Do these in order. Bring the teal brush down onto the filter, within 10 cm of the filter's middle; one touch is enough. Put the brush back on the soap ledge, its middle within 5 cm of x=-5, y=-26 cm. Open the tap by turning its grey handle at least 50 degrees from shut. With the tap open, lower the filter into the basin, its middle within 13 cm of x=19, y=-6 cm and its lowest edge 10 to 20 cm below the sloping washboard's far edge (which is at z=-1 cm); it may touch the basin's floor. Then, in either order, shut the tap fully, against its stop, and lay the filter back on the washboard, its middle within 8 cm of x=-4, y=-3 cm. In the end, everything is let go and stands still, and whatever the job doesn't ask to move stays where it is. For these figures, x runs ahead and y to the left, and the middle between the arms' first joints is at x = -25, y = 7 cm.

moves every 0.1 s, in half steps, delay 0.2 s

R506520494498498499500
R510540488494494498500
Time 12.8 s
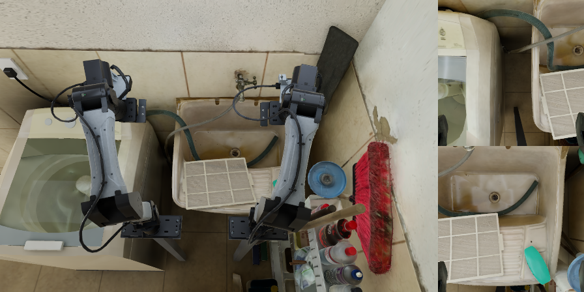C561 R551670371499588548600499503098 L434670371499588547600501502098

R517568478491488496500
R522578474492484495500
R524592470492478495500
R526600472492474495500
R528608473492472495494
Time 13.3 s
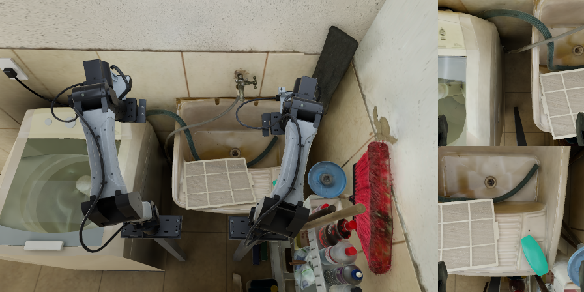C561 R555684367500592539600498505098 L434670371499588547600501502098

R528610475492470495494
R528608475492468495494
R529608478494468494500
R530610479493468493500
R531614478492468495500
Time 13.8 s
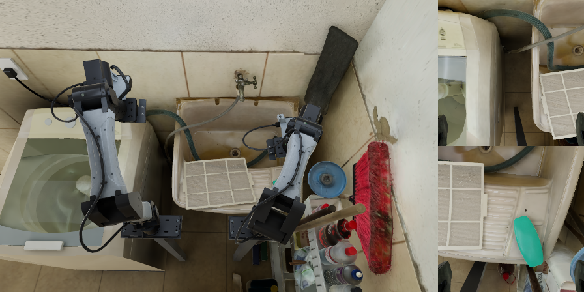C561 R561709359498596526598497517091 L434670371499588547600501502098

R533616479490470493495
R537620476488470492495
R537614476489470491500
R540610479489472491500
R534584484492476490500
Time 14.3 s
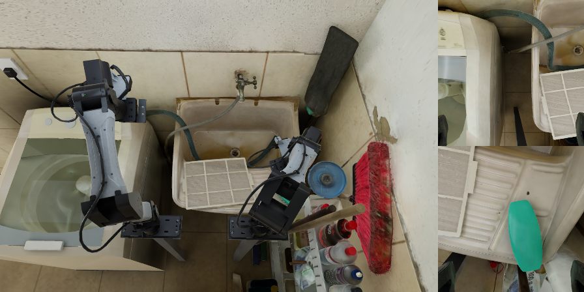C561 R567734352496599516595499532086 L434670371499588547600501502098

R528564490496480492500
R523546494497484493500
R518544490496486495500
R509530489494490498500
R502518489496492499500
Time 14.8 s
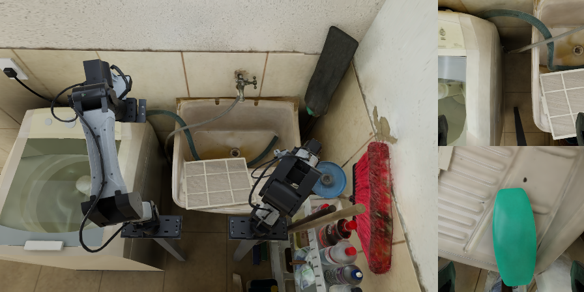C561 R573750349499599511591496542086 L434670371499588547600501502098

R498506492497494501500
R495504489
R493504486495498504500
R491504485494498506500
R491504485494498506500
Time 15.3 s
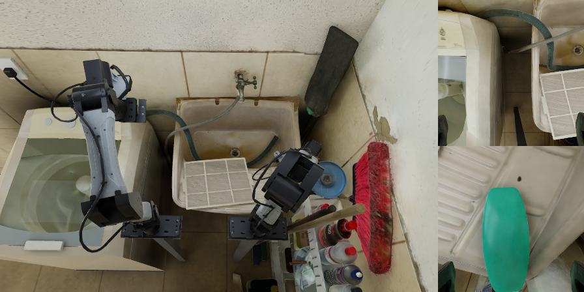C561 R574752349501599511589494545086 L434670371499588547600501502098

R490504486494498506500
R490504489495500504500
R493504493
R496502495
hold
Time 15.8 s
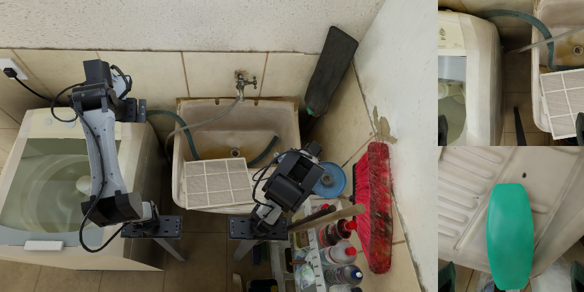C561 R574753348500600509589496546086 L434670371499588547600501502098

hold
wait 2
R503512499497502501500
R506524499493502500500
R512552496485502497500
R523572498480502494500
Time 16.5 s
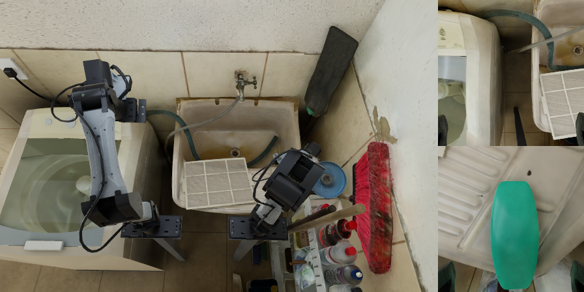C561 R573754347498600507589498546086 L434670371499588547600501502098

R527576503482502491500
R529570510488502490500
R530556520494500487500
R529550521497500486500
R513544513498500492500
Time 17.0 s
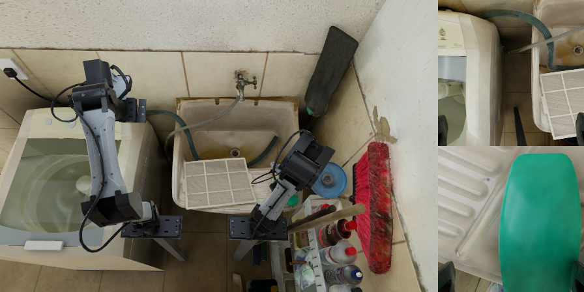C561 R574768342496599490589508544086 L434670371499588547600501502098

R496536502496500499500
R496520502
R501510506
R503502509502500497495
R503502509502500497495
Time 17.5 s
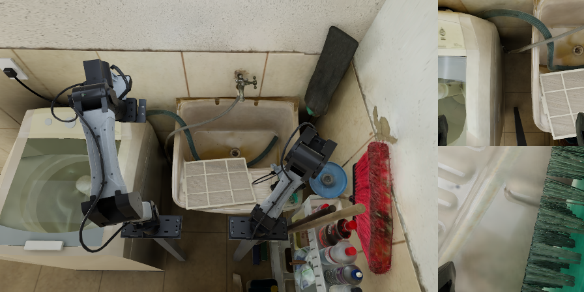C561 R575775342499599487590507544086 L434670371499588547600501502098

R503502509502500497490
R502502508501500498490
R501502506501500498490
R499502504500500500490
R499500502500500500490
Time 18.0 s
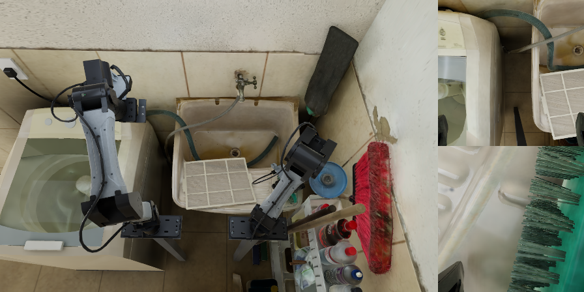C561 R576775343500599488590505544072 L434670371499588547600501502098

R497500501500500500490
R497500501499500502490
R497500498499500502490
R497500498499500502490
R496500495499500502490
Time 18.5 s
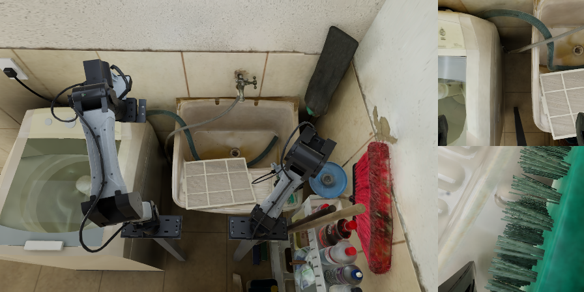C561 R576775344501599488590504544053 L434670371499588547600501502098

R495500497499500502490
R496500495499500502490
R496500495499500502490
R496500495499500502490
R496500495499500502490
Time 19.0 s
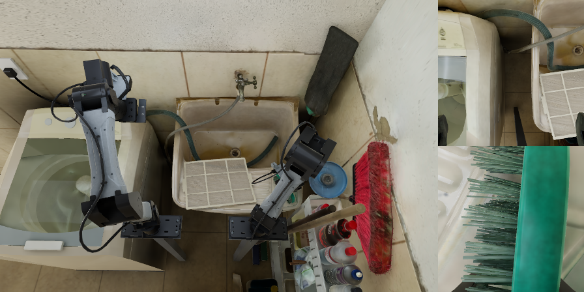C561 R577775344501599488590504544035 L434670371499588547600501502098

R496500495499500502490
R495500497499500502490
R494500494499500502490
R494500494499500502490
R494500494498500503490
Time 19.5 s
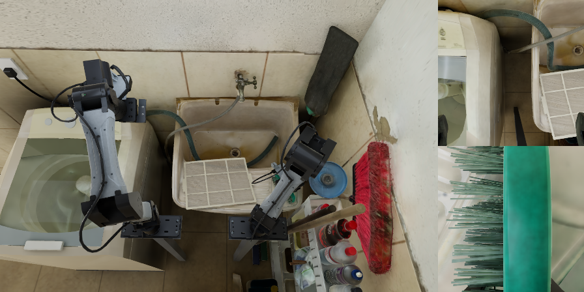C561 R577775344502599488590504544027 L434670371499588547600501502098

R493500496498500503495
R494500494498500503495
R494500494498500503495
R494500494499500502505
R496500495
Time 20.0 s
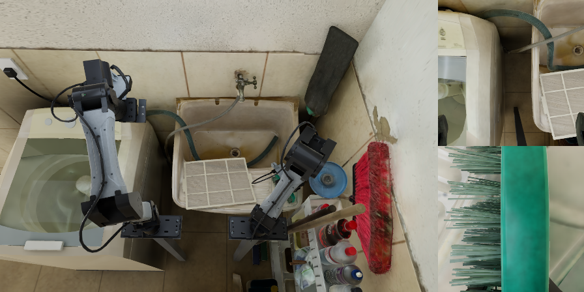C561 R577775344501599488590504544025 L434670371499588547600501502098

R496500495
R496500495
R496500495
R495500497
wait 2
R501494503502510494500
R504490505503520485500
R511488509506530476500
R519488515508536467500
R534492525511542457500
R543496533515544452500
R550500537516542451500
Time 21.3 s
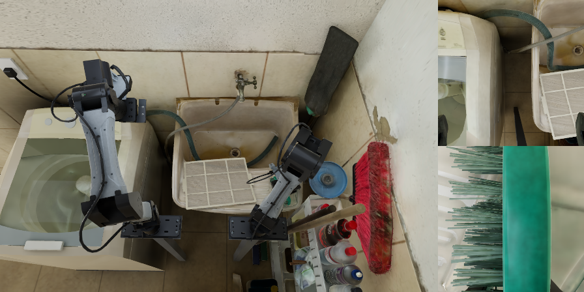C561 R572775341504599487595501532026 L434670371499588547600501502098

R553502540517540452500
R555502541516530458514
R555502541517524463514
R548490543516516468515
R538472549519510472507
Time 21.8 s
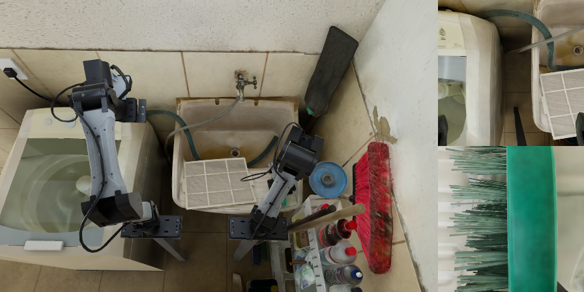C561 R571775341514598484598488515034 L434670371499588547600501502098

R523456553518506476512
R513442554519504479509
R503452550517504482506
R494466542515504488500
R489480536512506493500
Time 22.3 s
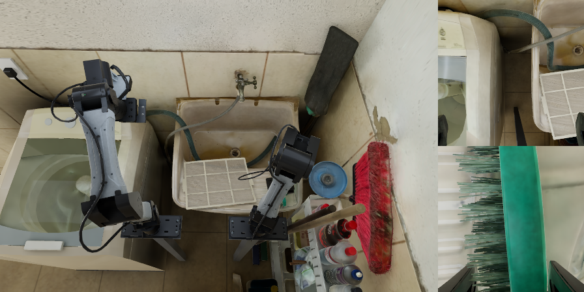C561 R569771342518597485598484511053 L434670371499588547600501502098

R485484538514506497500
R498462554527506503512
R508440565539506514512
R524422573548506515519
R536418576549502516513
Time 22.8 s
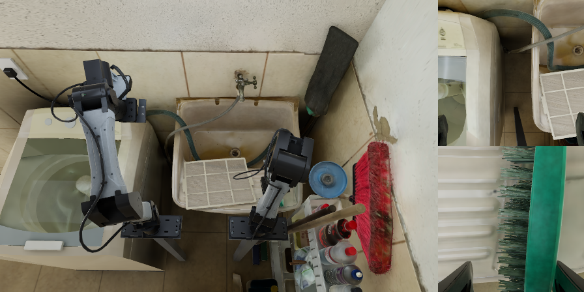C561 R563767341513598485599488509063 L434670371499588547600501502098

R533434570541498510511
R533446567536494504500
R530462563530494498500
R534470558524494492500
R538474559523496487500
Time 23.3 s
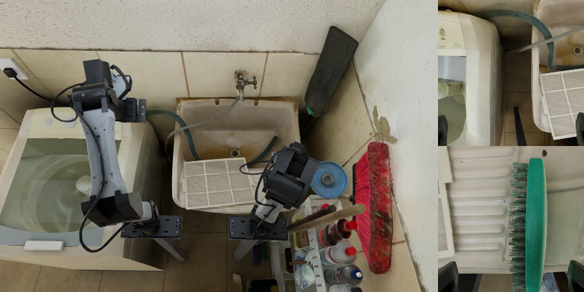C561 R563757345498600500600502503082 L434670371499588547600501502098

R541474561523496484500
R543476562524498482500
R544476560524498482500
R540478555523498484500
R533486541516500487500
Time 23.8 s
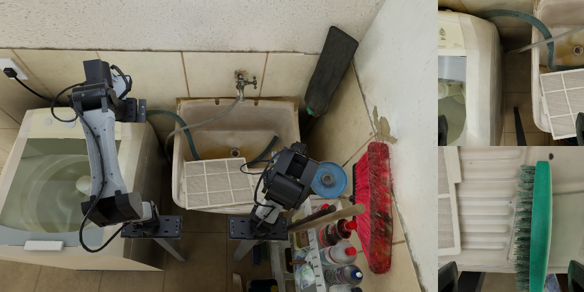C561 R563756346496600502600504505082 L434670371499588547600501502098

R521494526511500490500
R515498514504500493500
R508500505
R504500501
hold
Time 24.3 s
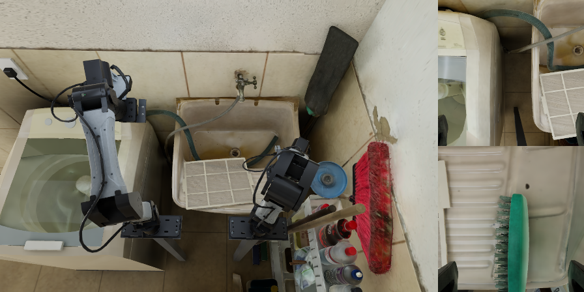C561 R567754352502599511600498506082 L434670371499588547600501502098

hold
hold
hold
R494514494489500495495
R492524490479502488495
R489538483467502481490
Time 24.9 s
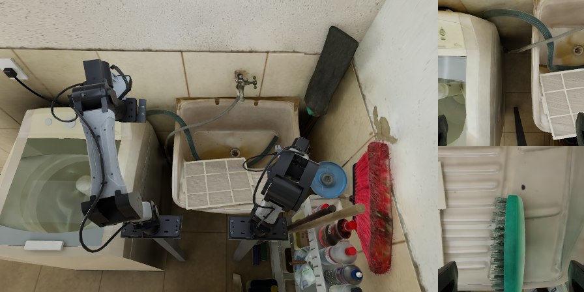C561 R568754352503599511600496506081 L434670371499588547600501502098

R487544480462504475490
R495548475459506471490
R501550472460508466490
R513554470465510470490
R518556469470508473494
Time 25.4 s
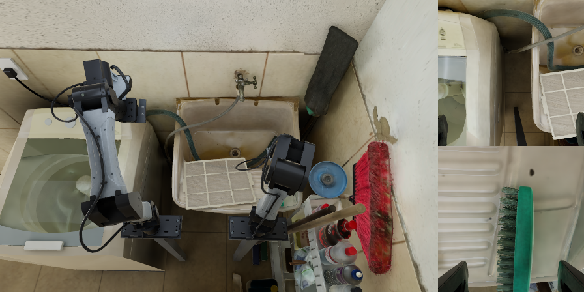C561 R565761351514599491599487511065 L434670371499588547600501502098

R520546473480508480500
R518534480487504484500
R510516488493502488500
R505508492497502491500
R501504491496502495495
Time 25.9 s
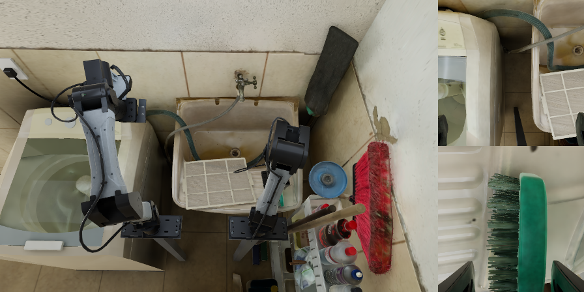C561 R567770347525594475597477511057 L434670371499588547600501502098

R499504487495502497495
R497504486495500497490
R497504486492500497490
R495504485494500498490
R497504486494502498490
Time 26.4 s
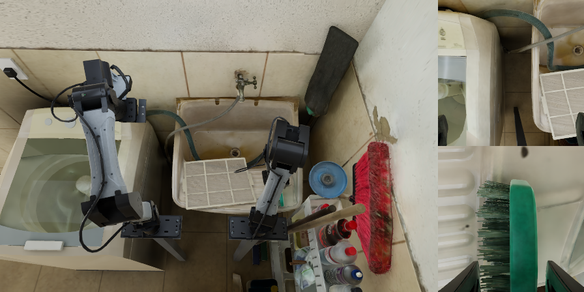C561 R568771348527593476596474510047 L434670371499588547600501502098

R498500489496502499490
R498500489496500499490
R497500491497500501490
R497500491496500502490
R497500491496500502490
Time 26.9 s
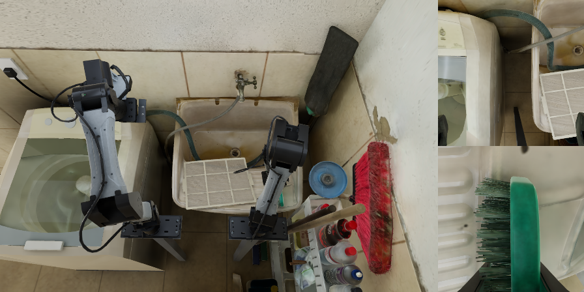C561 R568771347529592475596473510031 L434670371499588547600501502098

R497500491496500502490
R497500491496500502490
R497502491498500503490
R496502492498500503495
R496502492498500503495
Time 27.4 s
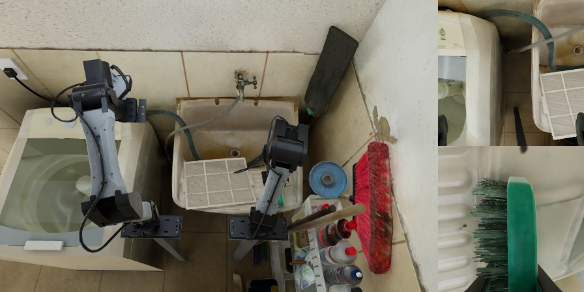C561 R569771347529592475596472510025 L434670371499588547600501502098

R496502492498500503495
R496502492498500503505
R496500492
R497500491
R497500491
R497500493
R498500496
hold
R498500496
hold
R493484500
R488468504502500501500
R463442509512496496500
R443420529525492488500
R419436557529482478500
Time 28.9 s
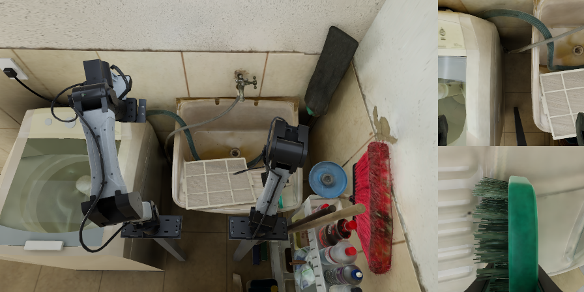C561 R566769344527592472596475512026 L434670371499588547600501502098

R406462570524478470500
R399488566517478463500
R402496569521480457500
R400496576533480457500
R396494578539480459500
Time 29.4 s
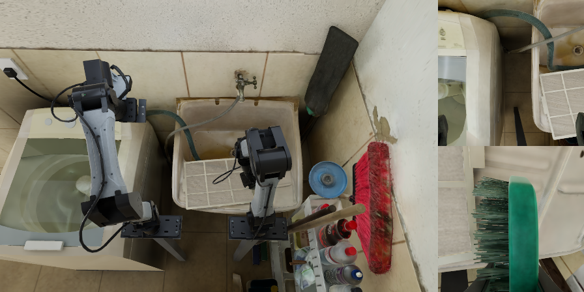C561 R546762346541589481589467533026 L434670371499588547600501502098

R392494577545478465500
R389494578547478469500
R396502571545478475500
R402512565541480477500
R433530551532488480500
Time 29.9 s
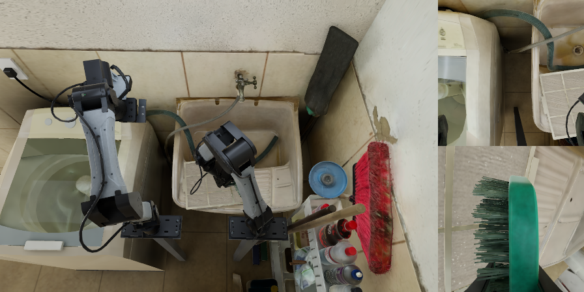C561 R523765353560580501571446546026 L434670371499588547600501502098

R458542539524494482500
R480536535520498487500
R485528533518498490500
R482518538519496496500
R478516541518494498500
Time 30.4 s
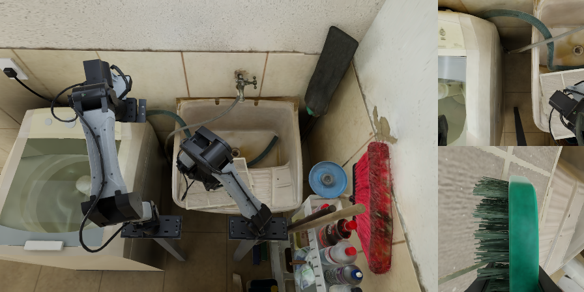C561 R515773355569572508560436547026 L434670371499588547600501502098

R478516541518494498500
R479522539519494500500
R478522538521496502500
R479520536521496504500
R479520536520498506500
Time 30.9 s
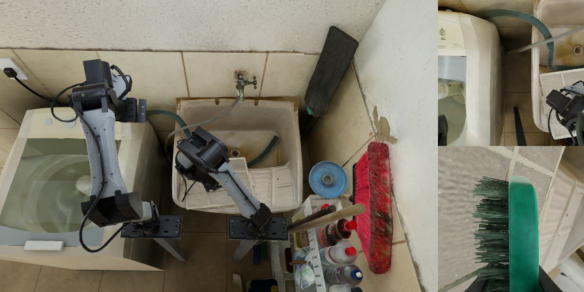C561 R515774355573568508557434549026 L434670371499588547600501502098

R479520536519498508500
R479520536519498508500
R477520535519498508500
R476518532519498508500
R476518532518498509500
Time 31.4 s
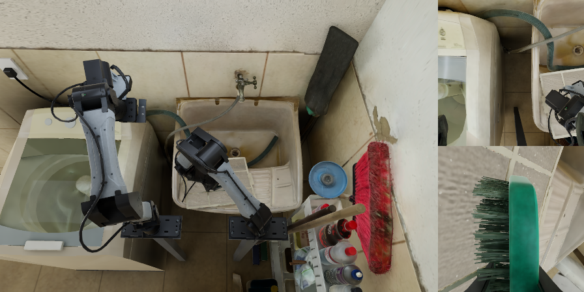C561 R515775355574567509555433549026 L434670371499588547600501502098

R479518529517498511500
R479516525514500512500
R479514522514500512500
R479512517510500511500
R482510512508502510500
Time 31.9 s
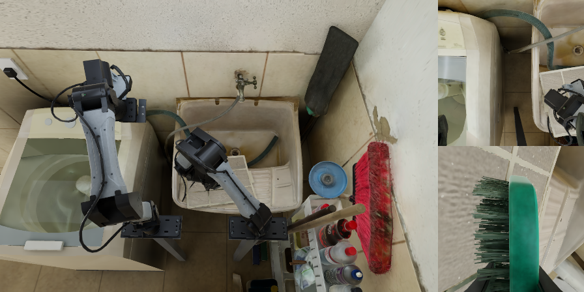C561 R515775357574566513554430547026 L434670371499588547600501502098

R483510511506502509500
R486508507504502508500
R488508504503502507500
R490506501501502506500
R493506500
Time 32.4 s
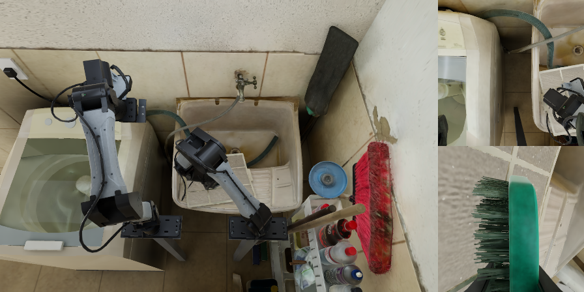C561 R514776359573567515555430545026 L434670371499588547600501502098

R494504498
R496504499
R496504499
R496504499
R496504499
R496504499
R496504499
R496504499
R496504499
R496504499
R496504499
R496506499
R496510499
R496510499
R496510499
R499494502507502512500
R501480503514502519500
R517442504526502529500
R531408508532504535500
R570408506532512524500
R614420498527516503500
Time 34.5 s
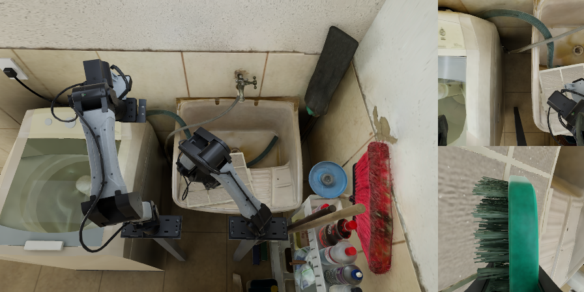C561 R514774359564574521564433538026 L434670371499588547600501502098

R656450481516520479500
R677462468510522463500
R677460470508522455500
R674454476509522453500
R672450474504520447500
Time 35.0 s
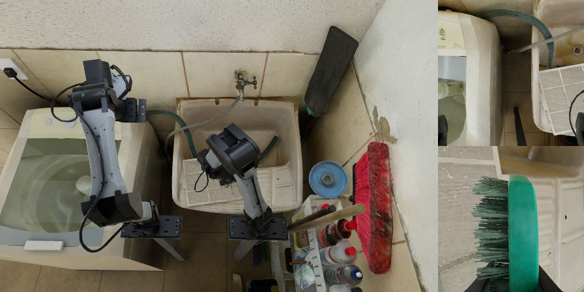C561 R532768359558579522579439510026 L434670371499588547600501502098

R673448473497520443500
R664452469477514440500
R657462462457512438500
R623488451437502447500
R588506453429494456500
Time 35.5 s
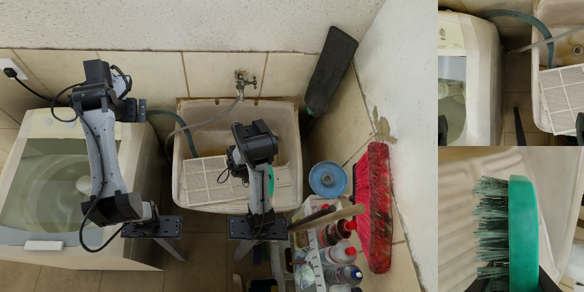C561 R560767358573567511568428487026 L434670371499588547600501502098

R556506455435486464500
R539500456442484472500
R530494448450490477500
R526494443454494482500
R523492439459496485500
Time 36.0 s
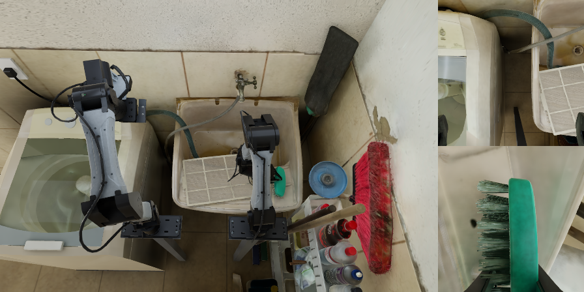C561 R571773359583556498556417502026 L434670371499588547600501502098

R523490436463498487500
R524490434463500490515
R522490433463500490515
R522490433463500490509
R517478442464496489500
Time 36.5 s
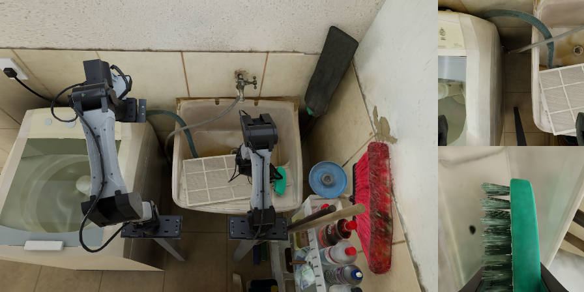C561 R572775359584554497554416505035 L434670371499588547600501502098

R514474454469496489500
R511474464473496490500
R500472471476496489500
R488470478482498491500
R473468487487498494500
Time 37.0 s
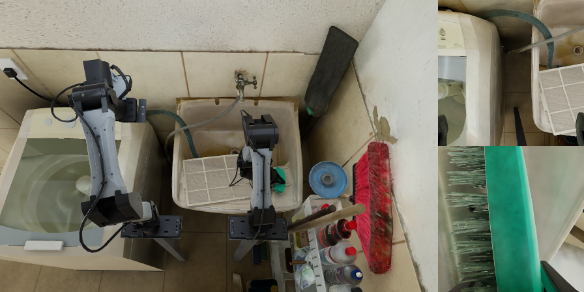C561 R574775354585553492553416513040 L434670371499588547600501502098

R462468496493500496500
R462470496
R467472495
R479478488497506501500
R486482488497504501500
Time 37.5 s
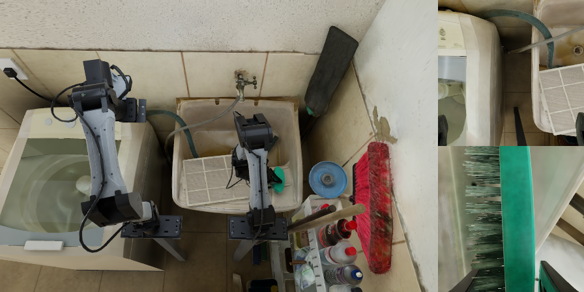C561 R569772353587549492549415519040 L434670371499588547600501502098

R489486491
R490488493
R492488495
R492488495
R493488496
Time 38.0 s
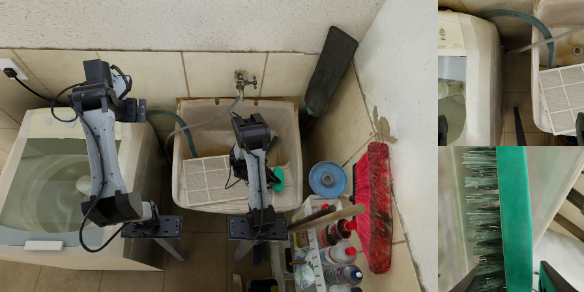C561 R568771352587548491549415518040 L434670371499588547600501502098

R495492497
R497496498
hold
hold
hold
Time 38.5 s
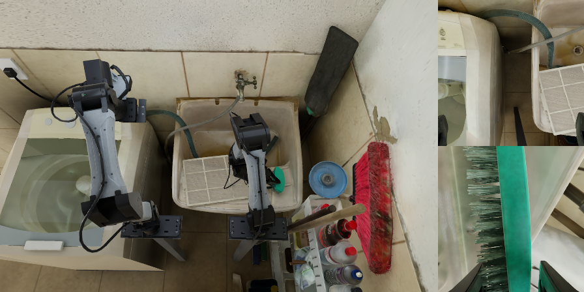C561 R567769352587549490550415519040 L434670371499588547600501502098

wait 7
R502500501500500500495
R502500501500500500495
R500500500500500500490
R500500500500500500490
R500500500500500500490
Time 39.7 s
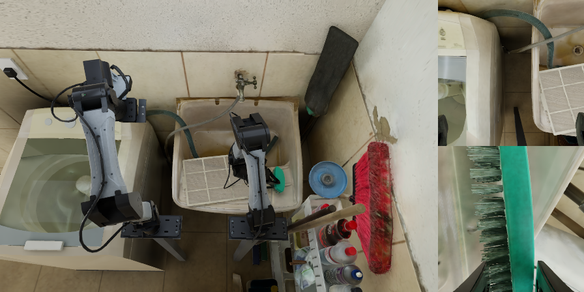C561 R567769352587549489550415519034 L434670371499588547600501502098

R500500500500500500490
R500500500500500500490
R500500500500500500490
R500500500500500500490
R500500500500500500495
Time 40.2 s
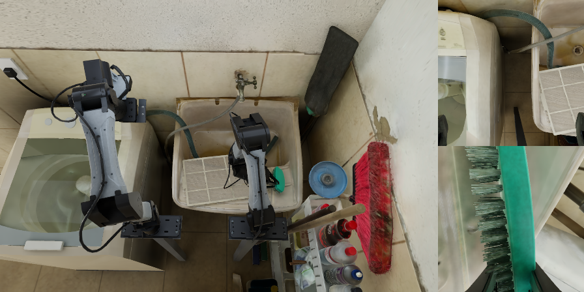C561 R567769352587549489550415519024 L434670371499588547600501502098

R500500500500500500495
R507496490500500500495
R513492480500500500505
R523484465
R528480461
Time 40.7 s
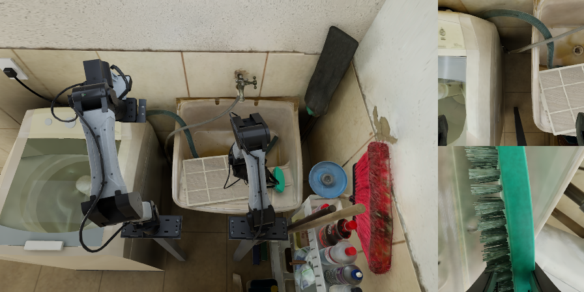C561 R567769351587549490550415519024 L434670371499588547600501502098

R529492467
R526504479
R519514489
R517518492
R513516494
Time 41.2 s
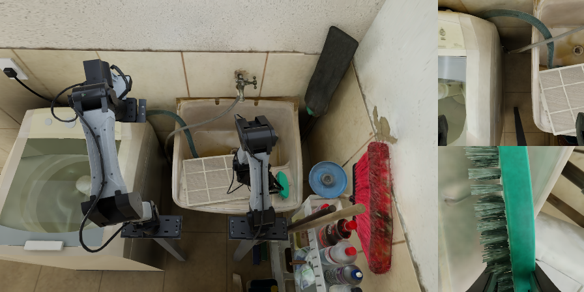C561 R571767344586550490551416519024 L434670371499588547600501502098

R511516495
R509514494
R509512494
R507512493
R508510491
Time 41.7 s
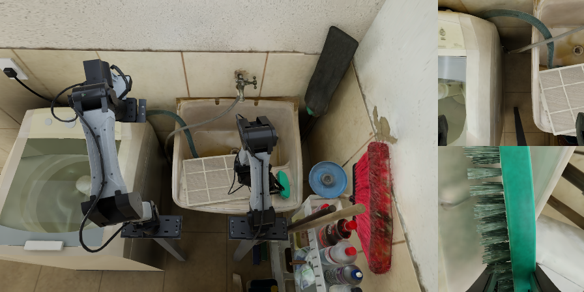C561 R572768345586550491550415518024 L434670371499588547600501502098

R507510490
R504508493
R504508493
R502508494
R501506496
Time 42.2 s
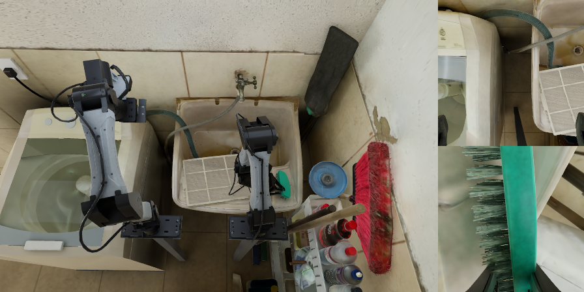C561 R572768344587548491549415519024 L434670371499588547600501502098

R499506497
R499506497
R498506499
R498504499
R498504499
R498504499
R498504499
R498504499
R498504499
R498504499
R501504498500504514517
R503504499500506526517
R504504505501508539520
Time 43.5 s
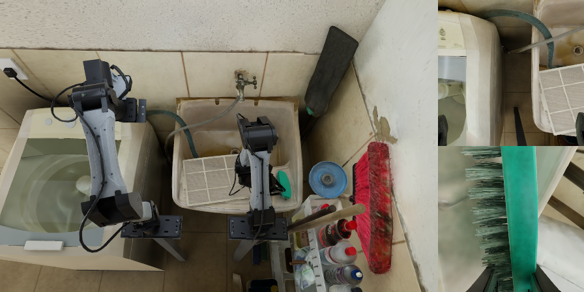C561 R573769344587548490549415519027 L434670371499588547600501502098

R500496519505506544510
R500496519505504547515
R496498517503502547510
R491500513501500549512
R487500513500498550507
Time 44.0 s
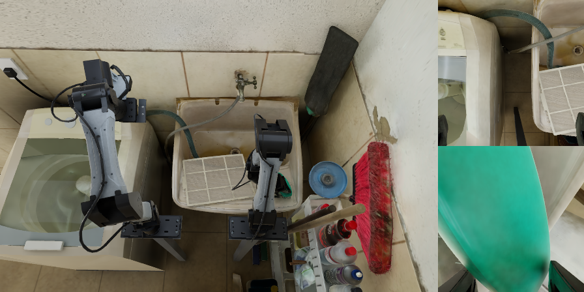C561 R575770342571568482570430512056 L434670371499588547600501502098

R483500511502500552511
R480500508502500552508
R474488514504500548508
R471476519508498546500
R462448528517500543500
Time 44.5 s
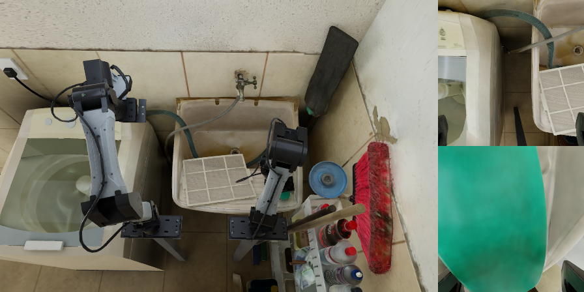C561 R575772342546586479589454506073 L434670371499588547600501502098

R458428532524502540500
R453422531527502535500
R452426529526504534500
R459446516516502527500
R466458511510502521500
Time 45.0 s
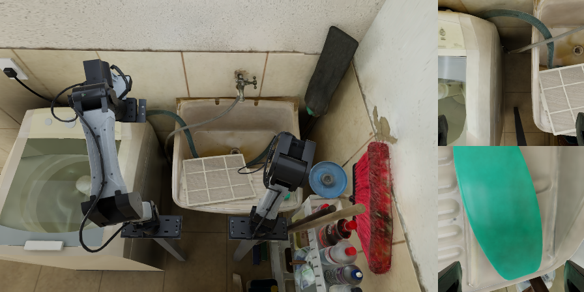C561 R571763348525597492597475498076 L434670371499588547600501502098

R477472506506500513500
R484478506504500508500
R490480508505500503500
R493480510506500502500
R495480511506500502500
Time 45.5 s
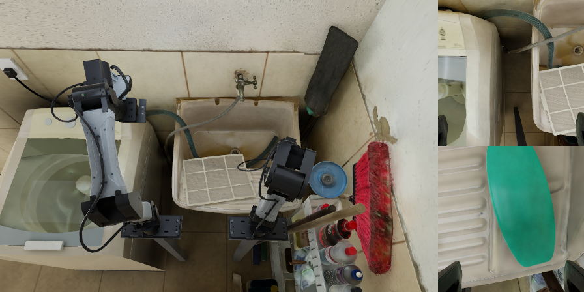C561 R567759348515599496599485496076 L434670371499588547600501502098

R497480512
R498484511
R498490506
R497496501
hold
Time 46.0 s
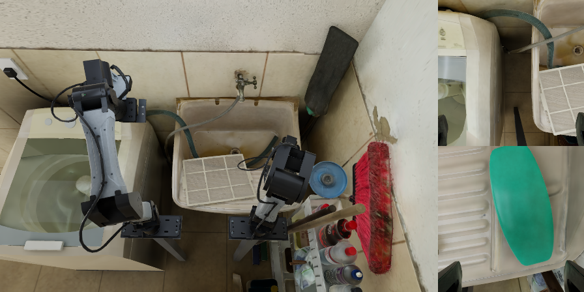C561 R567757349514599498599486495076 L434670371499588547600501502098

hold
hold
hold
R499484504503500499500 L506508502504508508500
R497468505507500500500 L512514503510514514500
R492430509514500500500 L522528495513522520494
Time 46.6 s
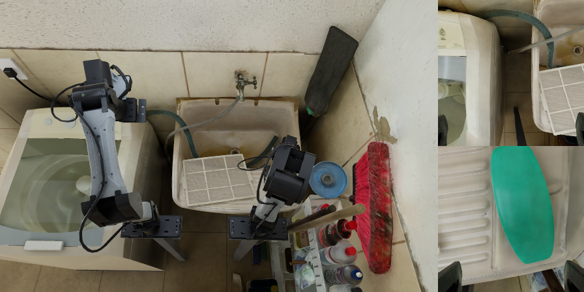C561 R566756349514599498599486495076 L434671371499588547600501501098

R485400509520500499500 L528530490517526525493
R474382518526502500500 L536538485519532529490
R462378525528502501500 L541546484520534532494
R450396536530506505500 L544552484519536534491
R444410549533510505500 L544554484517536533494
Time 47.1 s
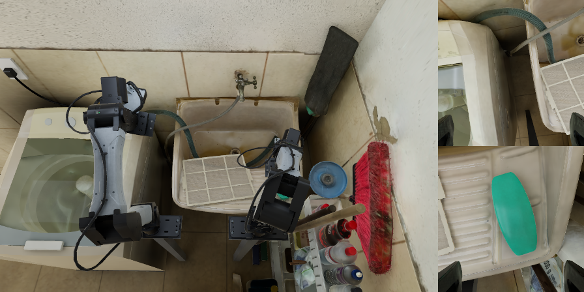C561 R565738354517597515598484493076 L441679367498586551598511485088

R441424561537514505496 L541554484517534533491
R443428575541518503500 L543554483520534532494
R450428584548520500495 L544556481520534532491
R456422596552524498500 L543554483521532530494
R460416605557526494500 L543554485519530529491
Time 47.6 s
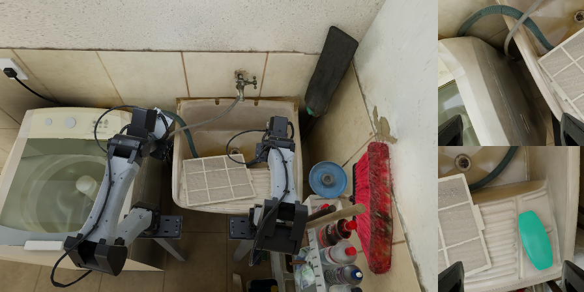C561 R553721364514592536599489488072 L453694360499582557587529460074

R462410612561528495500 L545554486520530528494
R463412619562530493500 L548554486520530528491
R462416623560530492500 L550554485521530526494
R458418630560532492495 L552552486523528523491
R456416636563534491495 L553552485523528520493
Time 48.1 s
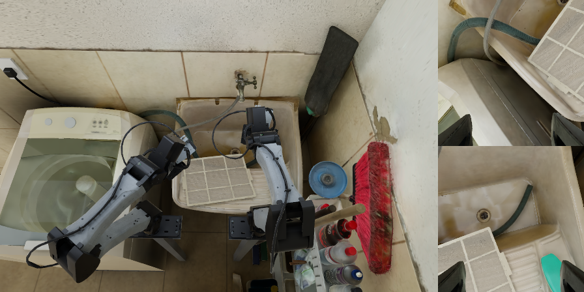C561 R541708380519578559597493478071 L466708352503578562564547439060

R453422641562538490500 L555552486524528518490
R452426643560540489500 L559550486523528515494
R452436638555540486500 L564554487525526514492
R458444630552540486500 L568554485524524511494
R467452608544538488500 L569562478527520503491
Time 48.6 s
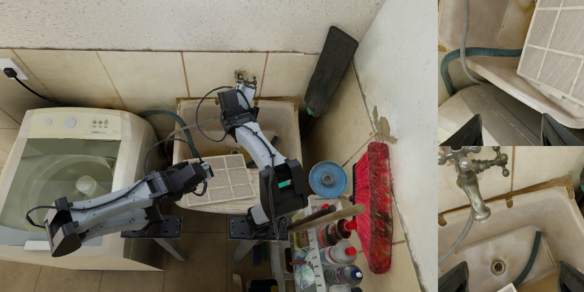C561 R528700404532558574593494464066 L479722345510574567535560428045

R475460589538534489500 L571568475529516495494
R485466559532528492500 L544594462527514503495
R491474542526522493500 L522608452526514512500
R499482523518516495500 L509606453528504501500
R501488517515512495500 L509596461530492486500
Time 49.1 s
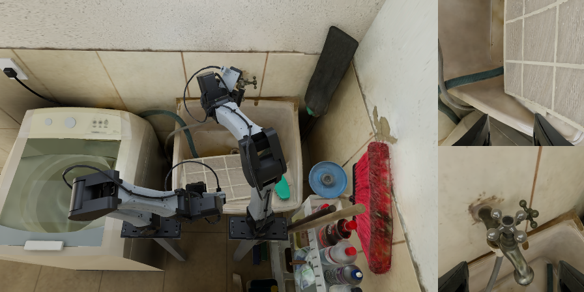C561 R520694422547542578586496450066 L490742336514569571507570429034

R501492510512510496500 L510570473529486474500
R499494509511508498500 L512554479525486469500
R498496511509508497500 L516530487519490474500
R498498511508508498500 L509518494516496487500
R496498509508506498500 L501502503514496493500
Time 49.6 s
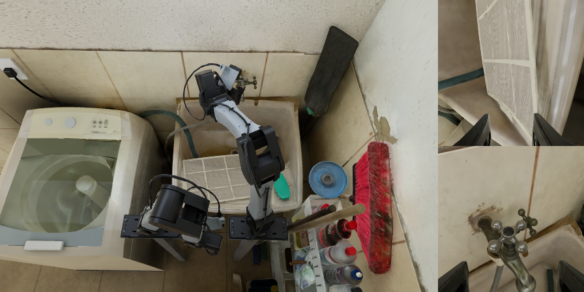C561 R520693423550539577585497447066 L489763326513561578499579439033

R498496506506504499500 L493494507512498496500
R501494503 L489488510512498500500
L487488513511500502500
L487488513512500503500
L487488513512500503500
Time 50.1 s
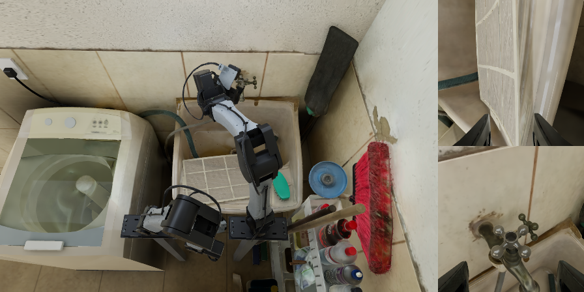C561 R520692424553535577583498444066 L491766324515559580505580440033

L485490512509500504500
L486492510508500505500
L488496507504500505500
L493498503
L494500501
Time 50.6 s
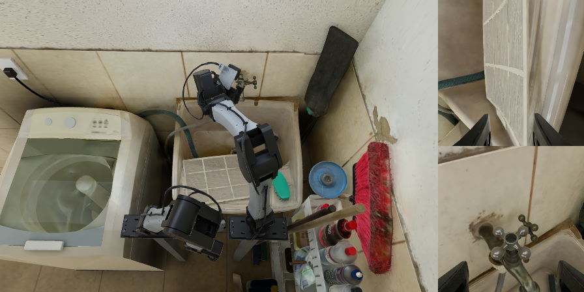C561 R520692425553535577583498444066 L491765326515555582505583444033

hold
hold
hold
hold
R504508508 L502512504
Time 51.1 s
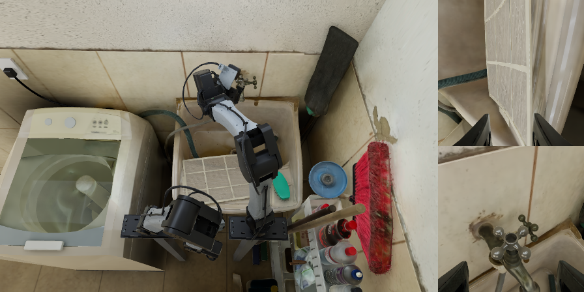C561 R520692425553535577583498444066 L490764326514555583504583444033

R510512518 L503522509
R522522536501498498500 L508534517
R530526553 L512540522
R536524555 L520532525499500494500
R533518552 L527522525498502492500
R523508546506496502500 L530512527499504490500
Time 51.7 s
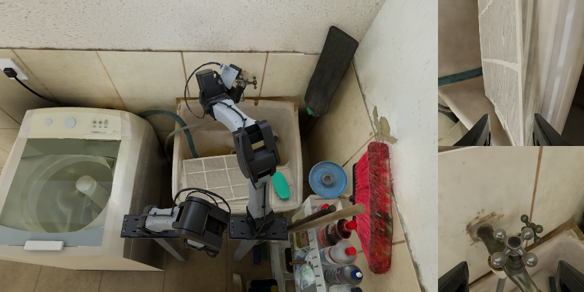C561 R522697429554535577582497443066 L488769329511555583502583444033

R518502545508494503500 L529510529501506491500
R516502537506496502500 L527508528500506493500
R515502532504496501500 L530506524500506493500
R500500500500500500500 L500500500500500500500
R500500500 L500500500500500500500
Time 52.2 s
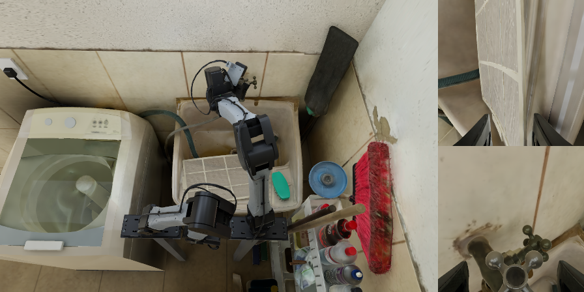C561 R527701436554535577582497443066 L488772333511555582502583444033

L496496492
R506498499 L497498493
R506498499 L499498494
R506498499 L502498497
R506498499 L508498498
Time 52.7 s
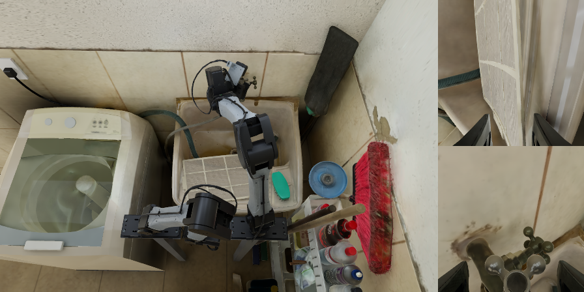C561 R527701437554535577582497443066 L488772332511555583500583445033

R506498499 L511498498499500494500
R504498501 L512498496499500494500
L511498498
L508498498
hold
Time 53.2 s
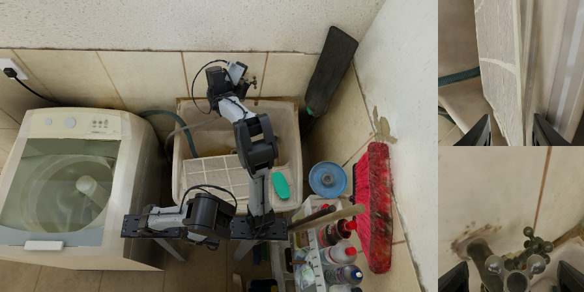C561 R527701437554535577582497443066 L488772332510555583501583445033

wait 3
R503496502 L506498502
R506494506502498501500 L512496503499502497500
R508492510 L516496508499502494500
R510490511504496501500 L514498512499502494500
R507492512 L508498517499502494500
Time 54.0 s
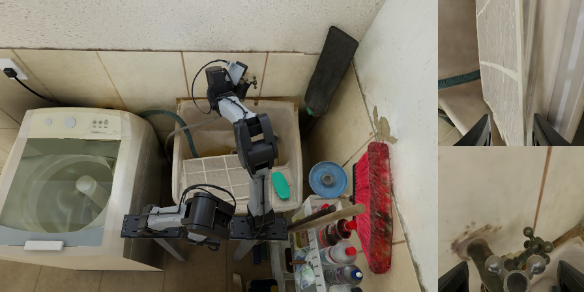C561 R527701437554535577582497443066 L489771332512555583503583444033

R503492509 L508498517
R500496507 L506500516499502497500
R499498504 L506504513
R499498504 L503504509
R499498504 L499506504
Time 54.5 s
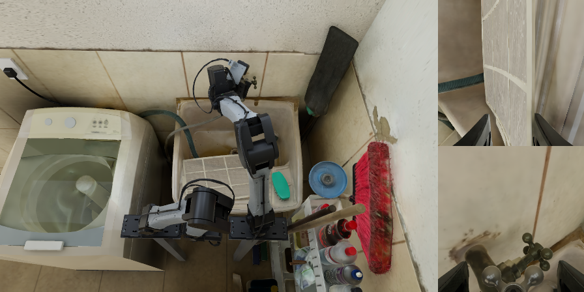C561 R528700438554534577582498443066 L490770335514555583505583444033

L496508502
L493508503
L492510502
R501504498 L492508502
R502504497 L496506499
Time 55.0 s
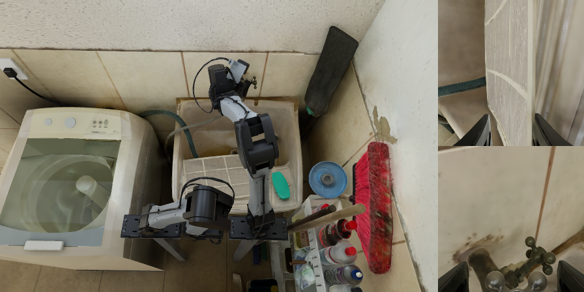C561 R528699439553533578583499445066 L491770336515554583506583445033

R502504497
R502502497
hold
hold
hold
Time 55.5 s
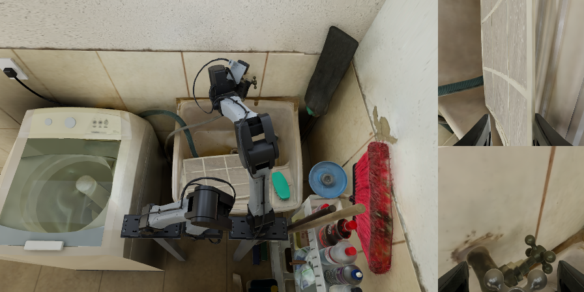C561 R528700439552533578583498445066 L491771336515555582504583444033

L497498501506500499468
L499496502512500500468
L500494500510500499488
L501496498507500497500
L500494493504498498500
L498494484
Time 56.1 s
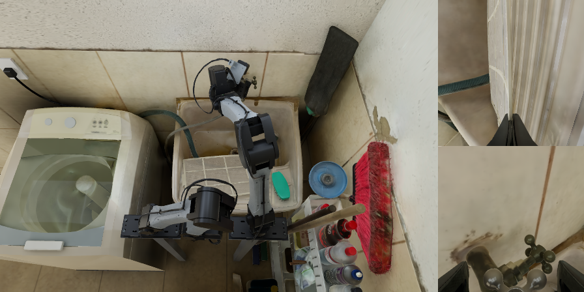C561 R529700439552533578583498445066 L490771336514552584503585447002

L501492477
L503490471
L505490467498496496500
L504490464496496495500
L506492468495496497500
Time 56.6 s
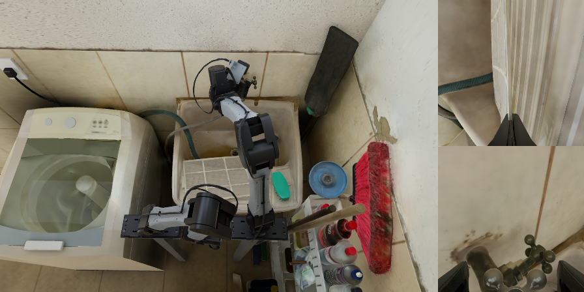C561 R529700439553533578583498445066 L490770334514550586502586450002

L510494471494498494500
L507496478493496496532
L505498484493498496532
L504496491493498496520
L504494493
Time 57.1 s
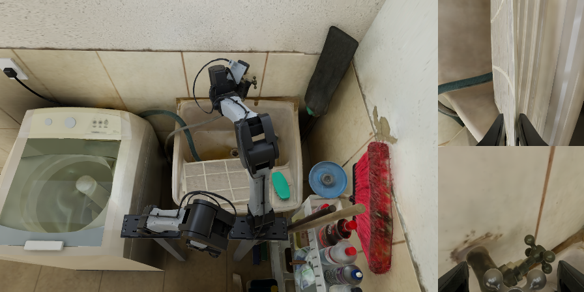C561 R529700438552533578583498445066 L491769329514550586503586450022

L506494494
L503494495
L505500496495500497500
L508508496489500495500
L505510503491500496500
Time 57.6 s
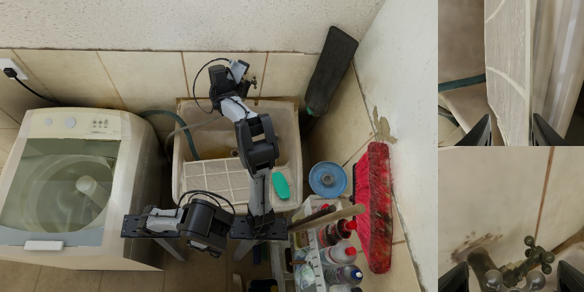C561 R529700438552533578583499445066 L492769328514551585505585447032

L509510508494502498500
L506508513
L503506517500500500500
L502506511
L500506507
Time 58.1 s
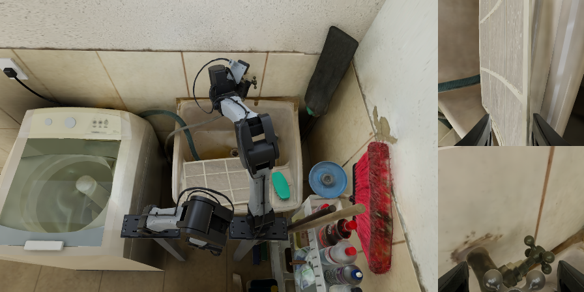C561 R529700438552533578583498445066 L492770329515555583507583444032

L499504504
L498504503
L497504505
L497504505
L497504505
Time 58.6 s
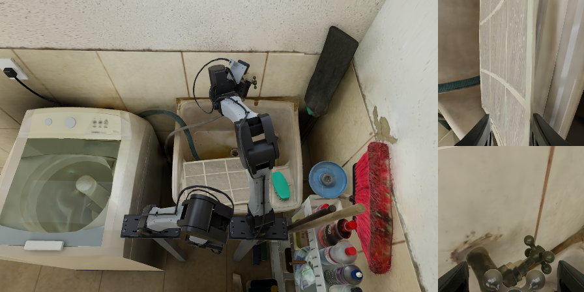C561 R529700438552533578583498445066 L493770330515555582507582444032

L498502503
L499500502
hold
hold
L504502505500502500500
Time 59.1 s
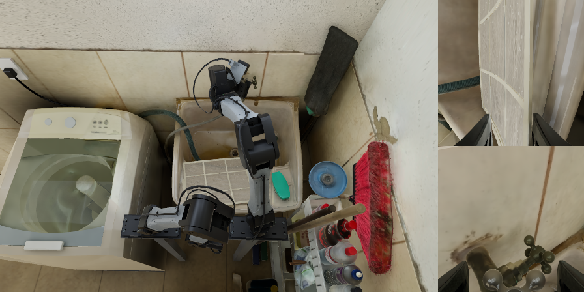C561 R529700438552533578583498445066 L493771330515555582506583444032

L507504507
L510504511
L511504512
L506504513
L498504513498500499500
L500502507
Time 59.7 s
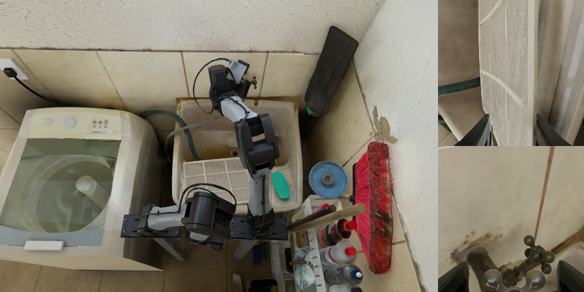C561 R529700438552533578583498445066 L493772332514555583505583444032

L506500502
L509502497
L507502497
L507502497
L507502497
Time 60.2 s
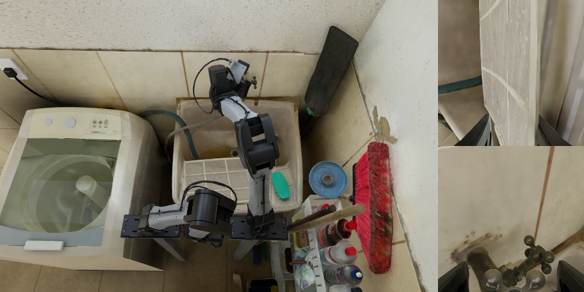C561 R529700438552533578583498445066 L492772334513554583505583445032

L504502498
L504502498
L504500498
hold
hold
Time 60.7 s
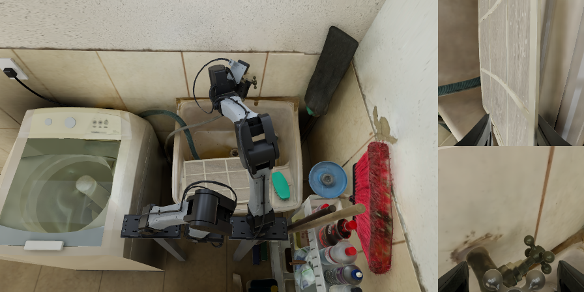C561 R529700438552533578583498445066 L492772334514555582505583444032

R500502500500500500495 L503498499501500498468
R500502500500500500495 L503494499501500498468
R500502500500500500490 L503494499501500498488
R499500502500500500490 L502504494493500496500
R499500502500500500490 L503502495498500496500
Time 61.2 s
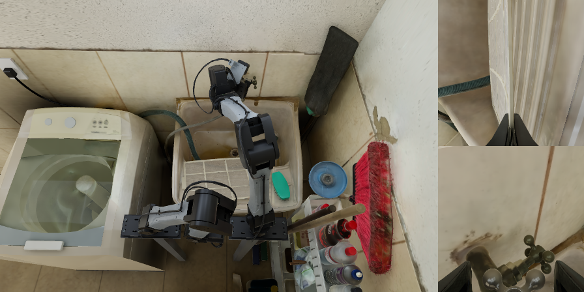C561 R529700438553533578583498445060 L492771335514552584504585447003

R499500502500500500490 L501498496503498495500
R494500501500494500490 L501494496509500497499
R492500502499486502490 L498492496514500497499
R488500504499470502490 L498494496513500499499
R485500505499458502490 L499492497513500499499
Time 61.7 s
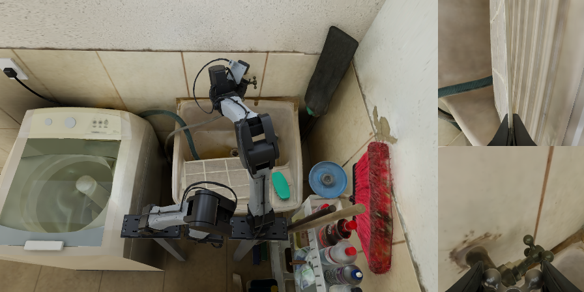C561 R529700438552534578584498445042 L492770335514550586503586449002

R482500505499448502495 L500492500511500498500
R481500507499446502495 L499492502509500497500
R481500504499444502495 L504478505508506496500
R481500504499442502505 L514464507506512494500
R479500503501442503500 L521442512507516493500
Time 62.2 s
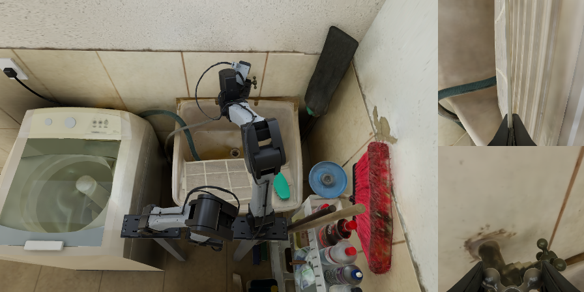C561 R528700439531534589595498468041 L493770334514547587502588452002

R479500503501442503500 L532428514507520490500
R478500500501442503500 L533430519504518491500
R478500500501440503500 L532440521504516493500
R478500500499440504500 L532456521502512497500
R479500498499442504500 L534466518501512498500
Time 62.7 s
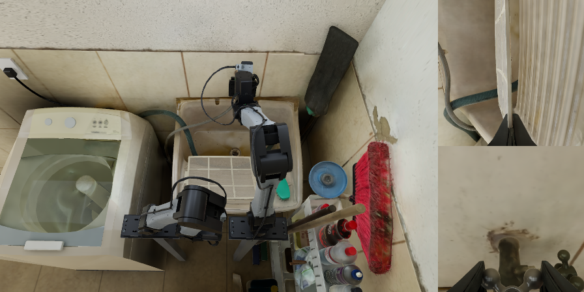C561 R526700439500535594600498501041 L493761336523546586499588453002

R479500498499450504500 L559472534501512498500
R482500498499458504500 L580474550498514499500
R486500500499470504500 L600486573493514496500
R488500500499480504500 L617494584487516491500
R488500500498486506500 L599512596477516492500
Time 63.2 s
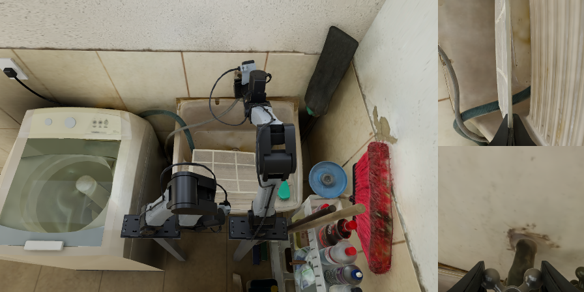C561 R524700439474535590596498529041 L499758344524548584494587452002

R490500501498490506500 L574532602468516494500
R490500501498490506500 L538552602462514499500
R490500501498490506500 L519562599458514501500
R490500501498490506500 L514552584464512500500
R490500501498490506500 L518538574472510496500
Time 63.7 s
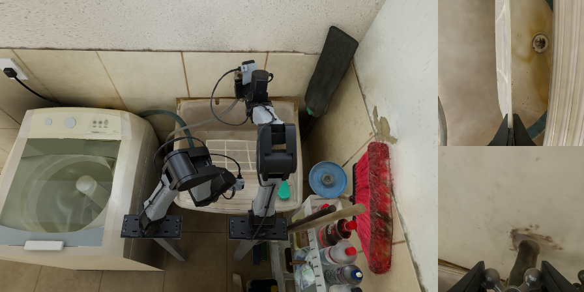C561 R524700439471535589595498532041 L511761367525560576499579439002

R490500501498490506500 L519522551482508495500
R490500501498492506500 L518512538492506495500
R490500501498492506500 L516504520496506495500
R490500501498492506500 L515500510499506494500
R490500501498492506500 L514496507501504496500
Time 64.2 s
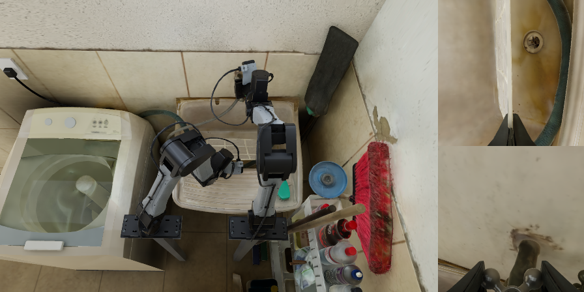C561 R524700439471535589595498532041 L511767381526570567500569428002

R490500501497492505500 L513494509502504494500
R490500501497492505500 L515492510503502495500
R490500501497492505500 L514492512503502495500
R490500501498494506500 L512492510503502495500
R490500501498494506500 L509492508
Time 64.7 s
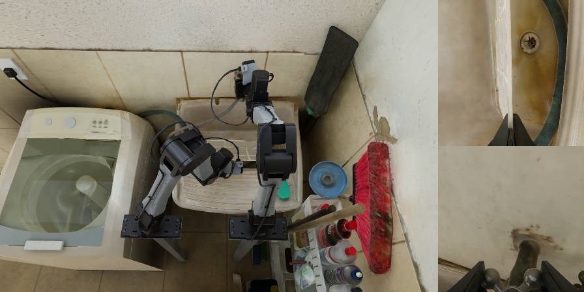C561 R524700439470535589595498533041 L511768381526571566499568427002

R490500501498494506500 L506494506
R490500501498494506500 L504494505
R490500501499494504500 L505494503
R492500502499494504500 L503496502
R490500501498494506500
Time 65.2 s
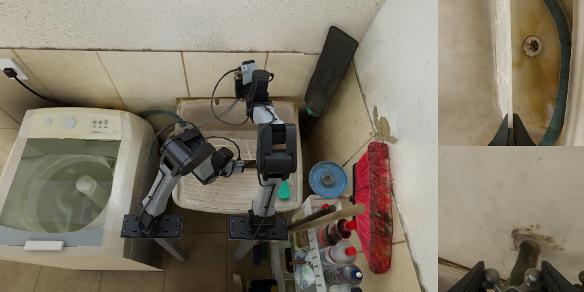C561 R524700439470535589594498533041 L512767382528570566499569427002

R490500501498494506500
R492500502499494504500
R492500502499494504500
R492500502498494506500
R490500501498496506500 L498514506494500501500
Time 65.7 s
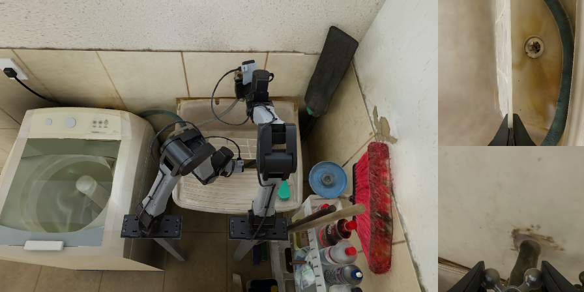C561 R524700439469535589594498533041 L513767382528569566500569428001

R492500502497496505500 L496528509489502502500
R492500502498496506500 L493542522481500504500
R492500502499496504500 L486552525477500506500
R492500502 L484556528476500508500
R492500502 L482556524476500508500
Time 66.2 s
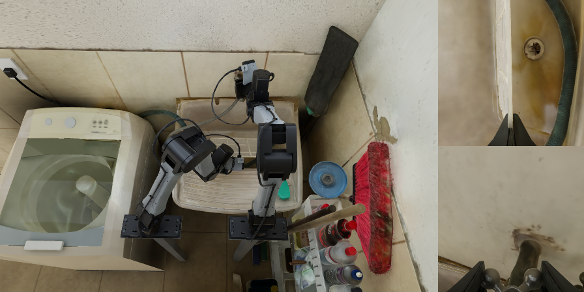C561 R524700439468535588594498534041 L513769386528571564501567426001

R493500500 L485548516481502507500
R493500500 L488536511484502506500
R493500500 L491524499488502504500
R492500502 L496516492491502503500
R494500501 L494512487492502504500
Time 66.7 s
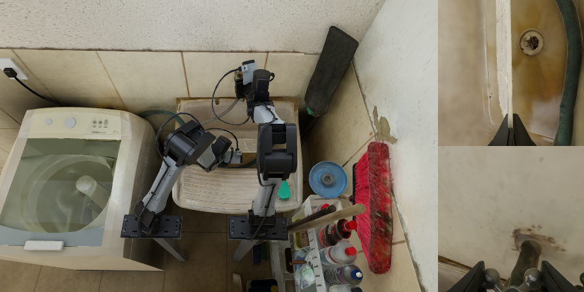C561 R524700439468535588594498535041 L511776394526576559502561421001

L493514486492502504500
L494512487492502504500
L493512488492502504500
L495510489495502504500
L497506493
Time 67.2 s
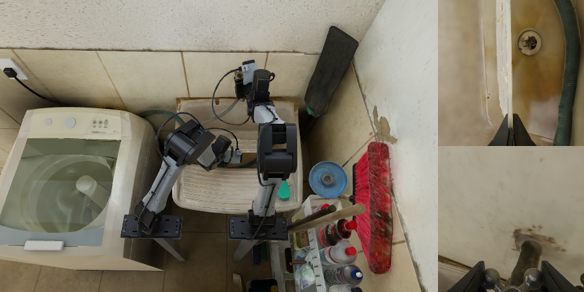C561 R524700439467535588594499535041 L511777394526577558502559420001

L498504496
hold
hold
hold
hold
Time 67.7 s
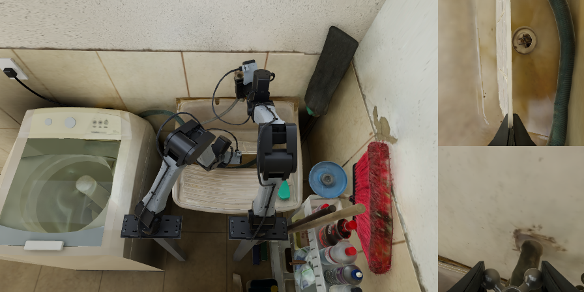C561 R524700439467535588594500535041 L511778393526579556500558419001

hold
L501476503516498498500
L501452506531496496500
L501422491545494496500
L504390486561492495500
L515368467565492492500
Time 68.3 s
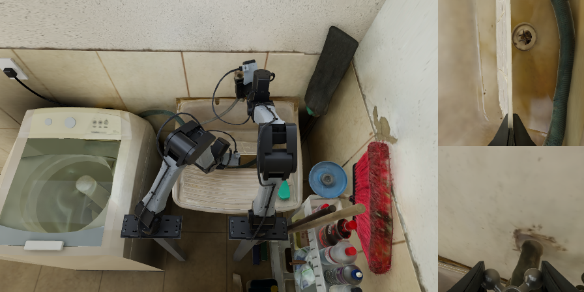C561 R524700439467535588594501535041 L508778391524577559500561420001

L515358455567490489500
R502500501501508498500 L511374433560486489500
R503500502501516498500 L504392414550482490500
R505500503499526497500 L495408401541480489500
R508500503501536496500 L487416396536478485500
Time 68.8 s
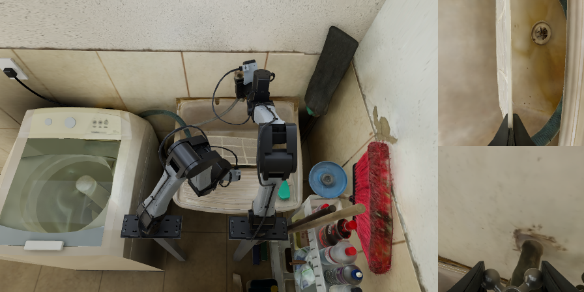C561 R524700439467535588594502534041 L508766374523560577494579440001

R509500504502548494500 L464428402528476483500
R512500503503556492500 L441442404522476481500
R515500503503558492500 L414462420514478485500
R515500503504558491500 L398478433510478488500
R514500500504558491500 L414486448508482491500
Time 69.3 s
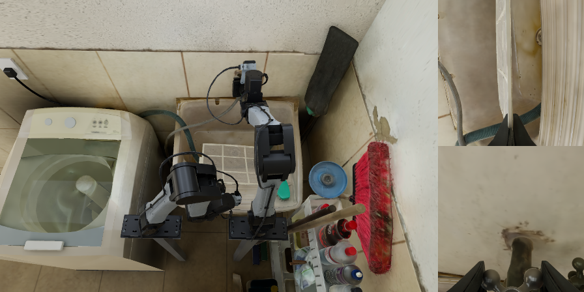C561 R525700439487536592599504513041 L506757349525549584495587451001

R514500500502558489500 L439488455508488491500
R513500499500556488500 L463488469509488489500
R514498497499556487500 L469490477510488492500
R514498497499554487500 L474494485510486492500
R512498496496552488500 L480496482511486490500
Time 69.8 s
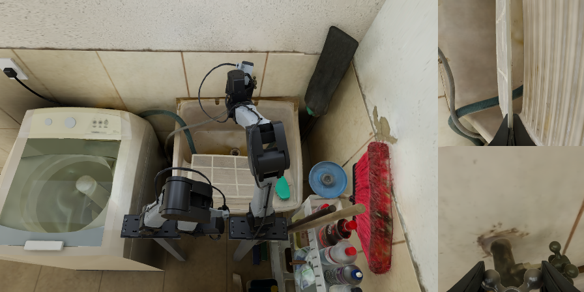C561 R527700439521535591597504476041 L496758337525549584496587450002

R512498496496552488500 L487514480511488490500
R511498495496550488500 L490530479510490492500
R511498495494548487500 L494540484509494494500
R509498494494548487500 L496538492510496492500
R509496494494542487500 L491524499512496496500
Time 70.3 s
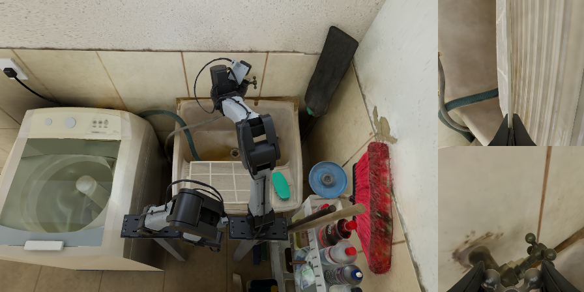C561 R529700438553535577582504442041 L496764331523549584500587450002

R507496493492538487500 L492516502510498499500
R506496494492530487500 L492504502507500500500
R504496493492526487500 L492498502
R502494494494516487500 L493496500
R499494494496510488505 L493496500
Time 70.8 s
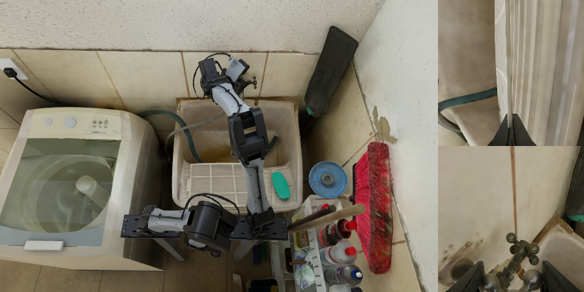C561 R530700438572536559563503422043 L496770330522545586501588453002

R498492496497504486500 L493496500
R496492495497502486500 L493496500
R496492495497502486500 L493496500
R498492496497502486500 L494496501
R496492495497502486500 L496496502
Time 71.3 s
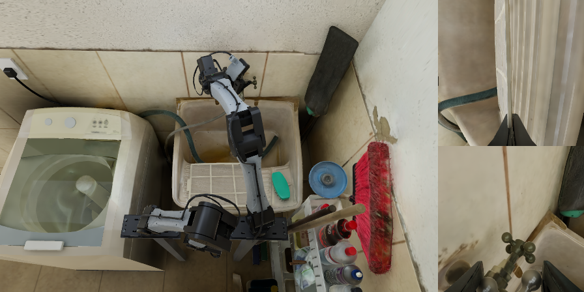C561 R531701437575537555559502419044 L496770330523545586501588453002

R495492497497500486500 L496496502
R495492497498500484500 L496496502
R496492495497500486500 L496496502
R495492497497500486500 L498498503
R495492497498500484500 L498498503
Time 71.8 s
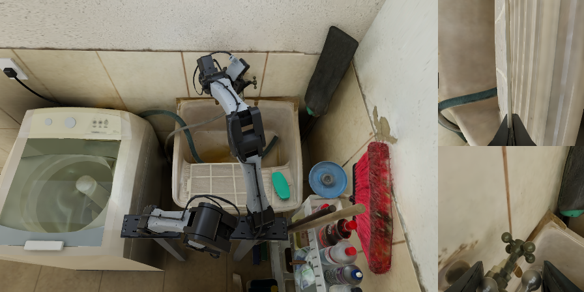C561 R531701437575538555558502419044 L496770329523545586502589454002

R496492495498500484500 L498498503
R496492495497500486500
R495492497497500486500
R495492497497500486500
R495492497497500486500
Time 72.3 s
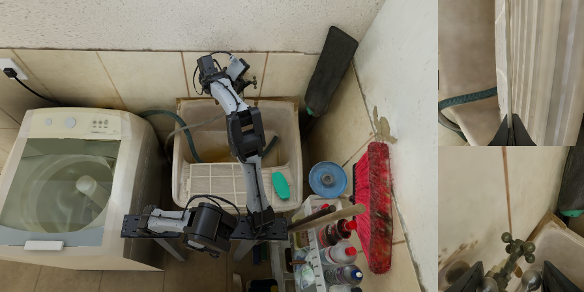C561 R531701437575538555558502419044 L495770330523545586502589454002

R495492497497500486529 L502498501502500501532
R495492497498500484529 L502498501502500501532
R500492493492500480518 L503498499502500501520
R513488487487502477500 L501498498
R524490485484504477500 L501500498
R524490485484504477500 L500500500
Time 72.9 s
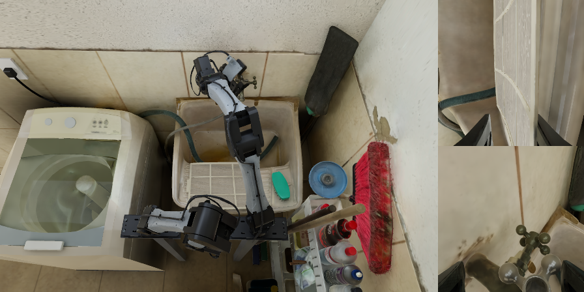C561 R527701439573537558559510420072 L495769330523544587502589454032

R510488481486502481500 L497498491
R495484478489500488500 L494498477
R471474467493500493500 L488494456
R448462456 L481488445
R438458452 L472474451
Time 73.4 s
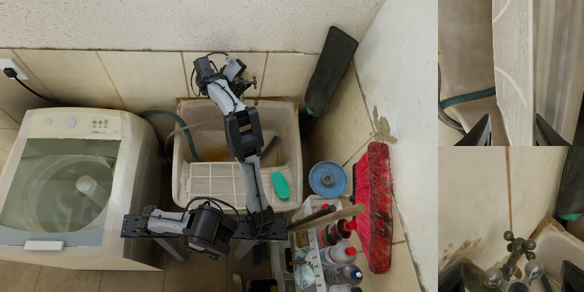C561 R529700437577534555558500419072 L495769328523544587500589455032

R444470451 L462462463499490502500
R470488459493502496500 L460462481498488503500
R488500468493504496500 L463470490498488506500
R501504477493504496500 L469482499498488506500
R503502485 L477492499497490505500
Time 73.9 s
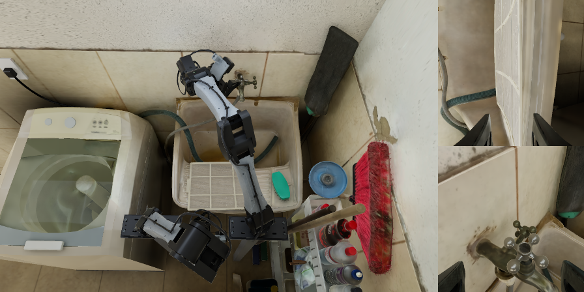C561 R517692431575533557560502420072 L495765318527542586502590456032

R499500490 L484496499495492504500
R498498492 L487498498495494504500
R497498493 L491500496495496504500
R496500495 L491500496495496504500
L492500497496496502500
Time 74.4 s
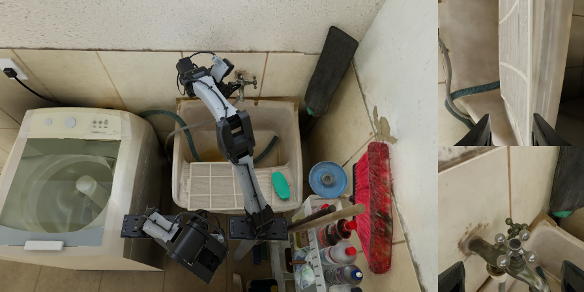C561 R518692429577533555558499419072 L492763318524542588502590456032

L494500498
hold
hold
hold
hold
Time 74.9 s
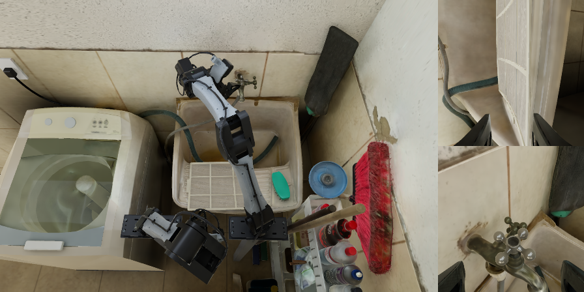C561 R517692428577533555558499419072 L491763318522544587502589455032

hold
hold
hold
hold
hold
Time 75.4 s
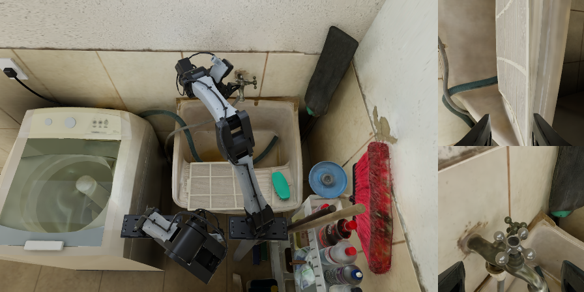C561 R517692428577533555558499419072 L491763318522544587502589455032

hold
hold
hold
hold
hold
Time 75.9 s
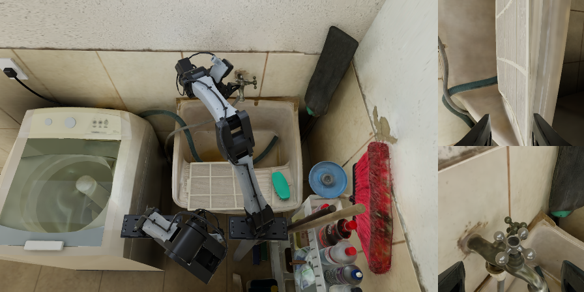C561 R517692428577533555558499419072 L491763318522544587502589455032

hold
hold
hold
hold
hold
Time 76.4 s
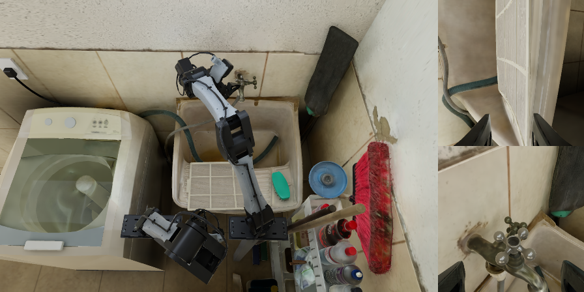C561 R517692428577533555558499419072 L491763318522544587502589455032

done
